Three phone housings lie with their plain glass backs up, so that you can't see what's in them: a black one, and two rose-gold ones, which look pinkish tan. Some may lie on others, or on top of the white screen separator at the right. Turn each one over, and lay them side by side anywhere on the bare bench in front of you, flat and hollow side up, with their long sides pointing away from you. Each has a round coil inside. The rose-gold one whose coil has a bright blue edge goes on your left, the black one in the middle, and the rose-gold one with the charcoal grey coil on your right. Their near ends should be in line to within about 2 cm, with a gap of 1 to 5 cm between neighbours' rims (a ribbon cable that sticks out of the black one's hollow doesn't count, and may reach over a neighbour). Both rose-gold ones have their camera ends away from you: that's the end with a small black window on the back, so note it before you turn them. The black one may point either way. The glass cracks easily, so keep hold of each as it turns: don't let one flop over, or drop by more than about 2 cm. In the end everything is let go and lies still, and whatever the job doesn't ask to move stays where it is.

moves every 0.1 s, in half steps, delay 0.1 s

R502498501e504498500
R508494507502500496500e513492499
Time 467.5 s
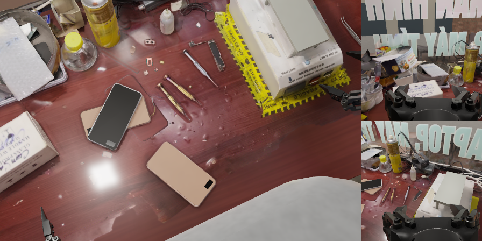C573 R574717346439555557568500573090e596699218 L424720278475526593597501525090e468667126

R516486513503502493500e527480498
R520478519506502490500e542470498
R523472524508500486500e555458498
R522466531508498481500e566446503
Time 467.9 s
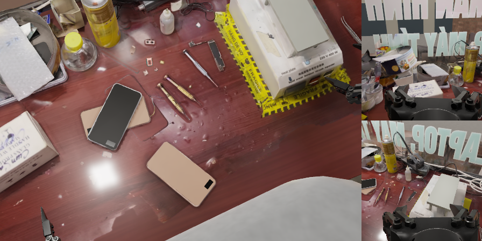C573 R578714350443556560569494572090e602695218 L424720278475526593597501525090e468667126

R518460535510498480500e574434509
R509456541511498479500e580424511
R499458540509496478500e582412520
R483458543508492480500e584404532
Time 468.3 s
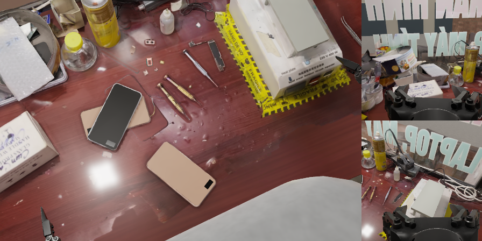C573 R581705358450558565568479570090e616682220 L424720278475526593597501525090e468667126

R465464544508490481500e580396541
R449472542507490483500e575390554
R427484535504488484500e566386566
R412500525502488486500e556388579
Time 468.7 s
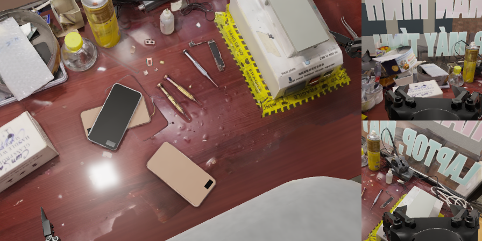C573 R574697368454558567563468571090e630663229 L424720278475526593597501525090e468667126

R399518515498486488500e547392592
R389536502493486491500e533398604
R382554487490488494500e520408616
R379572468487488495500e506422623
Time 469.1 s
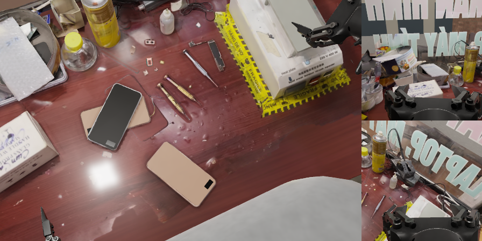C573 R556699372454561565557464574090e638643246 L424720278475526593597501525090e468667126

R380590449483490495500e494438627
R385600432479492494500e481456632
R392610411474492494500e471472631
R403614394473492493500e462490625
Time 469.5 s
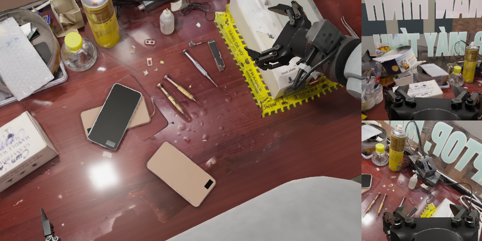C573 R535715364454569556554471579090e637632270 L424720278475526593597501525090e468667126

R416614382473494493500e457506616
R428612369471496491500e452522608
R441608357471496491500e448534596
R452596351472494489500e446542584
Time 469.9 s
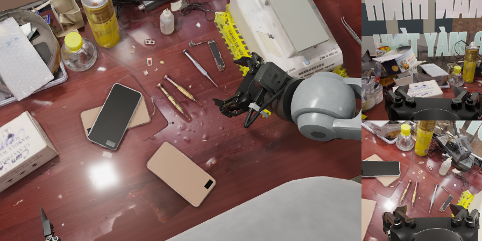C573 R521737343458580543553482583090e629633291 L424720278475526593597501525090e468667126

R467584353473496487500e448548570
R474572358475496488500e451554558
R481560365476496490500e455554547
R487548378478494491500e460550535
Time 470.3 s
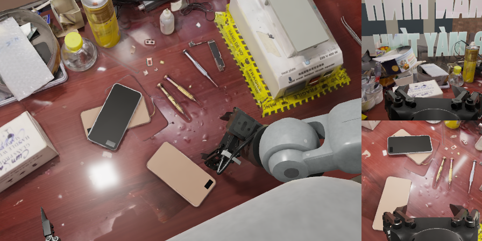C573 R515752317465589529551492586090e620642305 L424720278475526593597501525090e468667126

R493536396482496491500e465544527
R496528414486496492500e470540520
R496518436489496495500e478530513
R499510461494498498500e486518507
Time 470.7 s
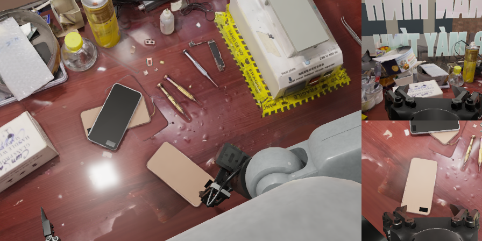C573 R515759299471594518549498587090e614650310 L424720278475526593597501525090e468667126

R499504482e494510504
R500502489
R502500496
hold
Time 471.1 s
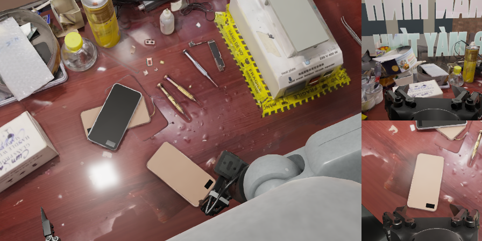C573 R514760296471594517548499587090e612652311 L424720278475526593597501525090e468667126

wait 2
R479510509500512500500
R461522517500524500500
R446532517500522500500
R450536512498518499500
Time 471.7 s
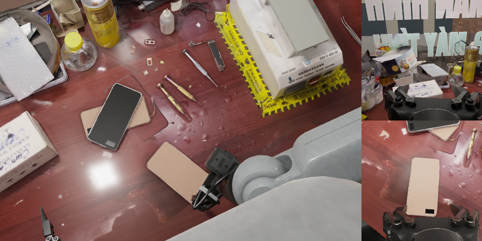C573 R511763299474594520558499581090e607657313 L424720278475526593597501525090e468667126

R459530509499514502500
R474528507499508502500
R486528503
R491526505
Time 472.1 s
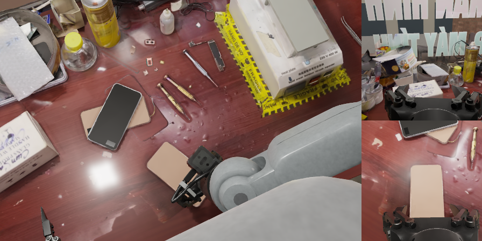C573 R504769301475594522565499576090e599664316 L424720278475526593597501525090e468667126

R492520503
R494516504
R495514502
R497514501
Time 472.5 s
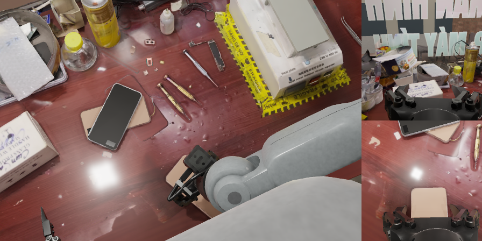C573 R503772301475594522565500576090e597666317 L424720278475526593597501525090e468667126

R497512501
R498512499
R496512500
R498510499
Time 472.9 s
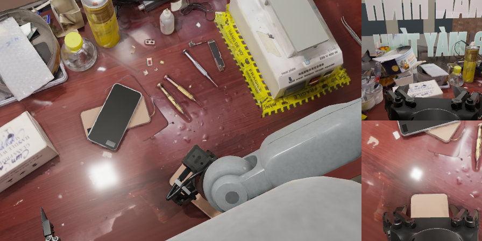C573 R502774302475594522565500576090e596667317 L424720278475526593597501525090e468667126

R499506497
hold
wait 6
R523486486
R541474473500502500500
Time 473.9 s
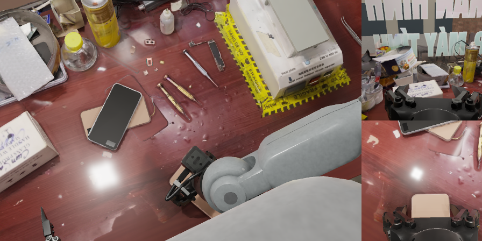C573 R502775302475594522565500576090e596667317 L424720278475526593597501525090e468667126

R550474468
R532484480
R526500485
R521510485
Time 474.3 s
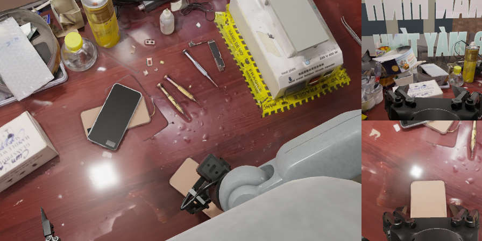C573 R509771297475594522565500576090e602664314 L424720278475526593597501525090e468667126

R523514481
R519512484
R516510487
R513508490
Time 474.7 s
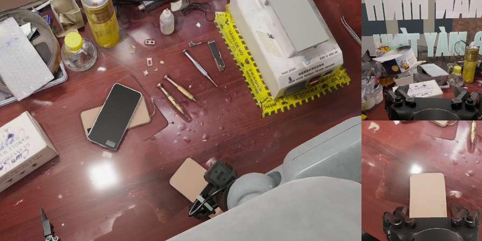C573 R513773294475594522565500576090e604664313 L424720278475526593597501525090e468667126

R512506492
R511506494
R511506494
R509506495
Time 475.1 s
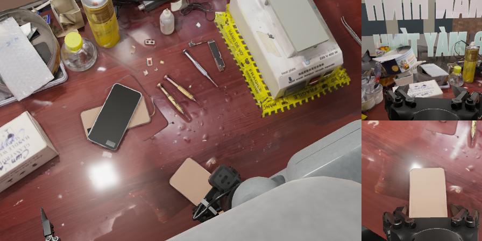C573 R514774293475594522565500576090e604664312 L424720278475526593597501525090e468667126

R509506495
R505504498
hold
hold
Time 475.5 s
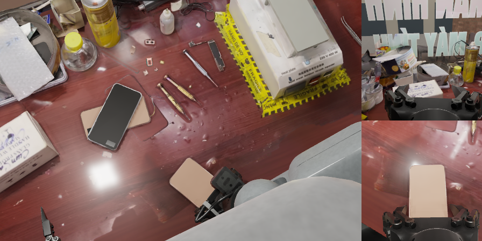C573 R515775292475594522565500576090e605664312 L424720278475526593597501525090e468667126

hold
R500500500500502500476
R500500500500502500476
R500500500500500500482
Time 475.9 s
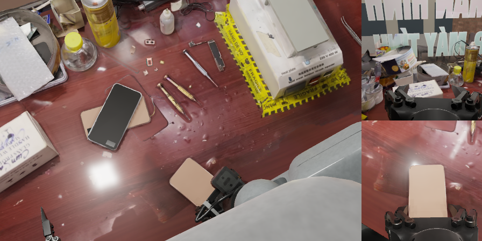C573 R516775292475594522566499575082e605664312 L424720278475526593597501525090e468667126

R500502496500500500489
R500502496500500500489
R500502496498500499489
R497472497499498502490 L509500504500508494500
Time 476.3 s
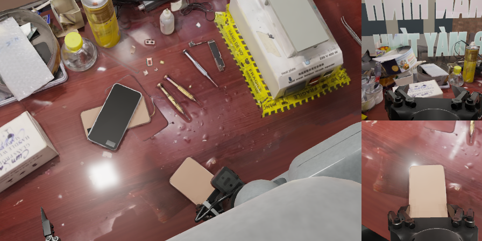C573 R516775293475594523566499575078e605663311 L424720278475526593597501525090e467667126

R495442496498498506490 L517500505502516490500
R492422503499498508490 L517500505502518490500
R483424510496494520490 L522504505503522488500e436492493
R469430511496490531490 L527504507502526486500e426496496
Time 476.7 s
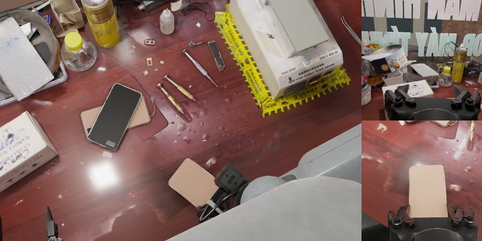C573 R514765290470593518563505577078e610657310 L428720279488526596599493515090e461666126

R479446520497492533490 L527504507502528484500
R481458516495492533490 L527502509502528484500
R484464517494492530490 L525504508502528484500
R482466518496492531490 L527504509502528484500
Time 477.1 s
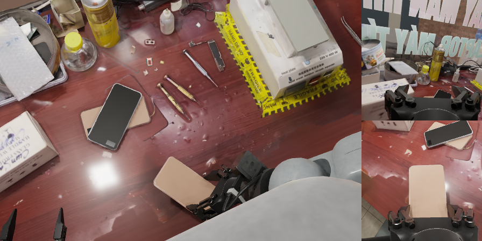C573 R507756290448585511554522581078e621645302 L435719280508524597598482497090e449666125

R480466518495492533490 L525506508502528484500
R481468514494490532490 L525506508504526484500
R479468515495490533490 L524506510502526484500
R475468518495490533490 L529504509502528484500
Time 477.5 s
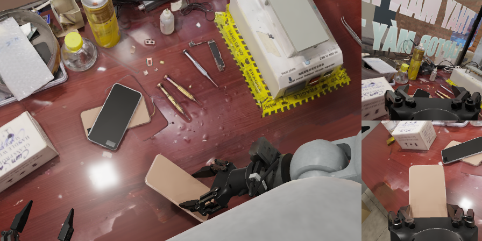C573 R500748290426568500537541583078e626638296 L443719282532519593592469474090e435670130

R475470514495490533490 L527504509502528484500
R472468515495490533490 L527506509502528484500
R471468508494488532490 L527506509502526484500
R471468508493488534490 L526506511502526484500
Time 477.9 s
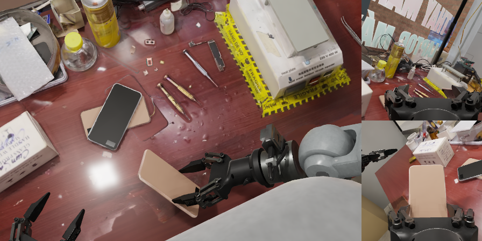C573 R494741291413548490519553583078e626639297 L450719283553511584580459456090e424675137

R468468509495490535490 L527506509503528482500
R469470507495490533490 L526504511503528482500
R466468504493488534490 L526506511502528484500
R466468504493488534490 L526506511502528484500
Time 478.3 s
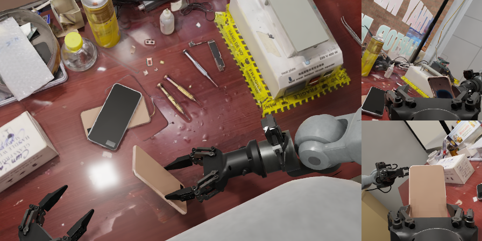C573 R488734292405524480498559581078e621645302 L456718283569501572563451440090e416682147

R468472504494488532490 L522506509502524484500
R471476501496490526490 L518504509501520487500
R475482503496494520490 L516504509500516489500
R482488501497496512490 L509502506500508494500
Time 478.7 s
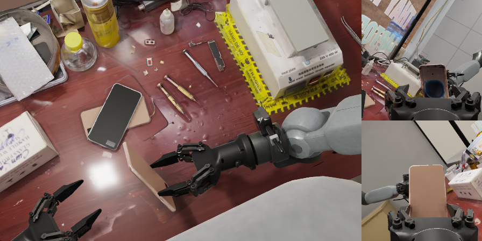C573 R483728292404503472480561577078e615653307 L461718284580493559547446430090e412689157

R486490503498496510490 L509502504500506494500
R488486504499496513490 L509500504500508494500
R486488503499498513490 L509500506502508494500
R486490503498498510490 L507500505502508494500
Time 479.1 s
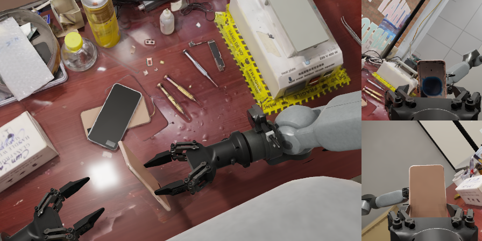C573 R481726292405495469473560575078e612657309 L463718284583489554540445427090e411692162

R488490502499498508490 L507502503500508496500
R488488504499498508490e494522493 L506504502500506496500e485502520
R488488502498498510490e494524493 L506502502502506496500e484500519
R490492503499498508490 L504502502
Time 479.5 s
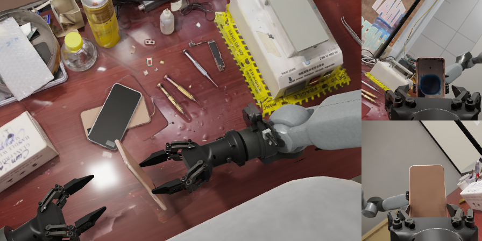C573 R479724292406489468467559574078e610660309 L465718285585485550535444425090e410693165

R493496501
R494496504
R497496503
R497496503
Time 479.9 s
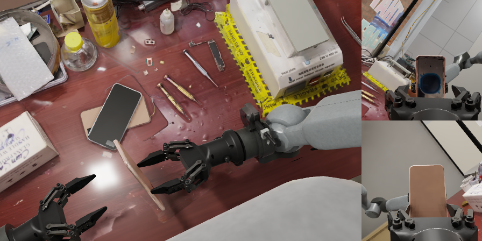C573 R479724292407486467465559573078e609662309 L465718285586485549533444424090e409693167

R497496503
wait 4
L528496511
L551492523
L561486525
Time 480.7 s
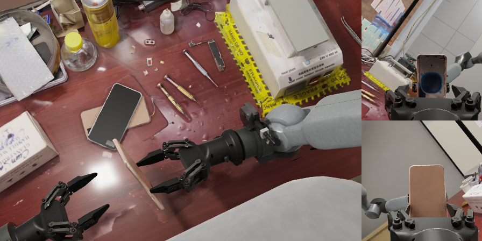C573 R478723292407486467465559573078e609662309 L468718287586485549534444424090e409694167

L537488515
L530492512
L529494514
L531492515
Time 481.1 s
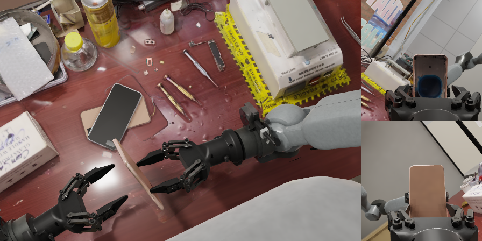C573 R478723292407486467465559573078e609662309 L475717290586485549534444424090e412697169

L523494512
L520496510
L518496509
L516496509
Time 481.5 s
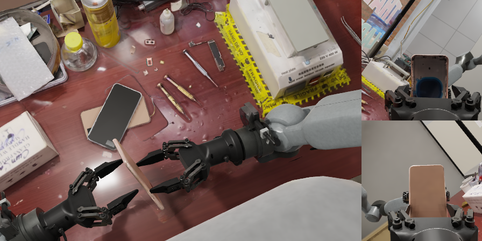C573 R478723292407486467465559573078e609662309 L480716292586485549534444424090e414699171

L517496507
L517496507
L513496505
L507498503
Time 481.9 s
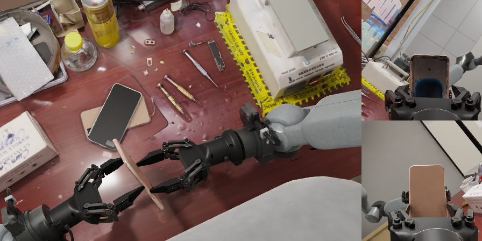C573 R478723292407486467465559573078e609662309 L482715294586485549533444424090e415700171

L504500502
hold
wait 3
L502498501500502500477
L500498500500502500477
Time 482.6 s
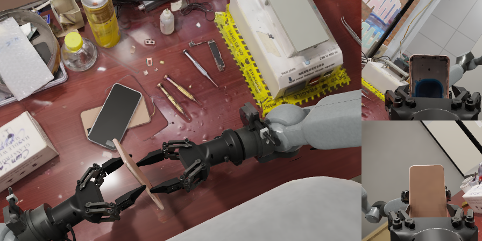C573 R478723292407486467465559573078e609662309 L483715294586485549533444424087e415700172

L500500500500500500483
L502498496501500498489
L501498498501500498489
L501500498498500499489
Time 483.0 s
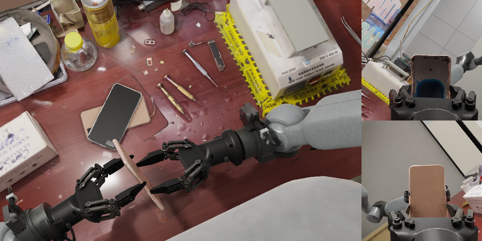C573 R478723292407486467465559573078e609662309 L483715294586485549534444424078e415700172

hold
hold
hold
hold
R501502503500502500514
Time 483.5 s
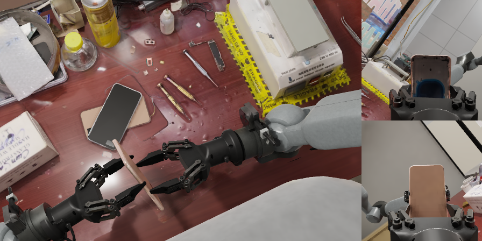C573 R478723292407486467465559573078e609662309 L483715294586485549534444424078e415700172

R501502503500502500513
R500502500501500498510
hold
hold
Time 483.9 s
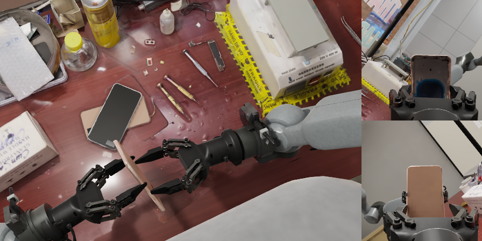C573 R478723293406486468466559573089e609662309 L483715294586485549533443424078e415700172

hold
hold
R529504509
R554508522503498499500
R553516539509496493500 L493510495509510510490
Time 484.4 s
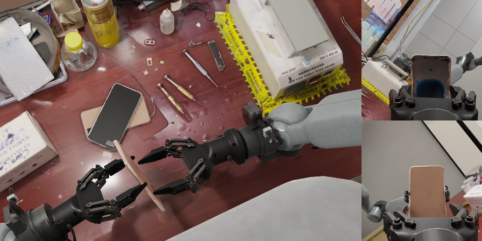C573 R481723293407486466465558573089e610661309 L483715294586485549533443424078e414700172

R541516543515492489500 L489520489515520521490
R516508541519490490500 L481526492517524526490
R500504537521490491500 L482526491516524524490
R489500532521488491500 L482526491516522524490
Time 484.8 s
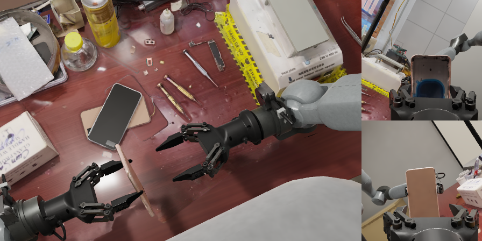C573 R488727300409496460464553576089e612656309 L481719291594493535529456415078e409699179

R487500532521488491500 L485526490515522526490
R485498533521488491500 L486524488518524525490e452476543
R484500530521488491500 L486524488518524525490e450472544
R484498530521488491500 L484528487515524526490
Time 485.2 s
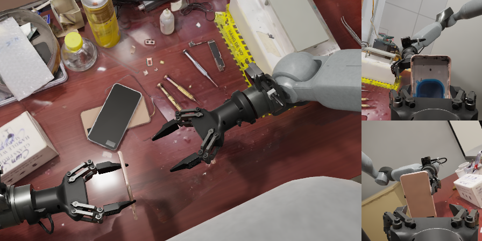C573 R486728305413509452461546580089e610653311 L478725287598507519520472406078e402696187

R484500530519488490500 L486524488516524524490
R484498530521488491500 L485524490516524524490
R482498529521488491500 L485526490517524526490e458466539
R482498527521488491500 L485524490518524525490e454458540
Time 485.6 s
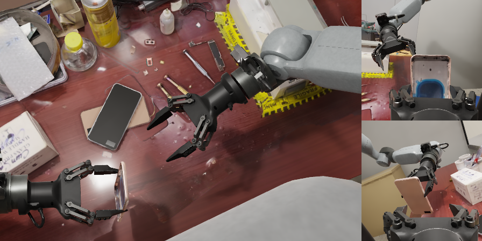C573 R484729310419523447457538582089e608651314 L474732284597524503506486401078e396693194

R482500527521488491500 L484524487517524526490
R484498530519488490500 L488524487516524524490
R484498530519486490500 L488520487516524524490
R482498527521486491500 L487522488516524524490e468462532
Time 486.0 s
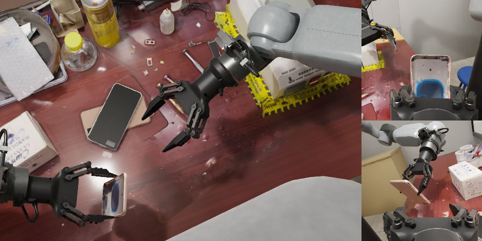C573 R482729315426537444453530583089e605649318 L470738281590542491491498400078e389687201

R481498527521488491500 L490520487518526525490e463454533
R482498527521488491500 L484524485517526526490
R482500527519486490500 L490522487518524525490
R482500527519486490500 L490520487517524522490
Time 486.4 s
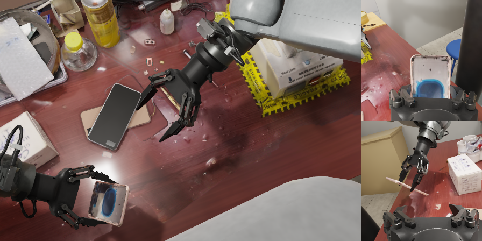C573 R480730321434550444447522582089e600647322 L466744279579559482473507404078e384680206

R481500525519486490500 L491518485517526522490e477464525
R484500524519486490500 L490520487518526525490e473458528
R484502524519486490500 L484522485517526526490
R486502524519488490500 L489522485516526524490
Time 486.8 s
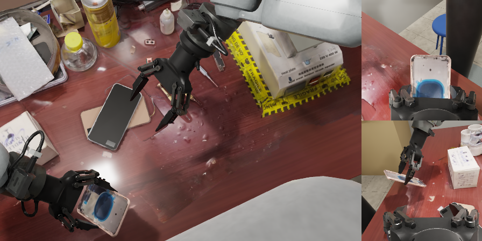C573 R477731326443562446441516579089e594645326 L461749276563575478455512412078e381675210

R486502524519488490500 L491522485517526522490
R486502524519486490500 L494520487517526522490e486474518
R484502524520486489500 L493520486516524524490e485470522
R484502524520486489500 L487520484518524525490
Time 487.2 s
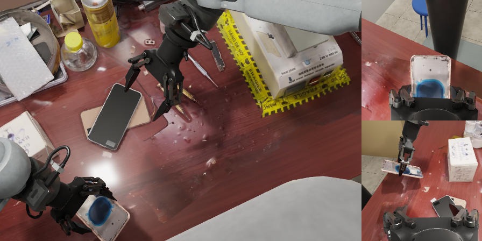C573 R475732331453573450436510576089e588642329 L458755274544587478438512423078e380673213

R484502524519486490500 L490520483516524524490
R484504524519486490500 L492520484516526524490
R487504523520486489500 L493522486517526522490e494486519
R485502522520486489500 L495522485517526522490e494482521
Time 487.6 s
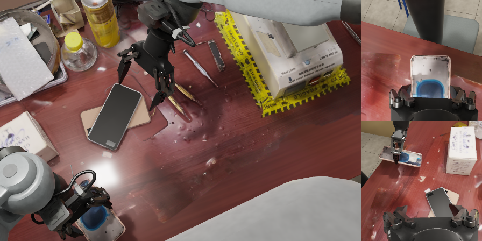C573 R473732337463582457429505571089e580638333 L453760272524596484423508436078e379671215

R484502524519486490500 L489522485516526524490
R486502524519488490500 L494528483516526524490
R486504524518488488500 L494536483516524524490
R489502517515490491500 L503544482508516512490e505506515
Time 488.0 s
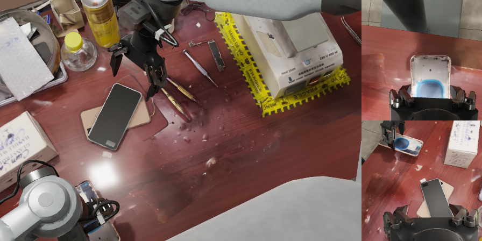C573 R470733342472590466424501565089e573635335 L448765271503600494413500452078e379670218

R489500511509492495500 L507542488503508503490e504500517
R495502507506494496500 L496534500
R496502505506496496500 L498528499501502503490
R497502503505496498500e486482503 L501524498
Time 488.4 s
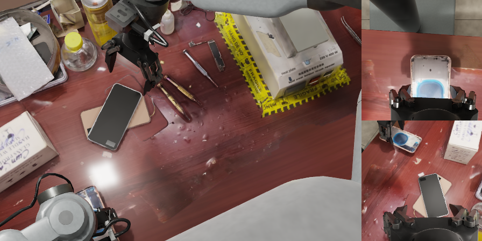C573 R469733344478593471421500561089e568633336 L448772270499600497410498457078e380671219

R497500503e488482502 L503520497
L503516499
R497500501503498499500 L503514499501500503490e500496515
R497502501 L503514499e501494518
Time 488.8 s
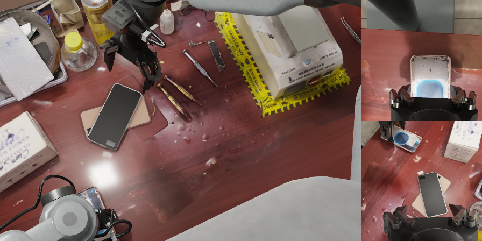C573 R468733345479594472420499560089e567631336 L448776269498600497410497457078e381672220

R497500501 L502512501
R499500502503498497500 L499512502502502501490
R498500504 L501508503
L503506499
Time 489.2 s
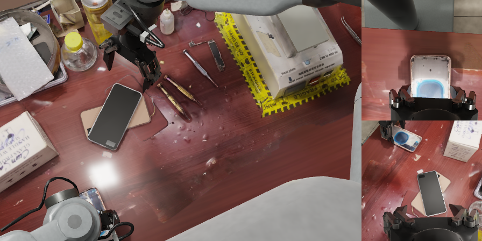C573 R468734345480594474420499560089e566630336 L448778269497600498409496458078e381671222

L503502499
L504502500
L504502500
L504502500
hold
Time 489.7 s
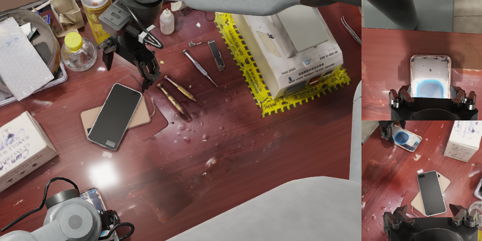C573 R468733345480595474419499559089e565630337 L448778269497600499409496458078e381672222

hold
L501500498498500499514
L501500498498500499513
L500500500500500500511
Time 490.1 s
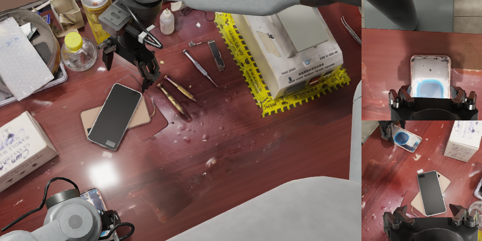C573 R468734345480595474419499559089e565630337 L448778269497600498409496458083e381672222

hold
hold
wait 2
R499510502 L500470500497496497500
R500520504 L499440502494494493500
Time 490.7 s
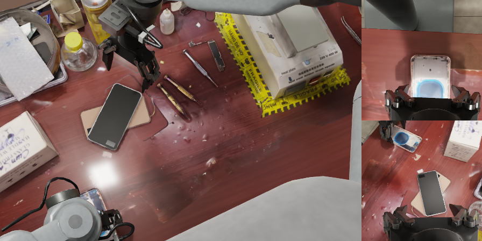C573 R468734345480595474419499559089e565630337 L449778269498600497409497458089e380671222

R498526504 L495428511499494493500
R498530504 L497436514494486487500
R498534506 L495442511486480481500
R500538506 L488448519487478480500
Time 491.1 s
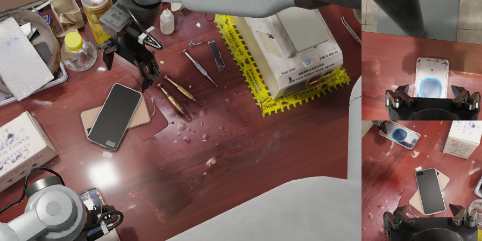C573 R467738347480595474419499559089e564632337 L450765268507599491413502451089e377666219

R500538504 L485456520487478480500
R498538504 L487460516486476481500e484464491
R498538506 L487460521486476481500e487464495
R498538506 L486460518484476481500
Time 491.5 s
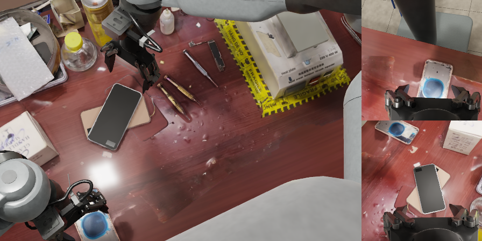C573 R467745349480595474419499559089e561636337 L450756270525595482423508437089e374660217

R498538506 L486462518485476479500
R498536504 L485466516488478482500
R498530504 L486470514488482487500
R499524502 L489476511492486488500
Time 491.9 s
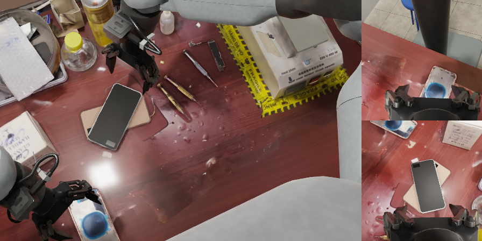C573 R467751351480595474419499559089e559639337 L450748271541588477435511425089e373656214

R498516499 L492486510496492494500
R498514499 L491490505495492496500e495480502
R498512499 L495486507494492493500e494478504
R500514500 L491488507496492494500
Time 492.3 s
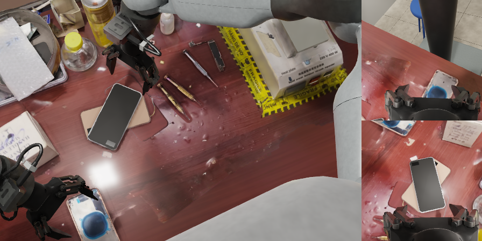C573 R467754351480595474419499559089e558640337 L450745272548584476441511420089e372654214

R500512500 L491492505498494495500
R500512500 L494490504496494494500
R498512499 L496488505496494494500
R499512497 L493490506497494497500
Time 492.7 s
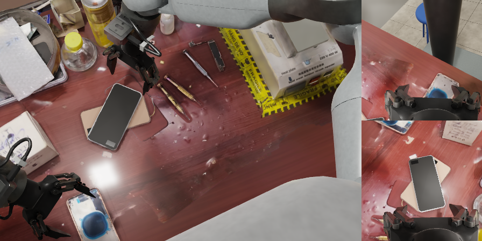C573 R467756352480595474420499559089e557641337 L450743273553581476445512418089e372652213

R499508497 L494494504e497484503
R501504498 L494498504e496484505
L493500501
R501504498
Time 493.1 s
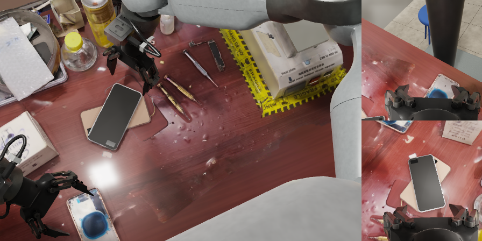C573 R467757352480595474419499559089e556642337 L449742273555580476446511416089e371650214

R501504498
hold
hold
hold
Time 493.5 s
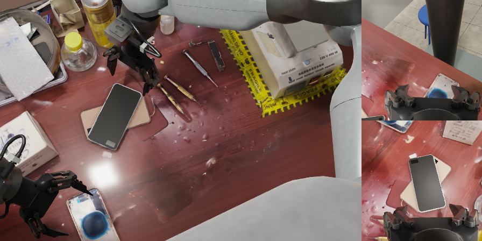C573 R467757352480595474419499559089e556642337 L449742273555580476446511416089e371650214

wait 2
R485514483500488500500
R472528467500478500500
R466540456498476499500
R471542460498480499500
R478536469500484500500
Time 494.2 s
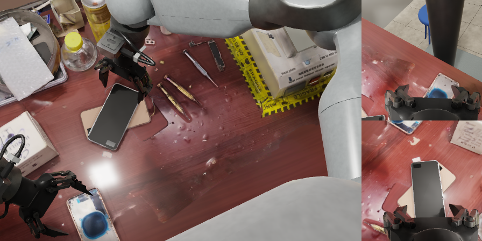C573 R462763346484594472412499548089e550645336 L449742273555580476446511416089e371650214

R485532479500492500500
R493528486
R497526490
R497520490500498500500
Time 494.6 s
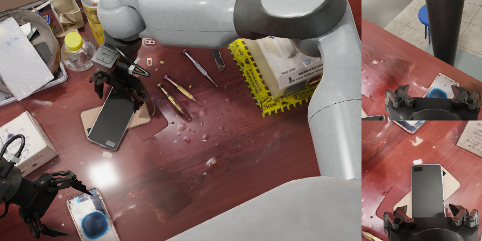C573 R459769343485594471410499544089e545649335 L449742273555580476446511416089e371650214

R497516492
R496512494
R498510495
R498510495
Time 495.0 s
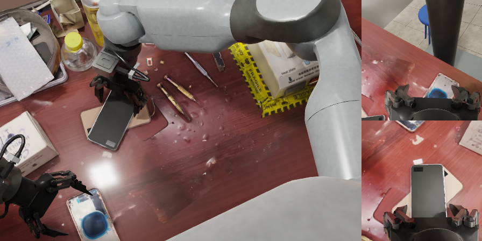C573 R459772341485594471410499543089e544651335 L449742273555580476446511416089e371650214

R498510495
R498510495
R497506497
R499504497
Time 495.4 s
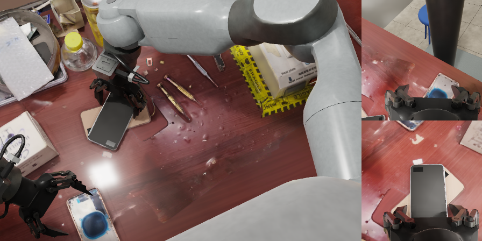C573 R459774341485594471410499543089e543652335 L449742274555580476446511416089e371650214

hold
hold
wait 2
R498500499500498500477
R500500500500498500477
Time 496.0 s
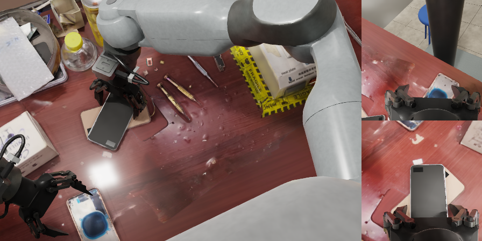C573 R458774341485594471410499543087e543652334 L449742274555580476446511416089e371650214

R500500500500500500482
R500500500500500500489
R500500500500500500489
R500500500500500500489
R502470496496502500490 L504496502494494493500
R503442493493504501490 L507492503490486487500
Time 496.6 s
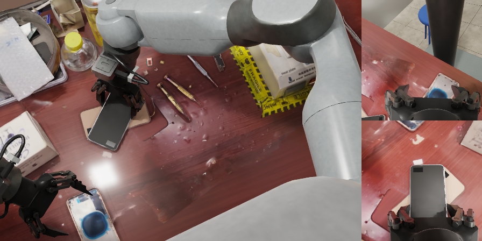C573 R459773340486594470409500542078e544651335 L449741273556580476447511416089e371650213

R499418497494506504490 L505494504491484485500
R497438503496504505490 L501498503495490491500
R503450486485510509490 L502494505490486487500
R511450468473518513490 L510488506485480479500
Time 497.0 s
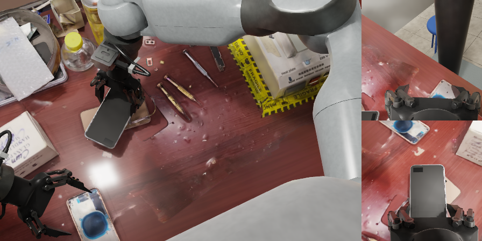C573 R459762338482592466411500546078e549647336 L451739274565573477456511411089e371651212

R516452466469524513490 L506490507483476478500
R518462466469524513490 L506490507485476479500
R518466462468524515490 L508490507486476477500
R518466462468522515490 L508490507484476476500e500502494
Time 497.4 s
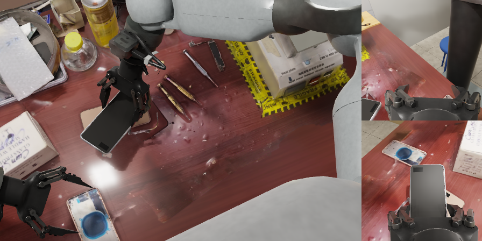C573 R462754331468581451419504559078e561648335 L454736275579558481473506404089e371652210

R519466464470522516490 L506490507483476478500e500502494
R517464464470524516490 L506490507483478478500
R519464463468524515490 L509490506484478476500
R519466463469522513490 L507492503483478478500
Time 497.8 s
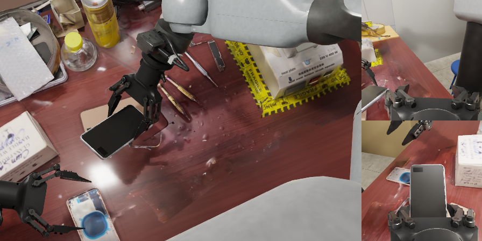C573 R465748323451565442429510570078e574652332 L457732277590541490490498401089e372653208

R519466463469522513490 L507492503483476478500
R518464462468522515490 L509492506483476478500
R517466464468524515490 L509492504481478477500
R517466464468524515490 L509490504482478475500
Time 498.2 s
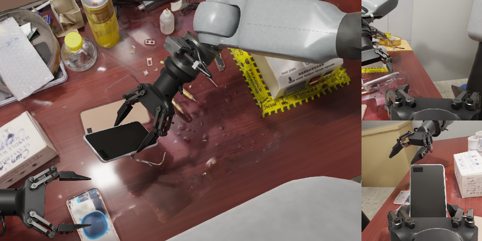C573 R468742315436546438439520577078e586656327 L459728279597525502505487401089e372655205

R519466463468522515490 L509492504484476476500
R519466463469522513490 L509492504483476478500
R519466463469522513490 L510490502483478478500
R518464460468522515490 L513488501484478476500
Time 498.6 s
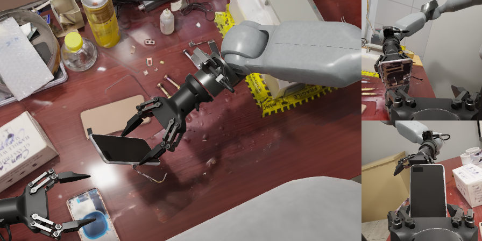C573 R471736308423525441450533580078e596659321 L461725281598509517519474405089e373657201

R519466463468524515490 L513488501482478475500
R520468461469524513490 L513488501482478475500
R519470464471520512490 L513490501485480479500
R515474467476516512490 L513492499488484482500
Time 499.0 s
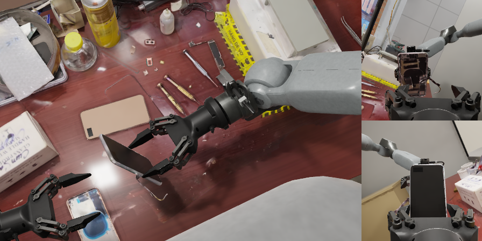C573 R474731301413507451458544579078e603660315 L462722283595497531528460412089e374659198

R512478475481514510490 L511492500489488485500
R507486483489508506490 L507496499495494491500
R507488488491506505490 L505498498496494494500
R504484491491506505490 L506496500495492491500
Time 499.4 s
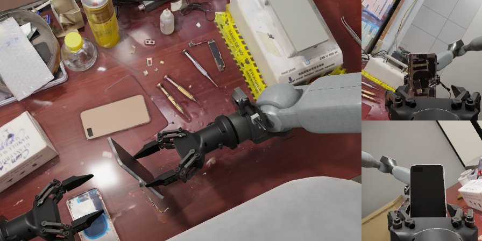C573 R476727296409495459463553577078e607662311 L464720284591490541531451418089e374660195

R505484487490506504490 L507494499495494491500
R504486491491506505490 L507496499494496493500
R504488491493506506490 L504496500496496494500e505508487
R503488493494504504490 L505498498496496494500e505508487
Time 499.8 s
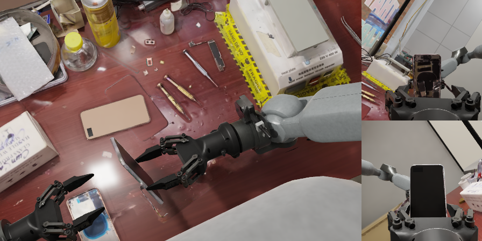C573 R477725294407491463465556575078e608662309 L464719285588487545532448421089e374660194

R504490491492504503490 L505496498496494494500
R505488493494504504490 L506496500496494494500
R504492495 L505498498
R500492500 L505498498
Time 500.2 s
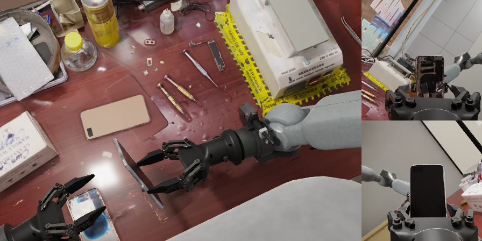C573 R478724292406488467466559573078e609663308 L465718285586485549534444424089e375661192

R499494502 L503498499
R499494502
R499494502
R499494502
R499494502
R499496502
hold
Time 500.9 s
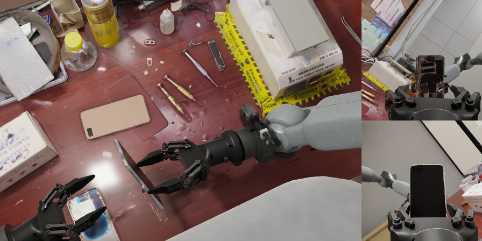C573 R478724292407487467466559573078e609663308 L465718285586485549533444424089e375662192

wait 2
L527496513
L550492525
L560488527
L534492516
L525496512
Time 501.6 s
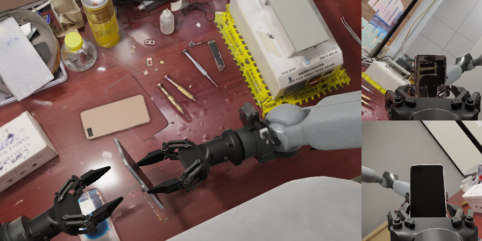C573 R478724292407487467466559573078e609663308 L473717289586484549533444424089e376664195

L524498514
L529494514
L523496512
L518498509
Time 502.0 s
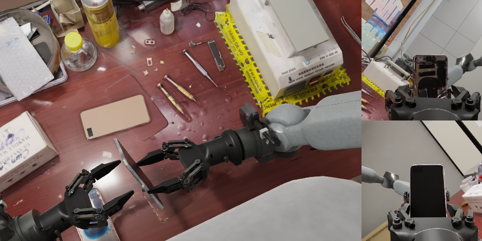C573 R478724292407487467466559573078e609663308 L478716292586484549533444424089e376666197

L516498509
L514498508e506512500
L515498506e506512500
L514498508
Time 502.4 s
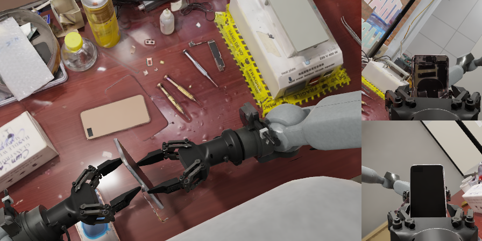C573 R478724292407487467466559573078e609663308 L481716294586485549533444424089e377668199

L511498505
L506498502
hold
hold
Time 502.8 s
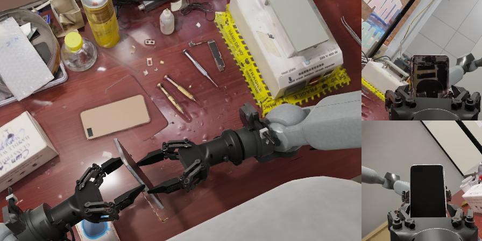C573 R478724292407487467466559573078e609663308 L482716294586484549533444424089e378669199

hold
L501500503502500501478
L501500503500500500478
L499500502500500500483
L500500500500500500490
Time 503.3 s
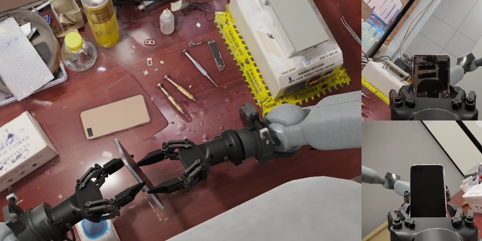C573 R478723292407487467466559573078e609663308 L482716294586485549533444424078e378669199

L500500500500500500489
L500500500500500500489
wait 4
R500500500500502500514
R500500500500502500513
R501500498498500499510
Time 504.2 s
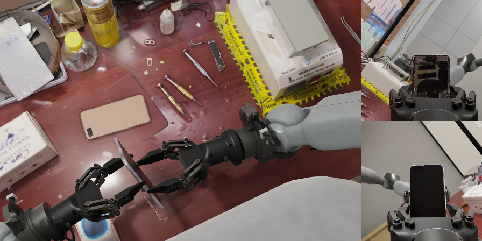C573 R478723293406487467466559574079e609663308 L482716295586485549533444424078e378669199

R502500496
R502500496
hold
hold
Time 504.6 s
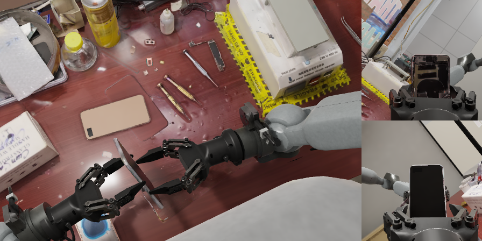C573 R478723293406487468466559573089e610662308 L482716295586485549533444424078e378669199

R528504511501500498500
R555508524503500497500
R549512528
R540514535507500488500 L499514497488496508490
R537512543512498481500 L495530496475490518490
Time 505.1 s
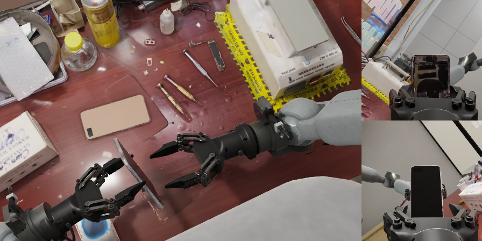C573 R486725296406490467467559574089e613659307 L482717295586487550534443425078e377668198

R526508552517498479500 L494530493472488521490
R513504548520498478500 L499526493473488519490
R502500544520498478500 L499526493471488518490
R501498546519498480500 L497526492471488518490
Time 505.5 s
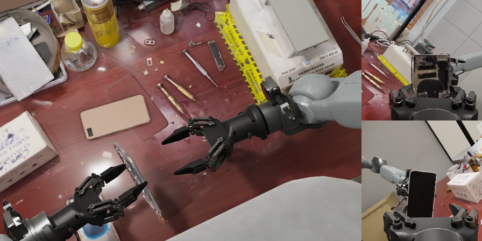C573 R490728304407508465475556579089e617651305 L481725294581510558549435442078e375662194

R502498544519496480500 L498524495473486519490
R501500546520496478500 L498526495473486519490
R499498545519498480500 L499526493471488518490
R499496545519498480500 L498526495471488518490
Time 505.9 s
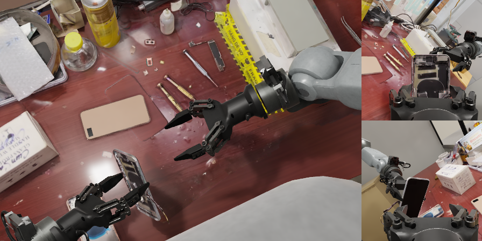C573 R491729312411528464481549585089e619645305 L480733293572534561564433462078e374658191

R500498543519498480500 L498524495473488519490e502508501
R497496544521498480500 L499524497473488519490e504516506
R498498542519496480500 L502524496474488517490
R498498542519496480500 L500526496473488519490
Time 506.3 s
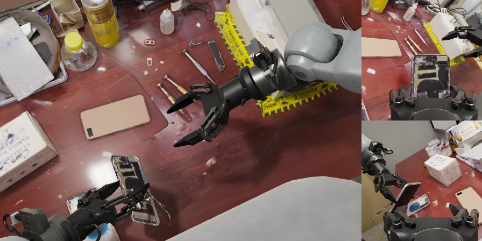C573 R492731319417546467487541590089e620642304 L478740292559557557576438483078e374659193

R497498544519496480500 L497526497473488519490
R496496542519496480500 L501524498473488519490
R493496543519496480500 L499526497473488519490
R494496541519496480500 L500526500473490519490
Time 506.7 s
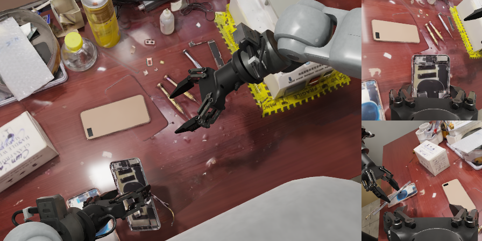C573 R493732326426560471491533594089e619641306 L477747290546574549585447501078e376664199

R494498541519496480500 L496528500473488519490
R494498541519496480500 L493530501475488520490e528546563
R492498540519496480500 L492532499472486521490e533546563
R492496540519496480500 L494532498470486520490
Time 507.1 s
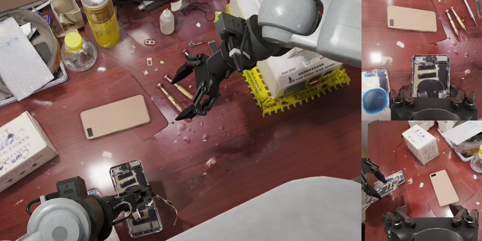C573 R494733335439576479494522597089e615641310 L476754288529590533591464520078e381673214

R492496540517496479500 L496532500473486519490
R492498540517496479500 L490532504473486519490
R492500542519494480500 L491544501472486521490
R494500541520494478500e443424550 L488552502472486521490e540506587
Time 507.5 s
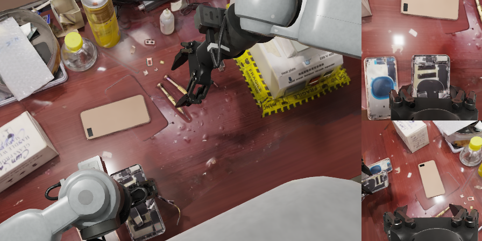C573 R494733343452587487494511599089e609639316 L475762286513598515592482535078e388680228

R497498529512496486500e457428537 L492536499482492512490e516482567
R499492523510496491500 L486532507494496509490
R500496522507500492500 L493534501496498505490
R500500515506500491500e474462515 L496536498e505488526
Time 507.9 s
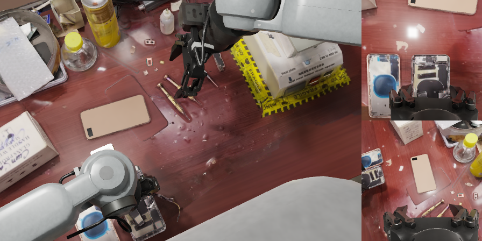C573 R494733347461592493493504600089e602630322 L474769286505600505591493541078e392680239

R500498515507498494500 L496530500497498503490e499480528
R499498513506498496500 L490524503
R501500509e481470510 L496520500
R500500506502500496500e478464511 L496516500e501484520
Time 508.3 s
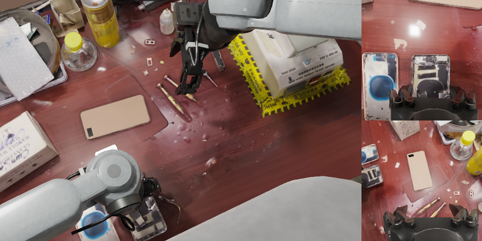C573 R494734349464593496493502600089e599625324 L474775286504600504591495541078e393678243

R502498512504500495500 L498514499497500501490e500478526
R498496510 L494510504
R501500507503498497500 L494512504
R502500505e475462507 L496512500499498502490
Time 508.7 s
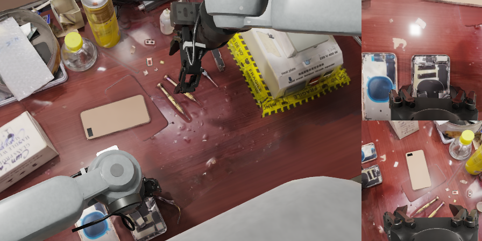C573 R494734350466594497492500600089e596620325 L474777286503600503591496541078e394676246

R500500506e471454508 L496510500e502482522
R503498510 L498506499e500480522
R501496507 L496504500
R500498504 L496504500
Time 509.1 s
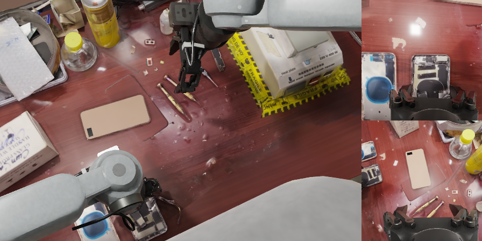C573 R494734350467594497492500600089e593615326 L474778286503600503591496541078e394674248

L496504500
L496502500
L496502500
L496504500
L496504500
L496502500
L496502500
L496502500
L496502500
L496502500
L496502500499500502514
L496502500499500502513
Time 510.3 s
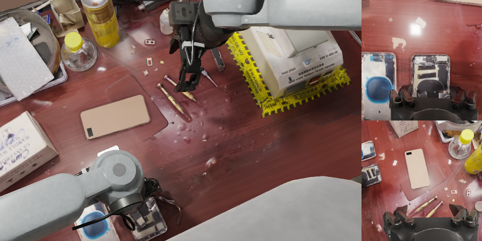C573 R494734351467594498492500600089e593615326 L474778286503600503591496542079e394674248

L496502500499500502510
hold
hold
hold
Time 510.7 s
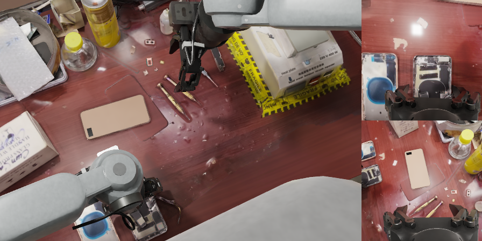C573 R494734351467594498492500600089e593615326 L473779286502600502591497542089e393673248

hold
R493510495 L498468499504502495500
R484520491501502498500 L494440498507502492500
R482526486e461486517 L491430496509502493500
R477530482e451480519 L486436492516508487500
R480536485 L479440489525512482500e435448422
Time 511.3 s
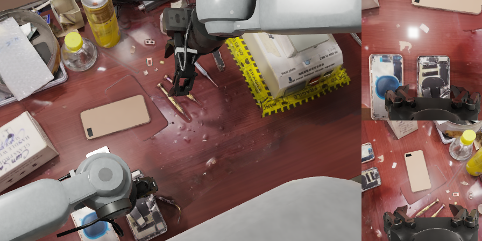C573 R491737349467594498493499600089e588615328 L472768286507599508591490539089e387668243

R475538481499500497500 L468448483527512481500e433448399
R474540479e447496519 L474454479525512480500
R472538480500502500500e441490517 L472458478525512480500
R477540482 L473458482525512480500
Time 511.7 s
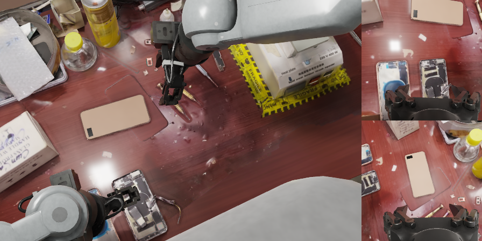C573 R485744347467594499495499600089e579615332 L466758285522594526592471528089e375658223

R476540479 L472460480525510482500
R475542477 L469460481525510482500
R474536479497502501500e445502512 L473464481523510481500
R477530482e444494510 L474470485519508486500
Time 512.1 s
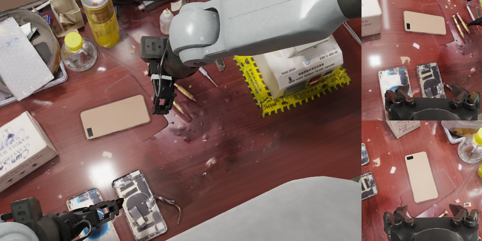C573 R480751344467594500496499600089e571616334 L461749282538583541588454513089e371648199

R487526488 L480478485515506489500
R491514494 L489488489507504492500
R493514491 L490492492505502493500
R490512492e471494503 L489490495509504495500
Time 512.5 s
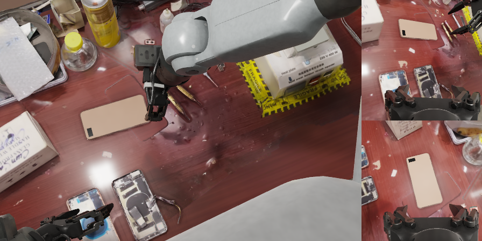C573 R478755342467594499496499600089e564616335 L458744280546576547584446504089e371642187

R489512489e467492502 L485492494508502497500
R496510494 L490494494506502496500
R494508498 L491494494504502495500
R495510496 L489496495503500497500
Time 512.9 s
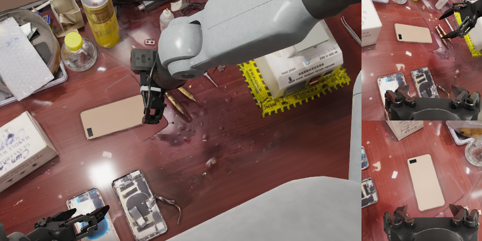C573 R476757341467594499496499600089e560615336 L457741280550571549583444499089e372640182

R494510493 L489496495505500498500
R494508493e478498500 L491494494506502496500
R494506493e478494500 L493500495
R501504498 L494502498
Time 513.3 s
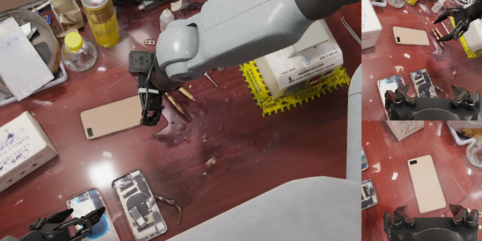C573 R475759340467594499496500600089e557616336 L455740279552568551581442496089e373639179

hold
hold
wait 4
R480512501500488500500
R461526501500476500500
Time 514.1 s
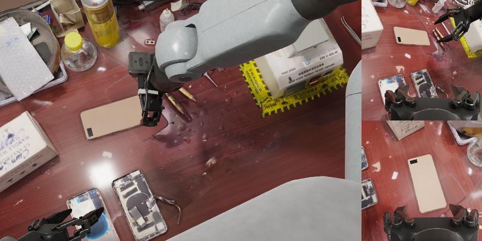C573 R474759341467594499494500600089e555616336 L455740279552568552581442496089e373638179

R452540502501472498500
R457544500501476498500
R467536497501482498500
R478534495500490500500
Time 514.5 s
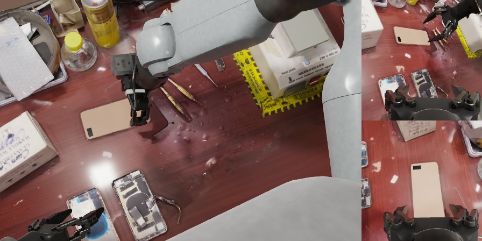C573 R466765341468594493478499598089e545620336 L455740279552568551581442496089e373638179

R487532495
R494530493
R491524494
R491520496500498500500
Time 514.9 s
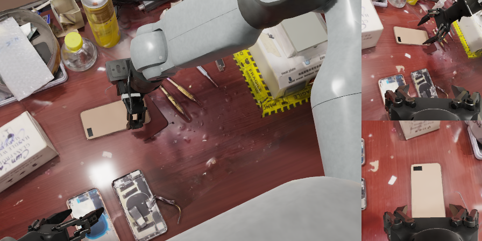C573 R463771341468594492475500597089e540624336 L455740279552568551581442496089e373638179

R491516496
R493512495e504520502
R493510495e506520502
R495512496500498500500
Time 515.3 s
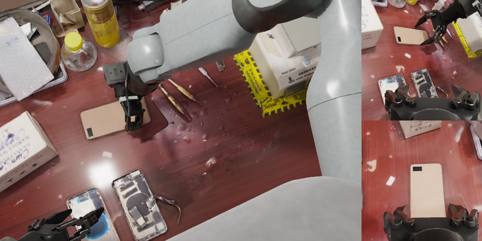C573 R462774340468594492474499597089e539627336 L455740279552568551581442496089e373638179

R498512499
R497510497
R497506497
R499502497
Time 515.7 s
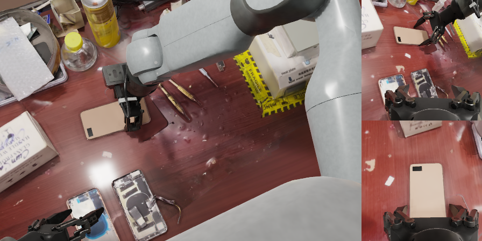C573 R461775340468595492474499596089e539629336 L455740279552568551581442496089e373638179

hold
hold
R499500497500500500478
R499500497498500499478
R499502497498500499483
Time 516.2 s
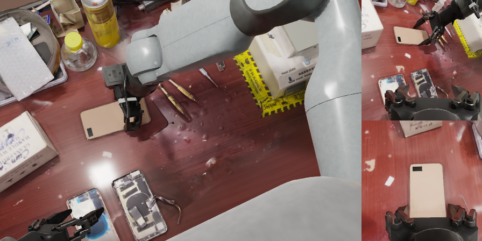C573 R461775340468595492474499596084e539629336 L455740279552568551581442496089e373638179

R500502500500500500489
R501502498500500500489
R503502499500500500489
R505472493497500503490 L504496502504502495500
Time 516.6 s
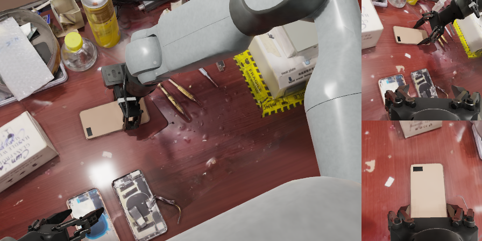C573 R461775340468594492474499596078e539629336 L455740279552568551581442496089e373638179

R505442489494502504490 L506492502509504493500
R501420498495504507490 L500492504512504492500
R496440505498502506490 L498496504507502494500
R503448488490506515490 L500494504509502493500
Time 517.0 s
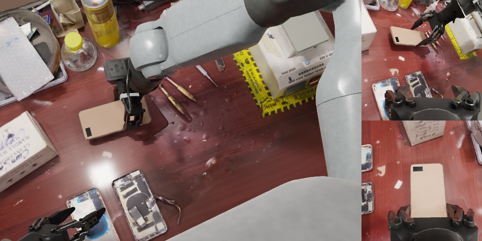C573 R462768338467594489474502597078e543624337 L456738279557563554578438490089e373638178

R509444467479510524490 L506486507515506489500
R513460479484508517490 L501494503510504491500
R513466484484508517490 L498496506510504491500
R509460467477510525490 L506488507515506489500
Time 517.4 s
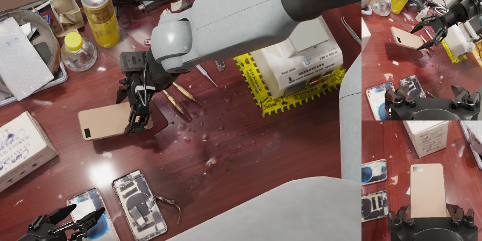C573 R464758332455587480477510597078e557621337 L457735280563554556573434482089e373638178

R519458463473512528490 L505488509518506488500
R520460461473514528490 L508486507519508486500
R520460461472514527490 L506488507519508486500
R520460461472512527490 L506490507516506487500
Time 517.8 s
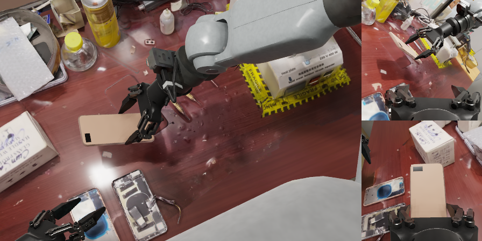C573 R466751324437572469480523595078e571624335 L459731281571539559565430469089e373640179

R519460463473512528490e579538476 L506490507516506487500
R518460460473514528490e575542474 L506486507519508486500
R519462458472514527490 L505488509519508486500
R521462459472512527490 L505490509518508488500
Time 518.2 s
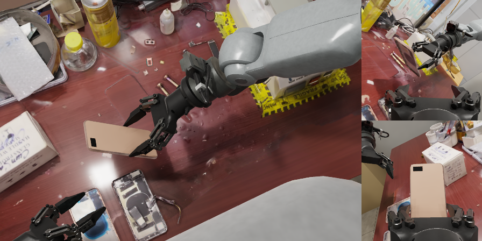C573 R470743315423551463481538591078e585631331 L461727282577524559555429456089e372643183

R520462461472512527490 L505488509518506488500
R518462460472512527490 L505486509519506486500
R519464458472512527490 L507486509517508485500
R519466458473512528490 L504488510517508485500e504538523
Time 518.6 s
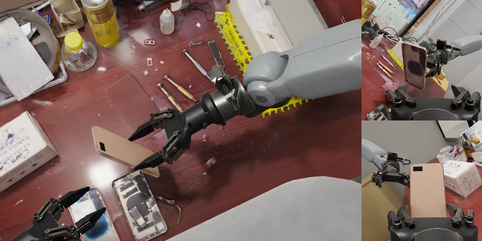C573 R473734305412526461478551583078e594638327 L463724283582508556545430444089e372648189

R520470461475512524490 L502488512518506488500e505536519
R517476468479510520490 L502492512515504491500
R512478475482506517490 L503492510512504492500
R506488485490504509490e521528480 L501494507507502494500
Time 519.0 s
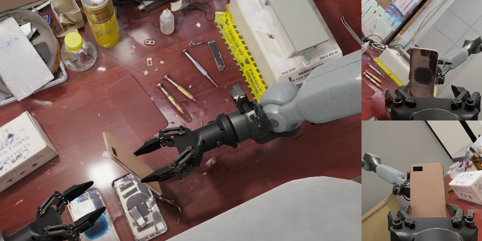C573 R476728298407505464474560575078e598646323 L464721284585495552536434434089e373654193

R506492491493504508490e523526479 L500496506504500495500
R505486493492506510490 L502494505506500496500
R506488491493504508490 L504494506506502496500
R506490491493504506490 L502494505506502496500
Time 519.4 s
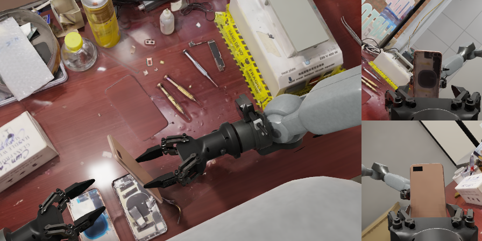C573 R477726294406497466472563572078e600650320 L465720284585490551533435432089e373656195

R502490494495504507490e515518484 L500494506506500496500
R503492493495502507490e516522481 L500496504
R504492495495502507490 L502496505503502497500
R503494497496502505490 L502494505
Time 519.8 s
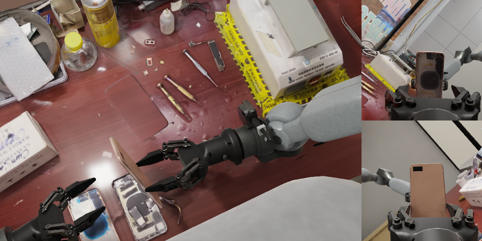C573 R478724292406491468470565570078e602653318 L465719284586487550531436430089e373657196

R503492499496502505490 L501496507503500497500
R500494500e509508489 L500496504
Re508506490 L500498504
R500500504 L498498504
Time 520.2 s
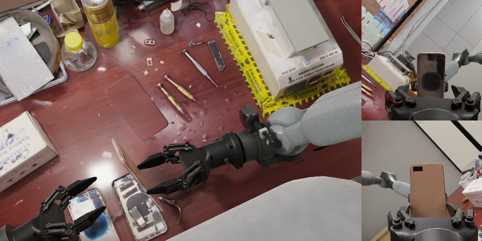C573 R478723291406488468469566568078e603655317 L465719285586485549529437428089e373658197

R500500504 L498498504
R500500504
R500498504
hold
hold
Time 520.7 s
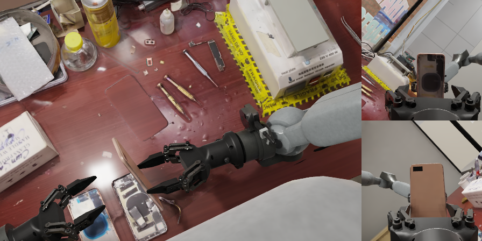C573 R478724292406488469469566569078e604656316 L465718285586485549530437428089e374659197

hold
L526496515
L550492527
L559484524
L533488514
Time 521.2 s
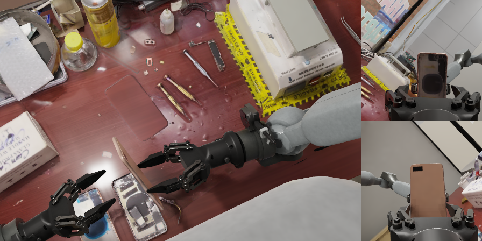C573 R478723292406488469469566569078e604656316 L471718289585485550530437429089e374660200

L525492512
L526494515
L531492515
L524494510
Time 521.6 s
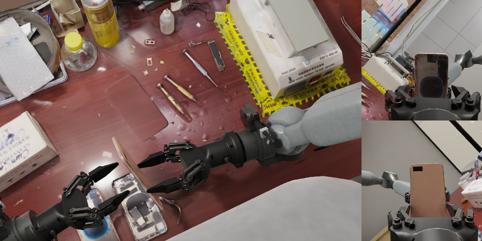C573 R478723292406488469469566569078e604656316 L476717292585484550530437429089e375662202

L519496508e504512500
L515496506e505510498
L514496508
L517496507
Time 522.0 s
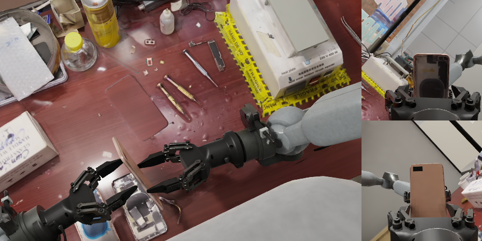C573 R478723292406488469469566569078e604656316 L479716294586484549530437428089e375664203

L517496507
L512498503
L506498500
hold
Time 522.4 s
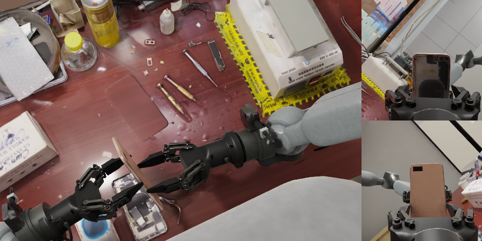C573 R478723292406488469469566569078e604656316 L482716295586484549530437428089e376665205

hold
hold
L500500500502500501478
L500500500502500501478
L500500500500500500484
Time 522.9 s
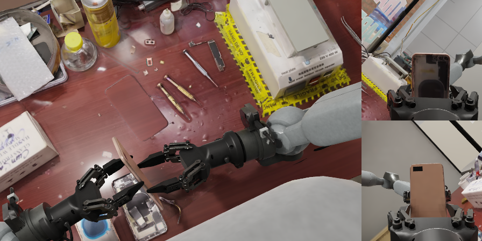C573 R478723292406488469469566569078e604656316 L482716295586484549530437428081e376665205

L500500500500500500490
L500500500500500500490
L500500500500500500490
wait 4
R500500500500500500514
R500500500500500500513
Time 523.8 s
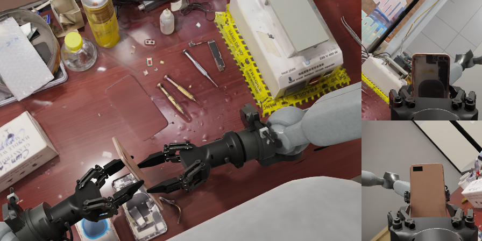C573 R478723292406488469469566569078e604655316 L482716295586484549530437428078e376665205

R500500500500500500511
hold
hold
hold
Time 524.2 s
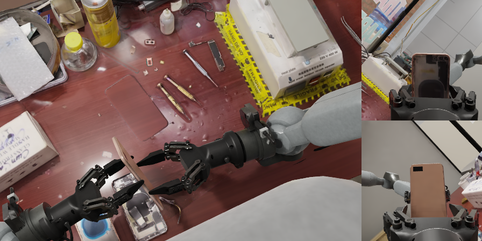C573 R478723292406488469469566569089e604655316 L482716295586484549530437428078e376665205

hold
R515502506
R530504512
R537508521502504496500 L506514502487496510490
R539510520502504494500e531490476 L512528503475490518490
R540506518e534488475 L516526498473490519490
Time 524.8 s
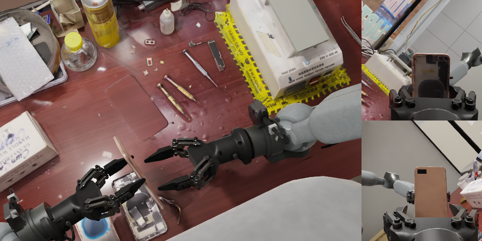C573 R483723294406489469470565569089e607654315 L482719296585492552535434433078e375663204

R539506522502504496500 L519526495473490519490
R538508524505504493500 L518526499473490519490
R539506522505504493500 L519524497473490519490
R537500526505504493500 L518524499473490519490
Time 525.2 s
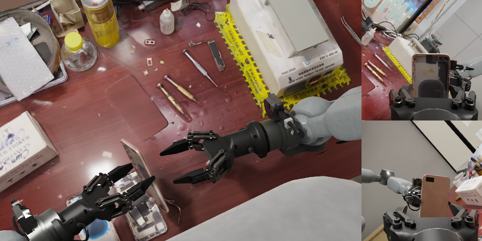C573 R490724298405492470473564571089e612651311 L485727296579517559551429451078e373659201

R536500523506504491500 L518524499473490519490
R534500527507504492500 L518524499473490519490e502508505
R534500529507506492500 L522524498473490519490e506516513
R534500529506506490500 L522524500473488519490
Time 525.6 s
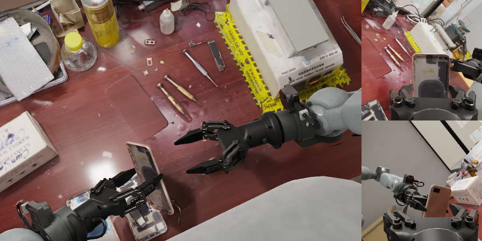C573 R496724302404497472477563574089e616646307 L486734297571538559564430469078e373658202

R534498529506506490500 L524524499474490517490
R534498529508506490500 L522522500474490517490
R532498528508506490500 L519524501475490520490
R531496530508506490500 L521524502475490520490
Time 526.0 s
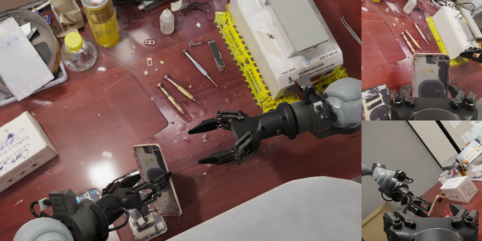C573 R504724308403506476484560578089e622641302 L489742297556563554577437492078e375663211

R530496532510506491500 L521526502473490519490
R532496532510506491500 L520526504473490519490
R532496532508506490500 L517528505475490520490e542544571
R532496532508508490500 L515530506474490522490e549544572
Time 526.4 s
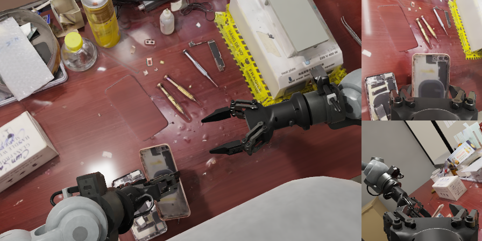C573 R509723313403513479490556582089e626637297 L492748297544578545585448508078e380669224

R531494530508508490500 L516532504470488520490
R532494528508506490500 L515532506473488519490
R530494532510506491500 L511532509475488520490
R530496532510506491500 L510534506472488521490
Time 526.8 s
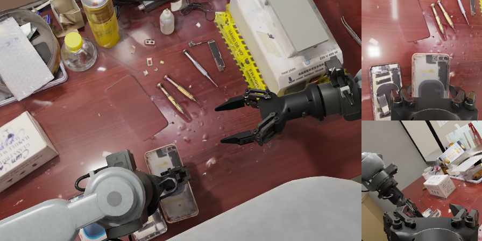C573 R516722319404521484498551586089e630632290 L495756296525593528591467526078e392678241

R531496530507506492500 L511534509472488521490
R533496531507506492500 L511544509474486522490
R533498531508506490500 L510552508474486522490e571490581
R521498522505504493500 L506538502482492512490e539470563
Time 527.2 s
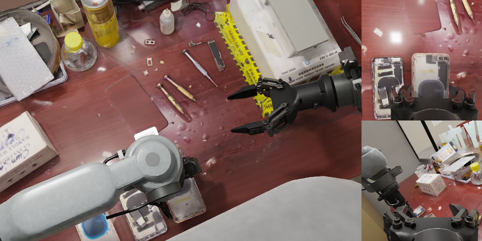C573 R522721324405528489503547588089e632630285 L498764296510599510592487538078e405681255

R512496513503502497500 L492534510494496509490
R510498508503502497500 L490536503496498505490
R511500509 L499536497
R510500508502502496500 L501530498497498503490e510488517
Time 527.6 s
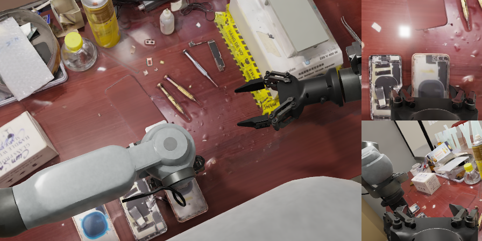C573 R524721327405531491506544590089e634629282 L497770297505600505591494541078e411679262

R508500507 L501526498e511484522
R506500507 L497518503
R505500504503502499500 L496516500
R504502506 L501514498
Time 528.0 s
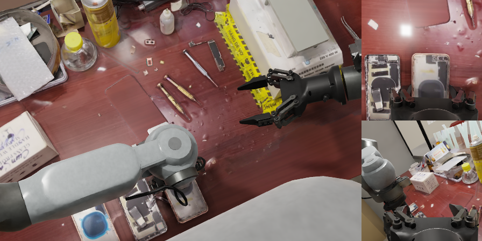C573 R526721328406532492507543590089e634628281 L497776297503600503591496542078e413677265

R503500503 L502514496497500501490
R503500503 L499514497e507494509
R504500506 L501512498e507494509
R504500506 L497508501
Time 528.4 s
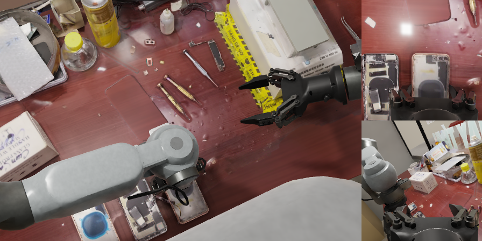C573 R526721328406532493508543590089e634628281 L498778297503600502591496542078e413677265

R503500503 L500504500
L498504499
L498504499
L498504499
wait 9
L498504499500500500514
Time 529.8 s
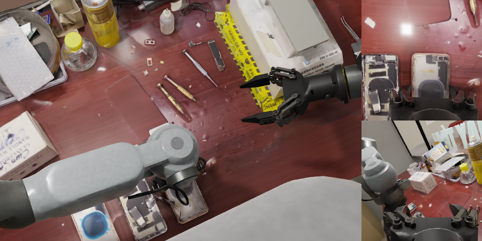C573 R527721329406533493508542590089e634628281 L498778297503600502591496542078e414677266

L498504499500500500513
L498504499499500502510
hold
hold
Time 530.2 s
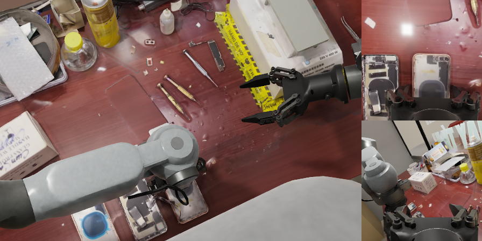C573 R527721329406533493508542590089e634628281 L497779297502600502591497542089e414677266

hold
hold
L494454493
L488408487
L476388479
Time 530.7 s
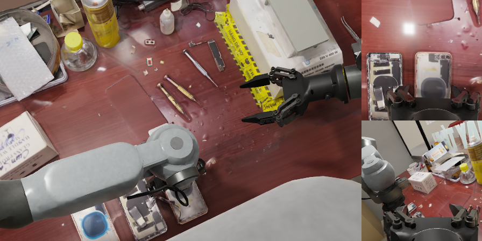C573 R527721329406533493508542590089e634628281 L496774295501600501591498542089e412675266

L466396467
L455404456
L456404454
L473442472
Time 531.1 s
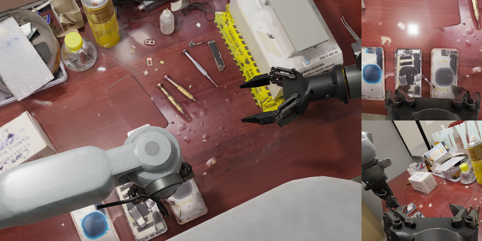C573 R527721329406533493508542590089e634628281 L488754288502600501591498542089e401666263

L495478491e487474501
Le497484507
hold
hold
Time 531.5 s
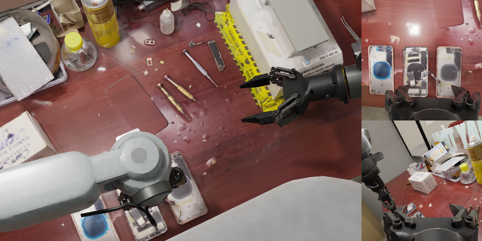C573 R527721329406533493508542590089e634628281 L486749286502600502591497542089e397662261

hold
hold
hold
hold
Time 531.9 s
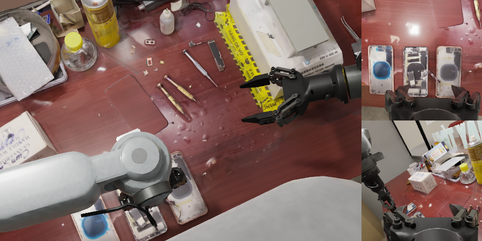C573 R527721329406533493508542590089e634628281 L486749286502600502591497542089e397662262

hold
hold
hold
hold
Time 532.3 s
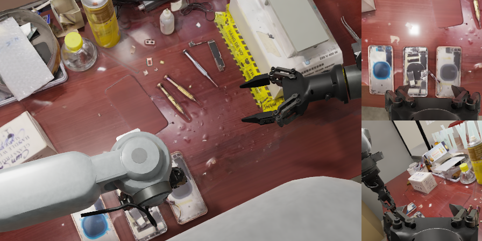C573 R527721329406533493508542590089e634628281 L486749286502600502591497542089e397662262

hold
hold
hold
hold
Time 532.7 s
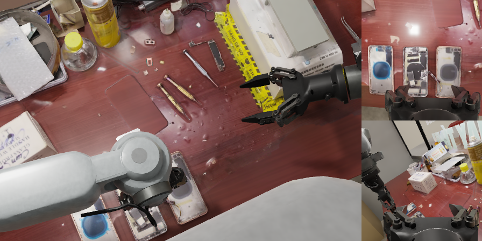C573 R527721329406533493508542590089e634628281 L486749286502600502591497542089e397662262

done
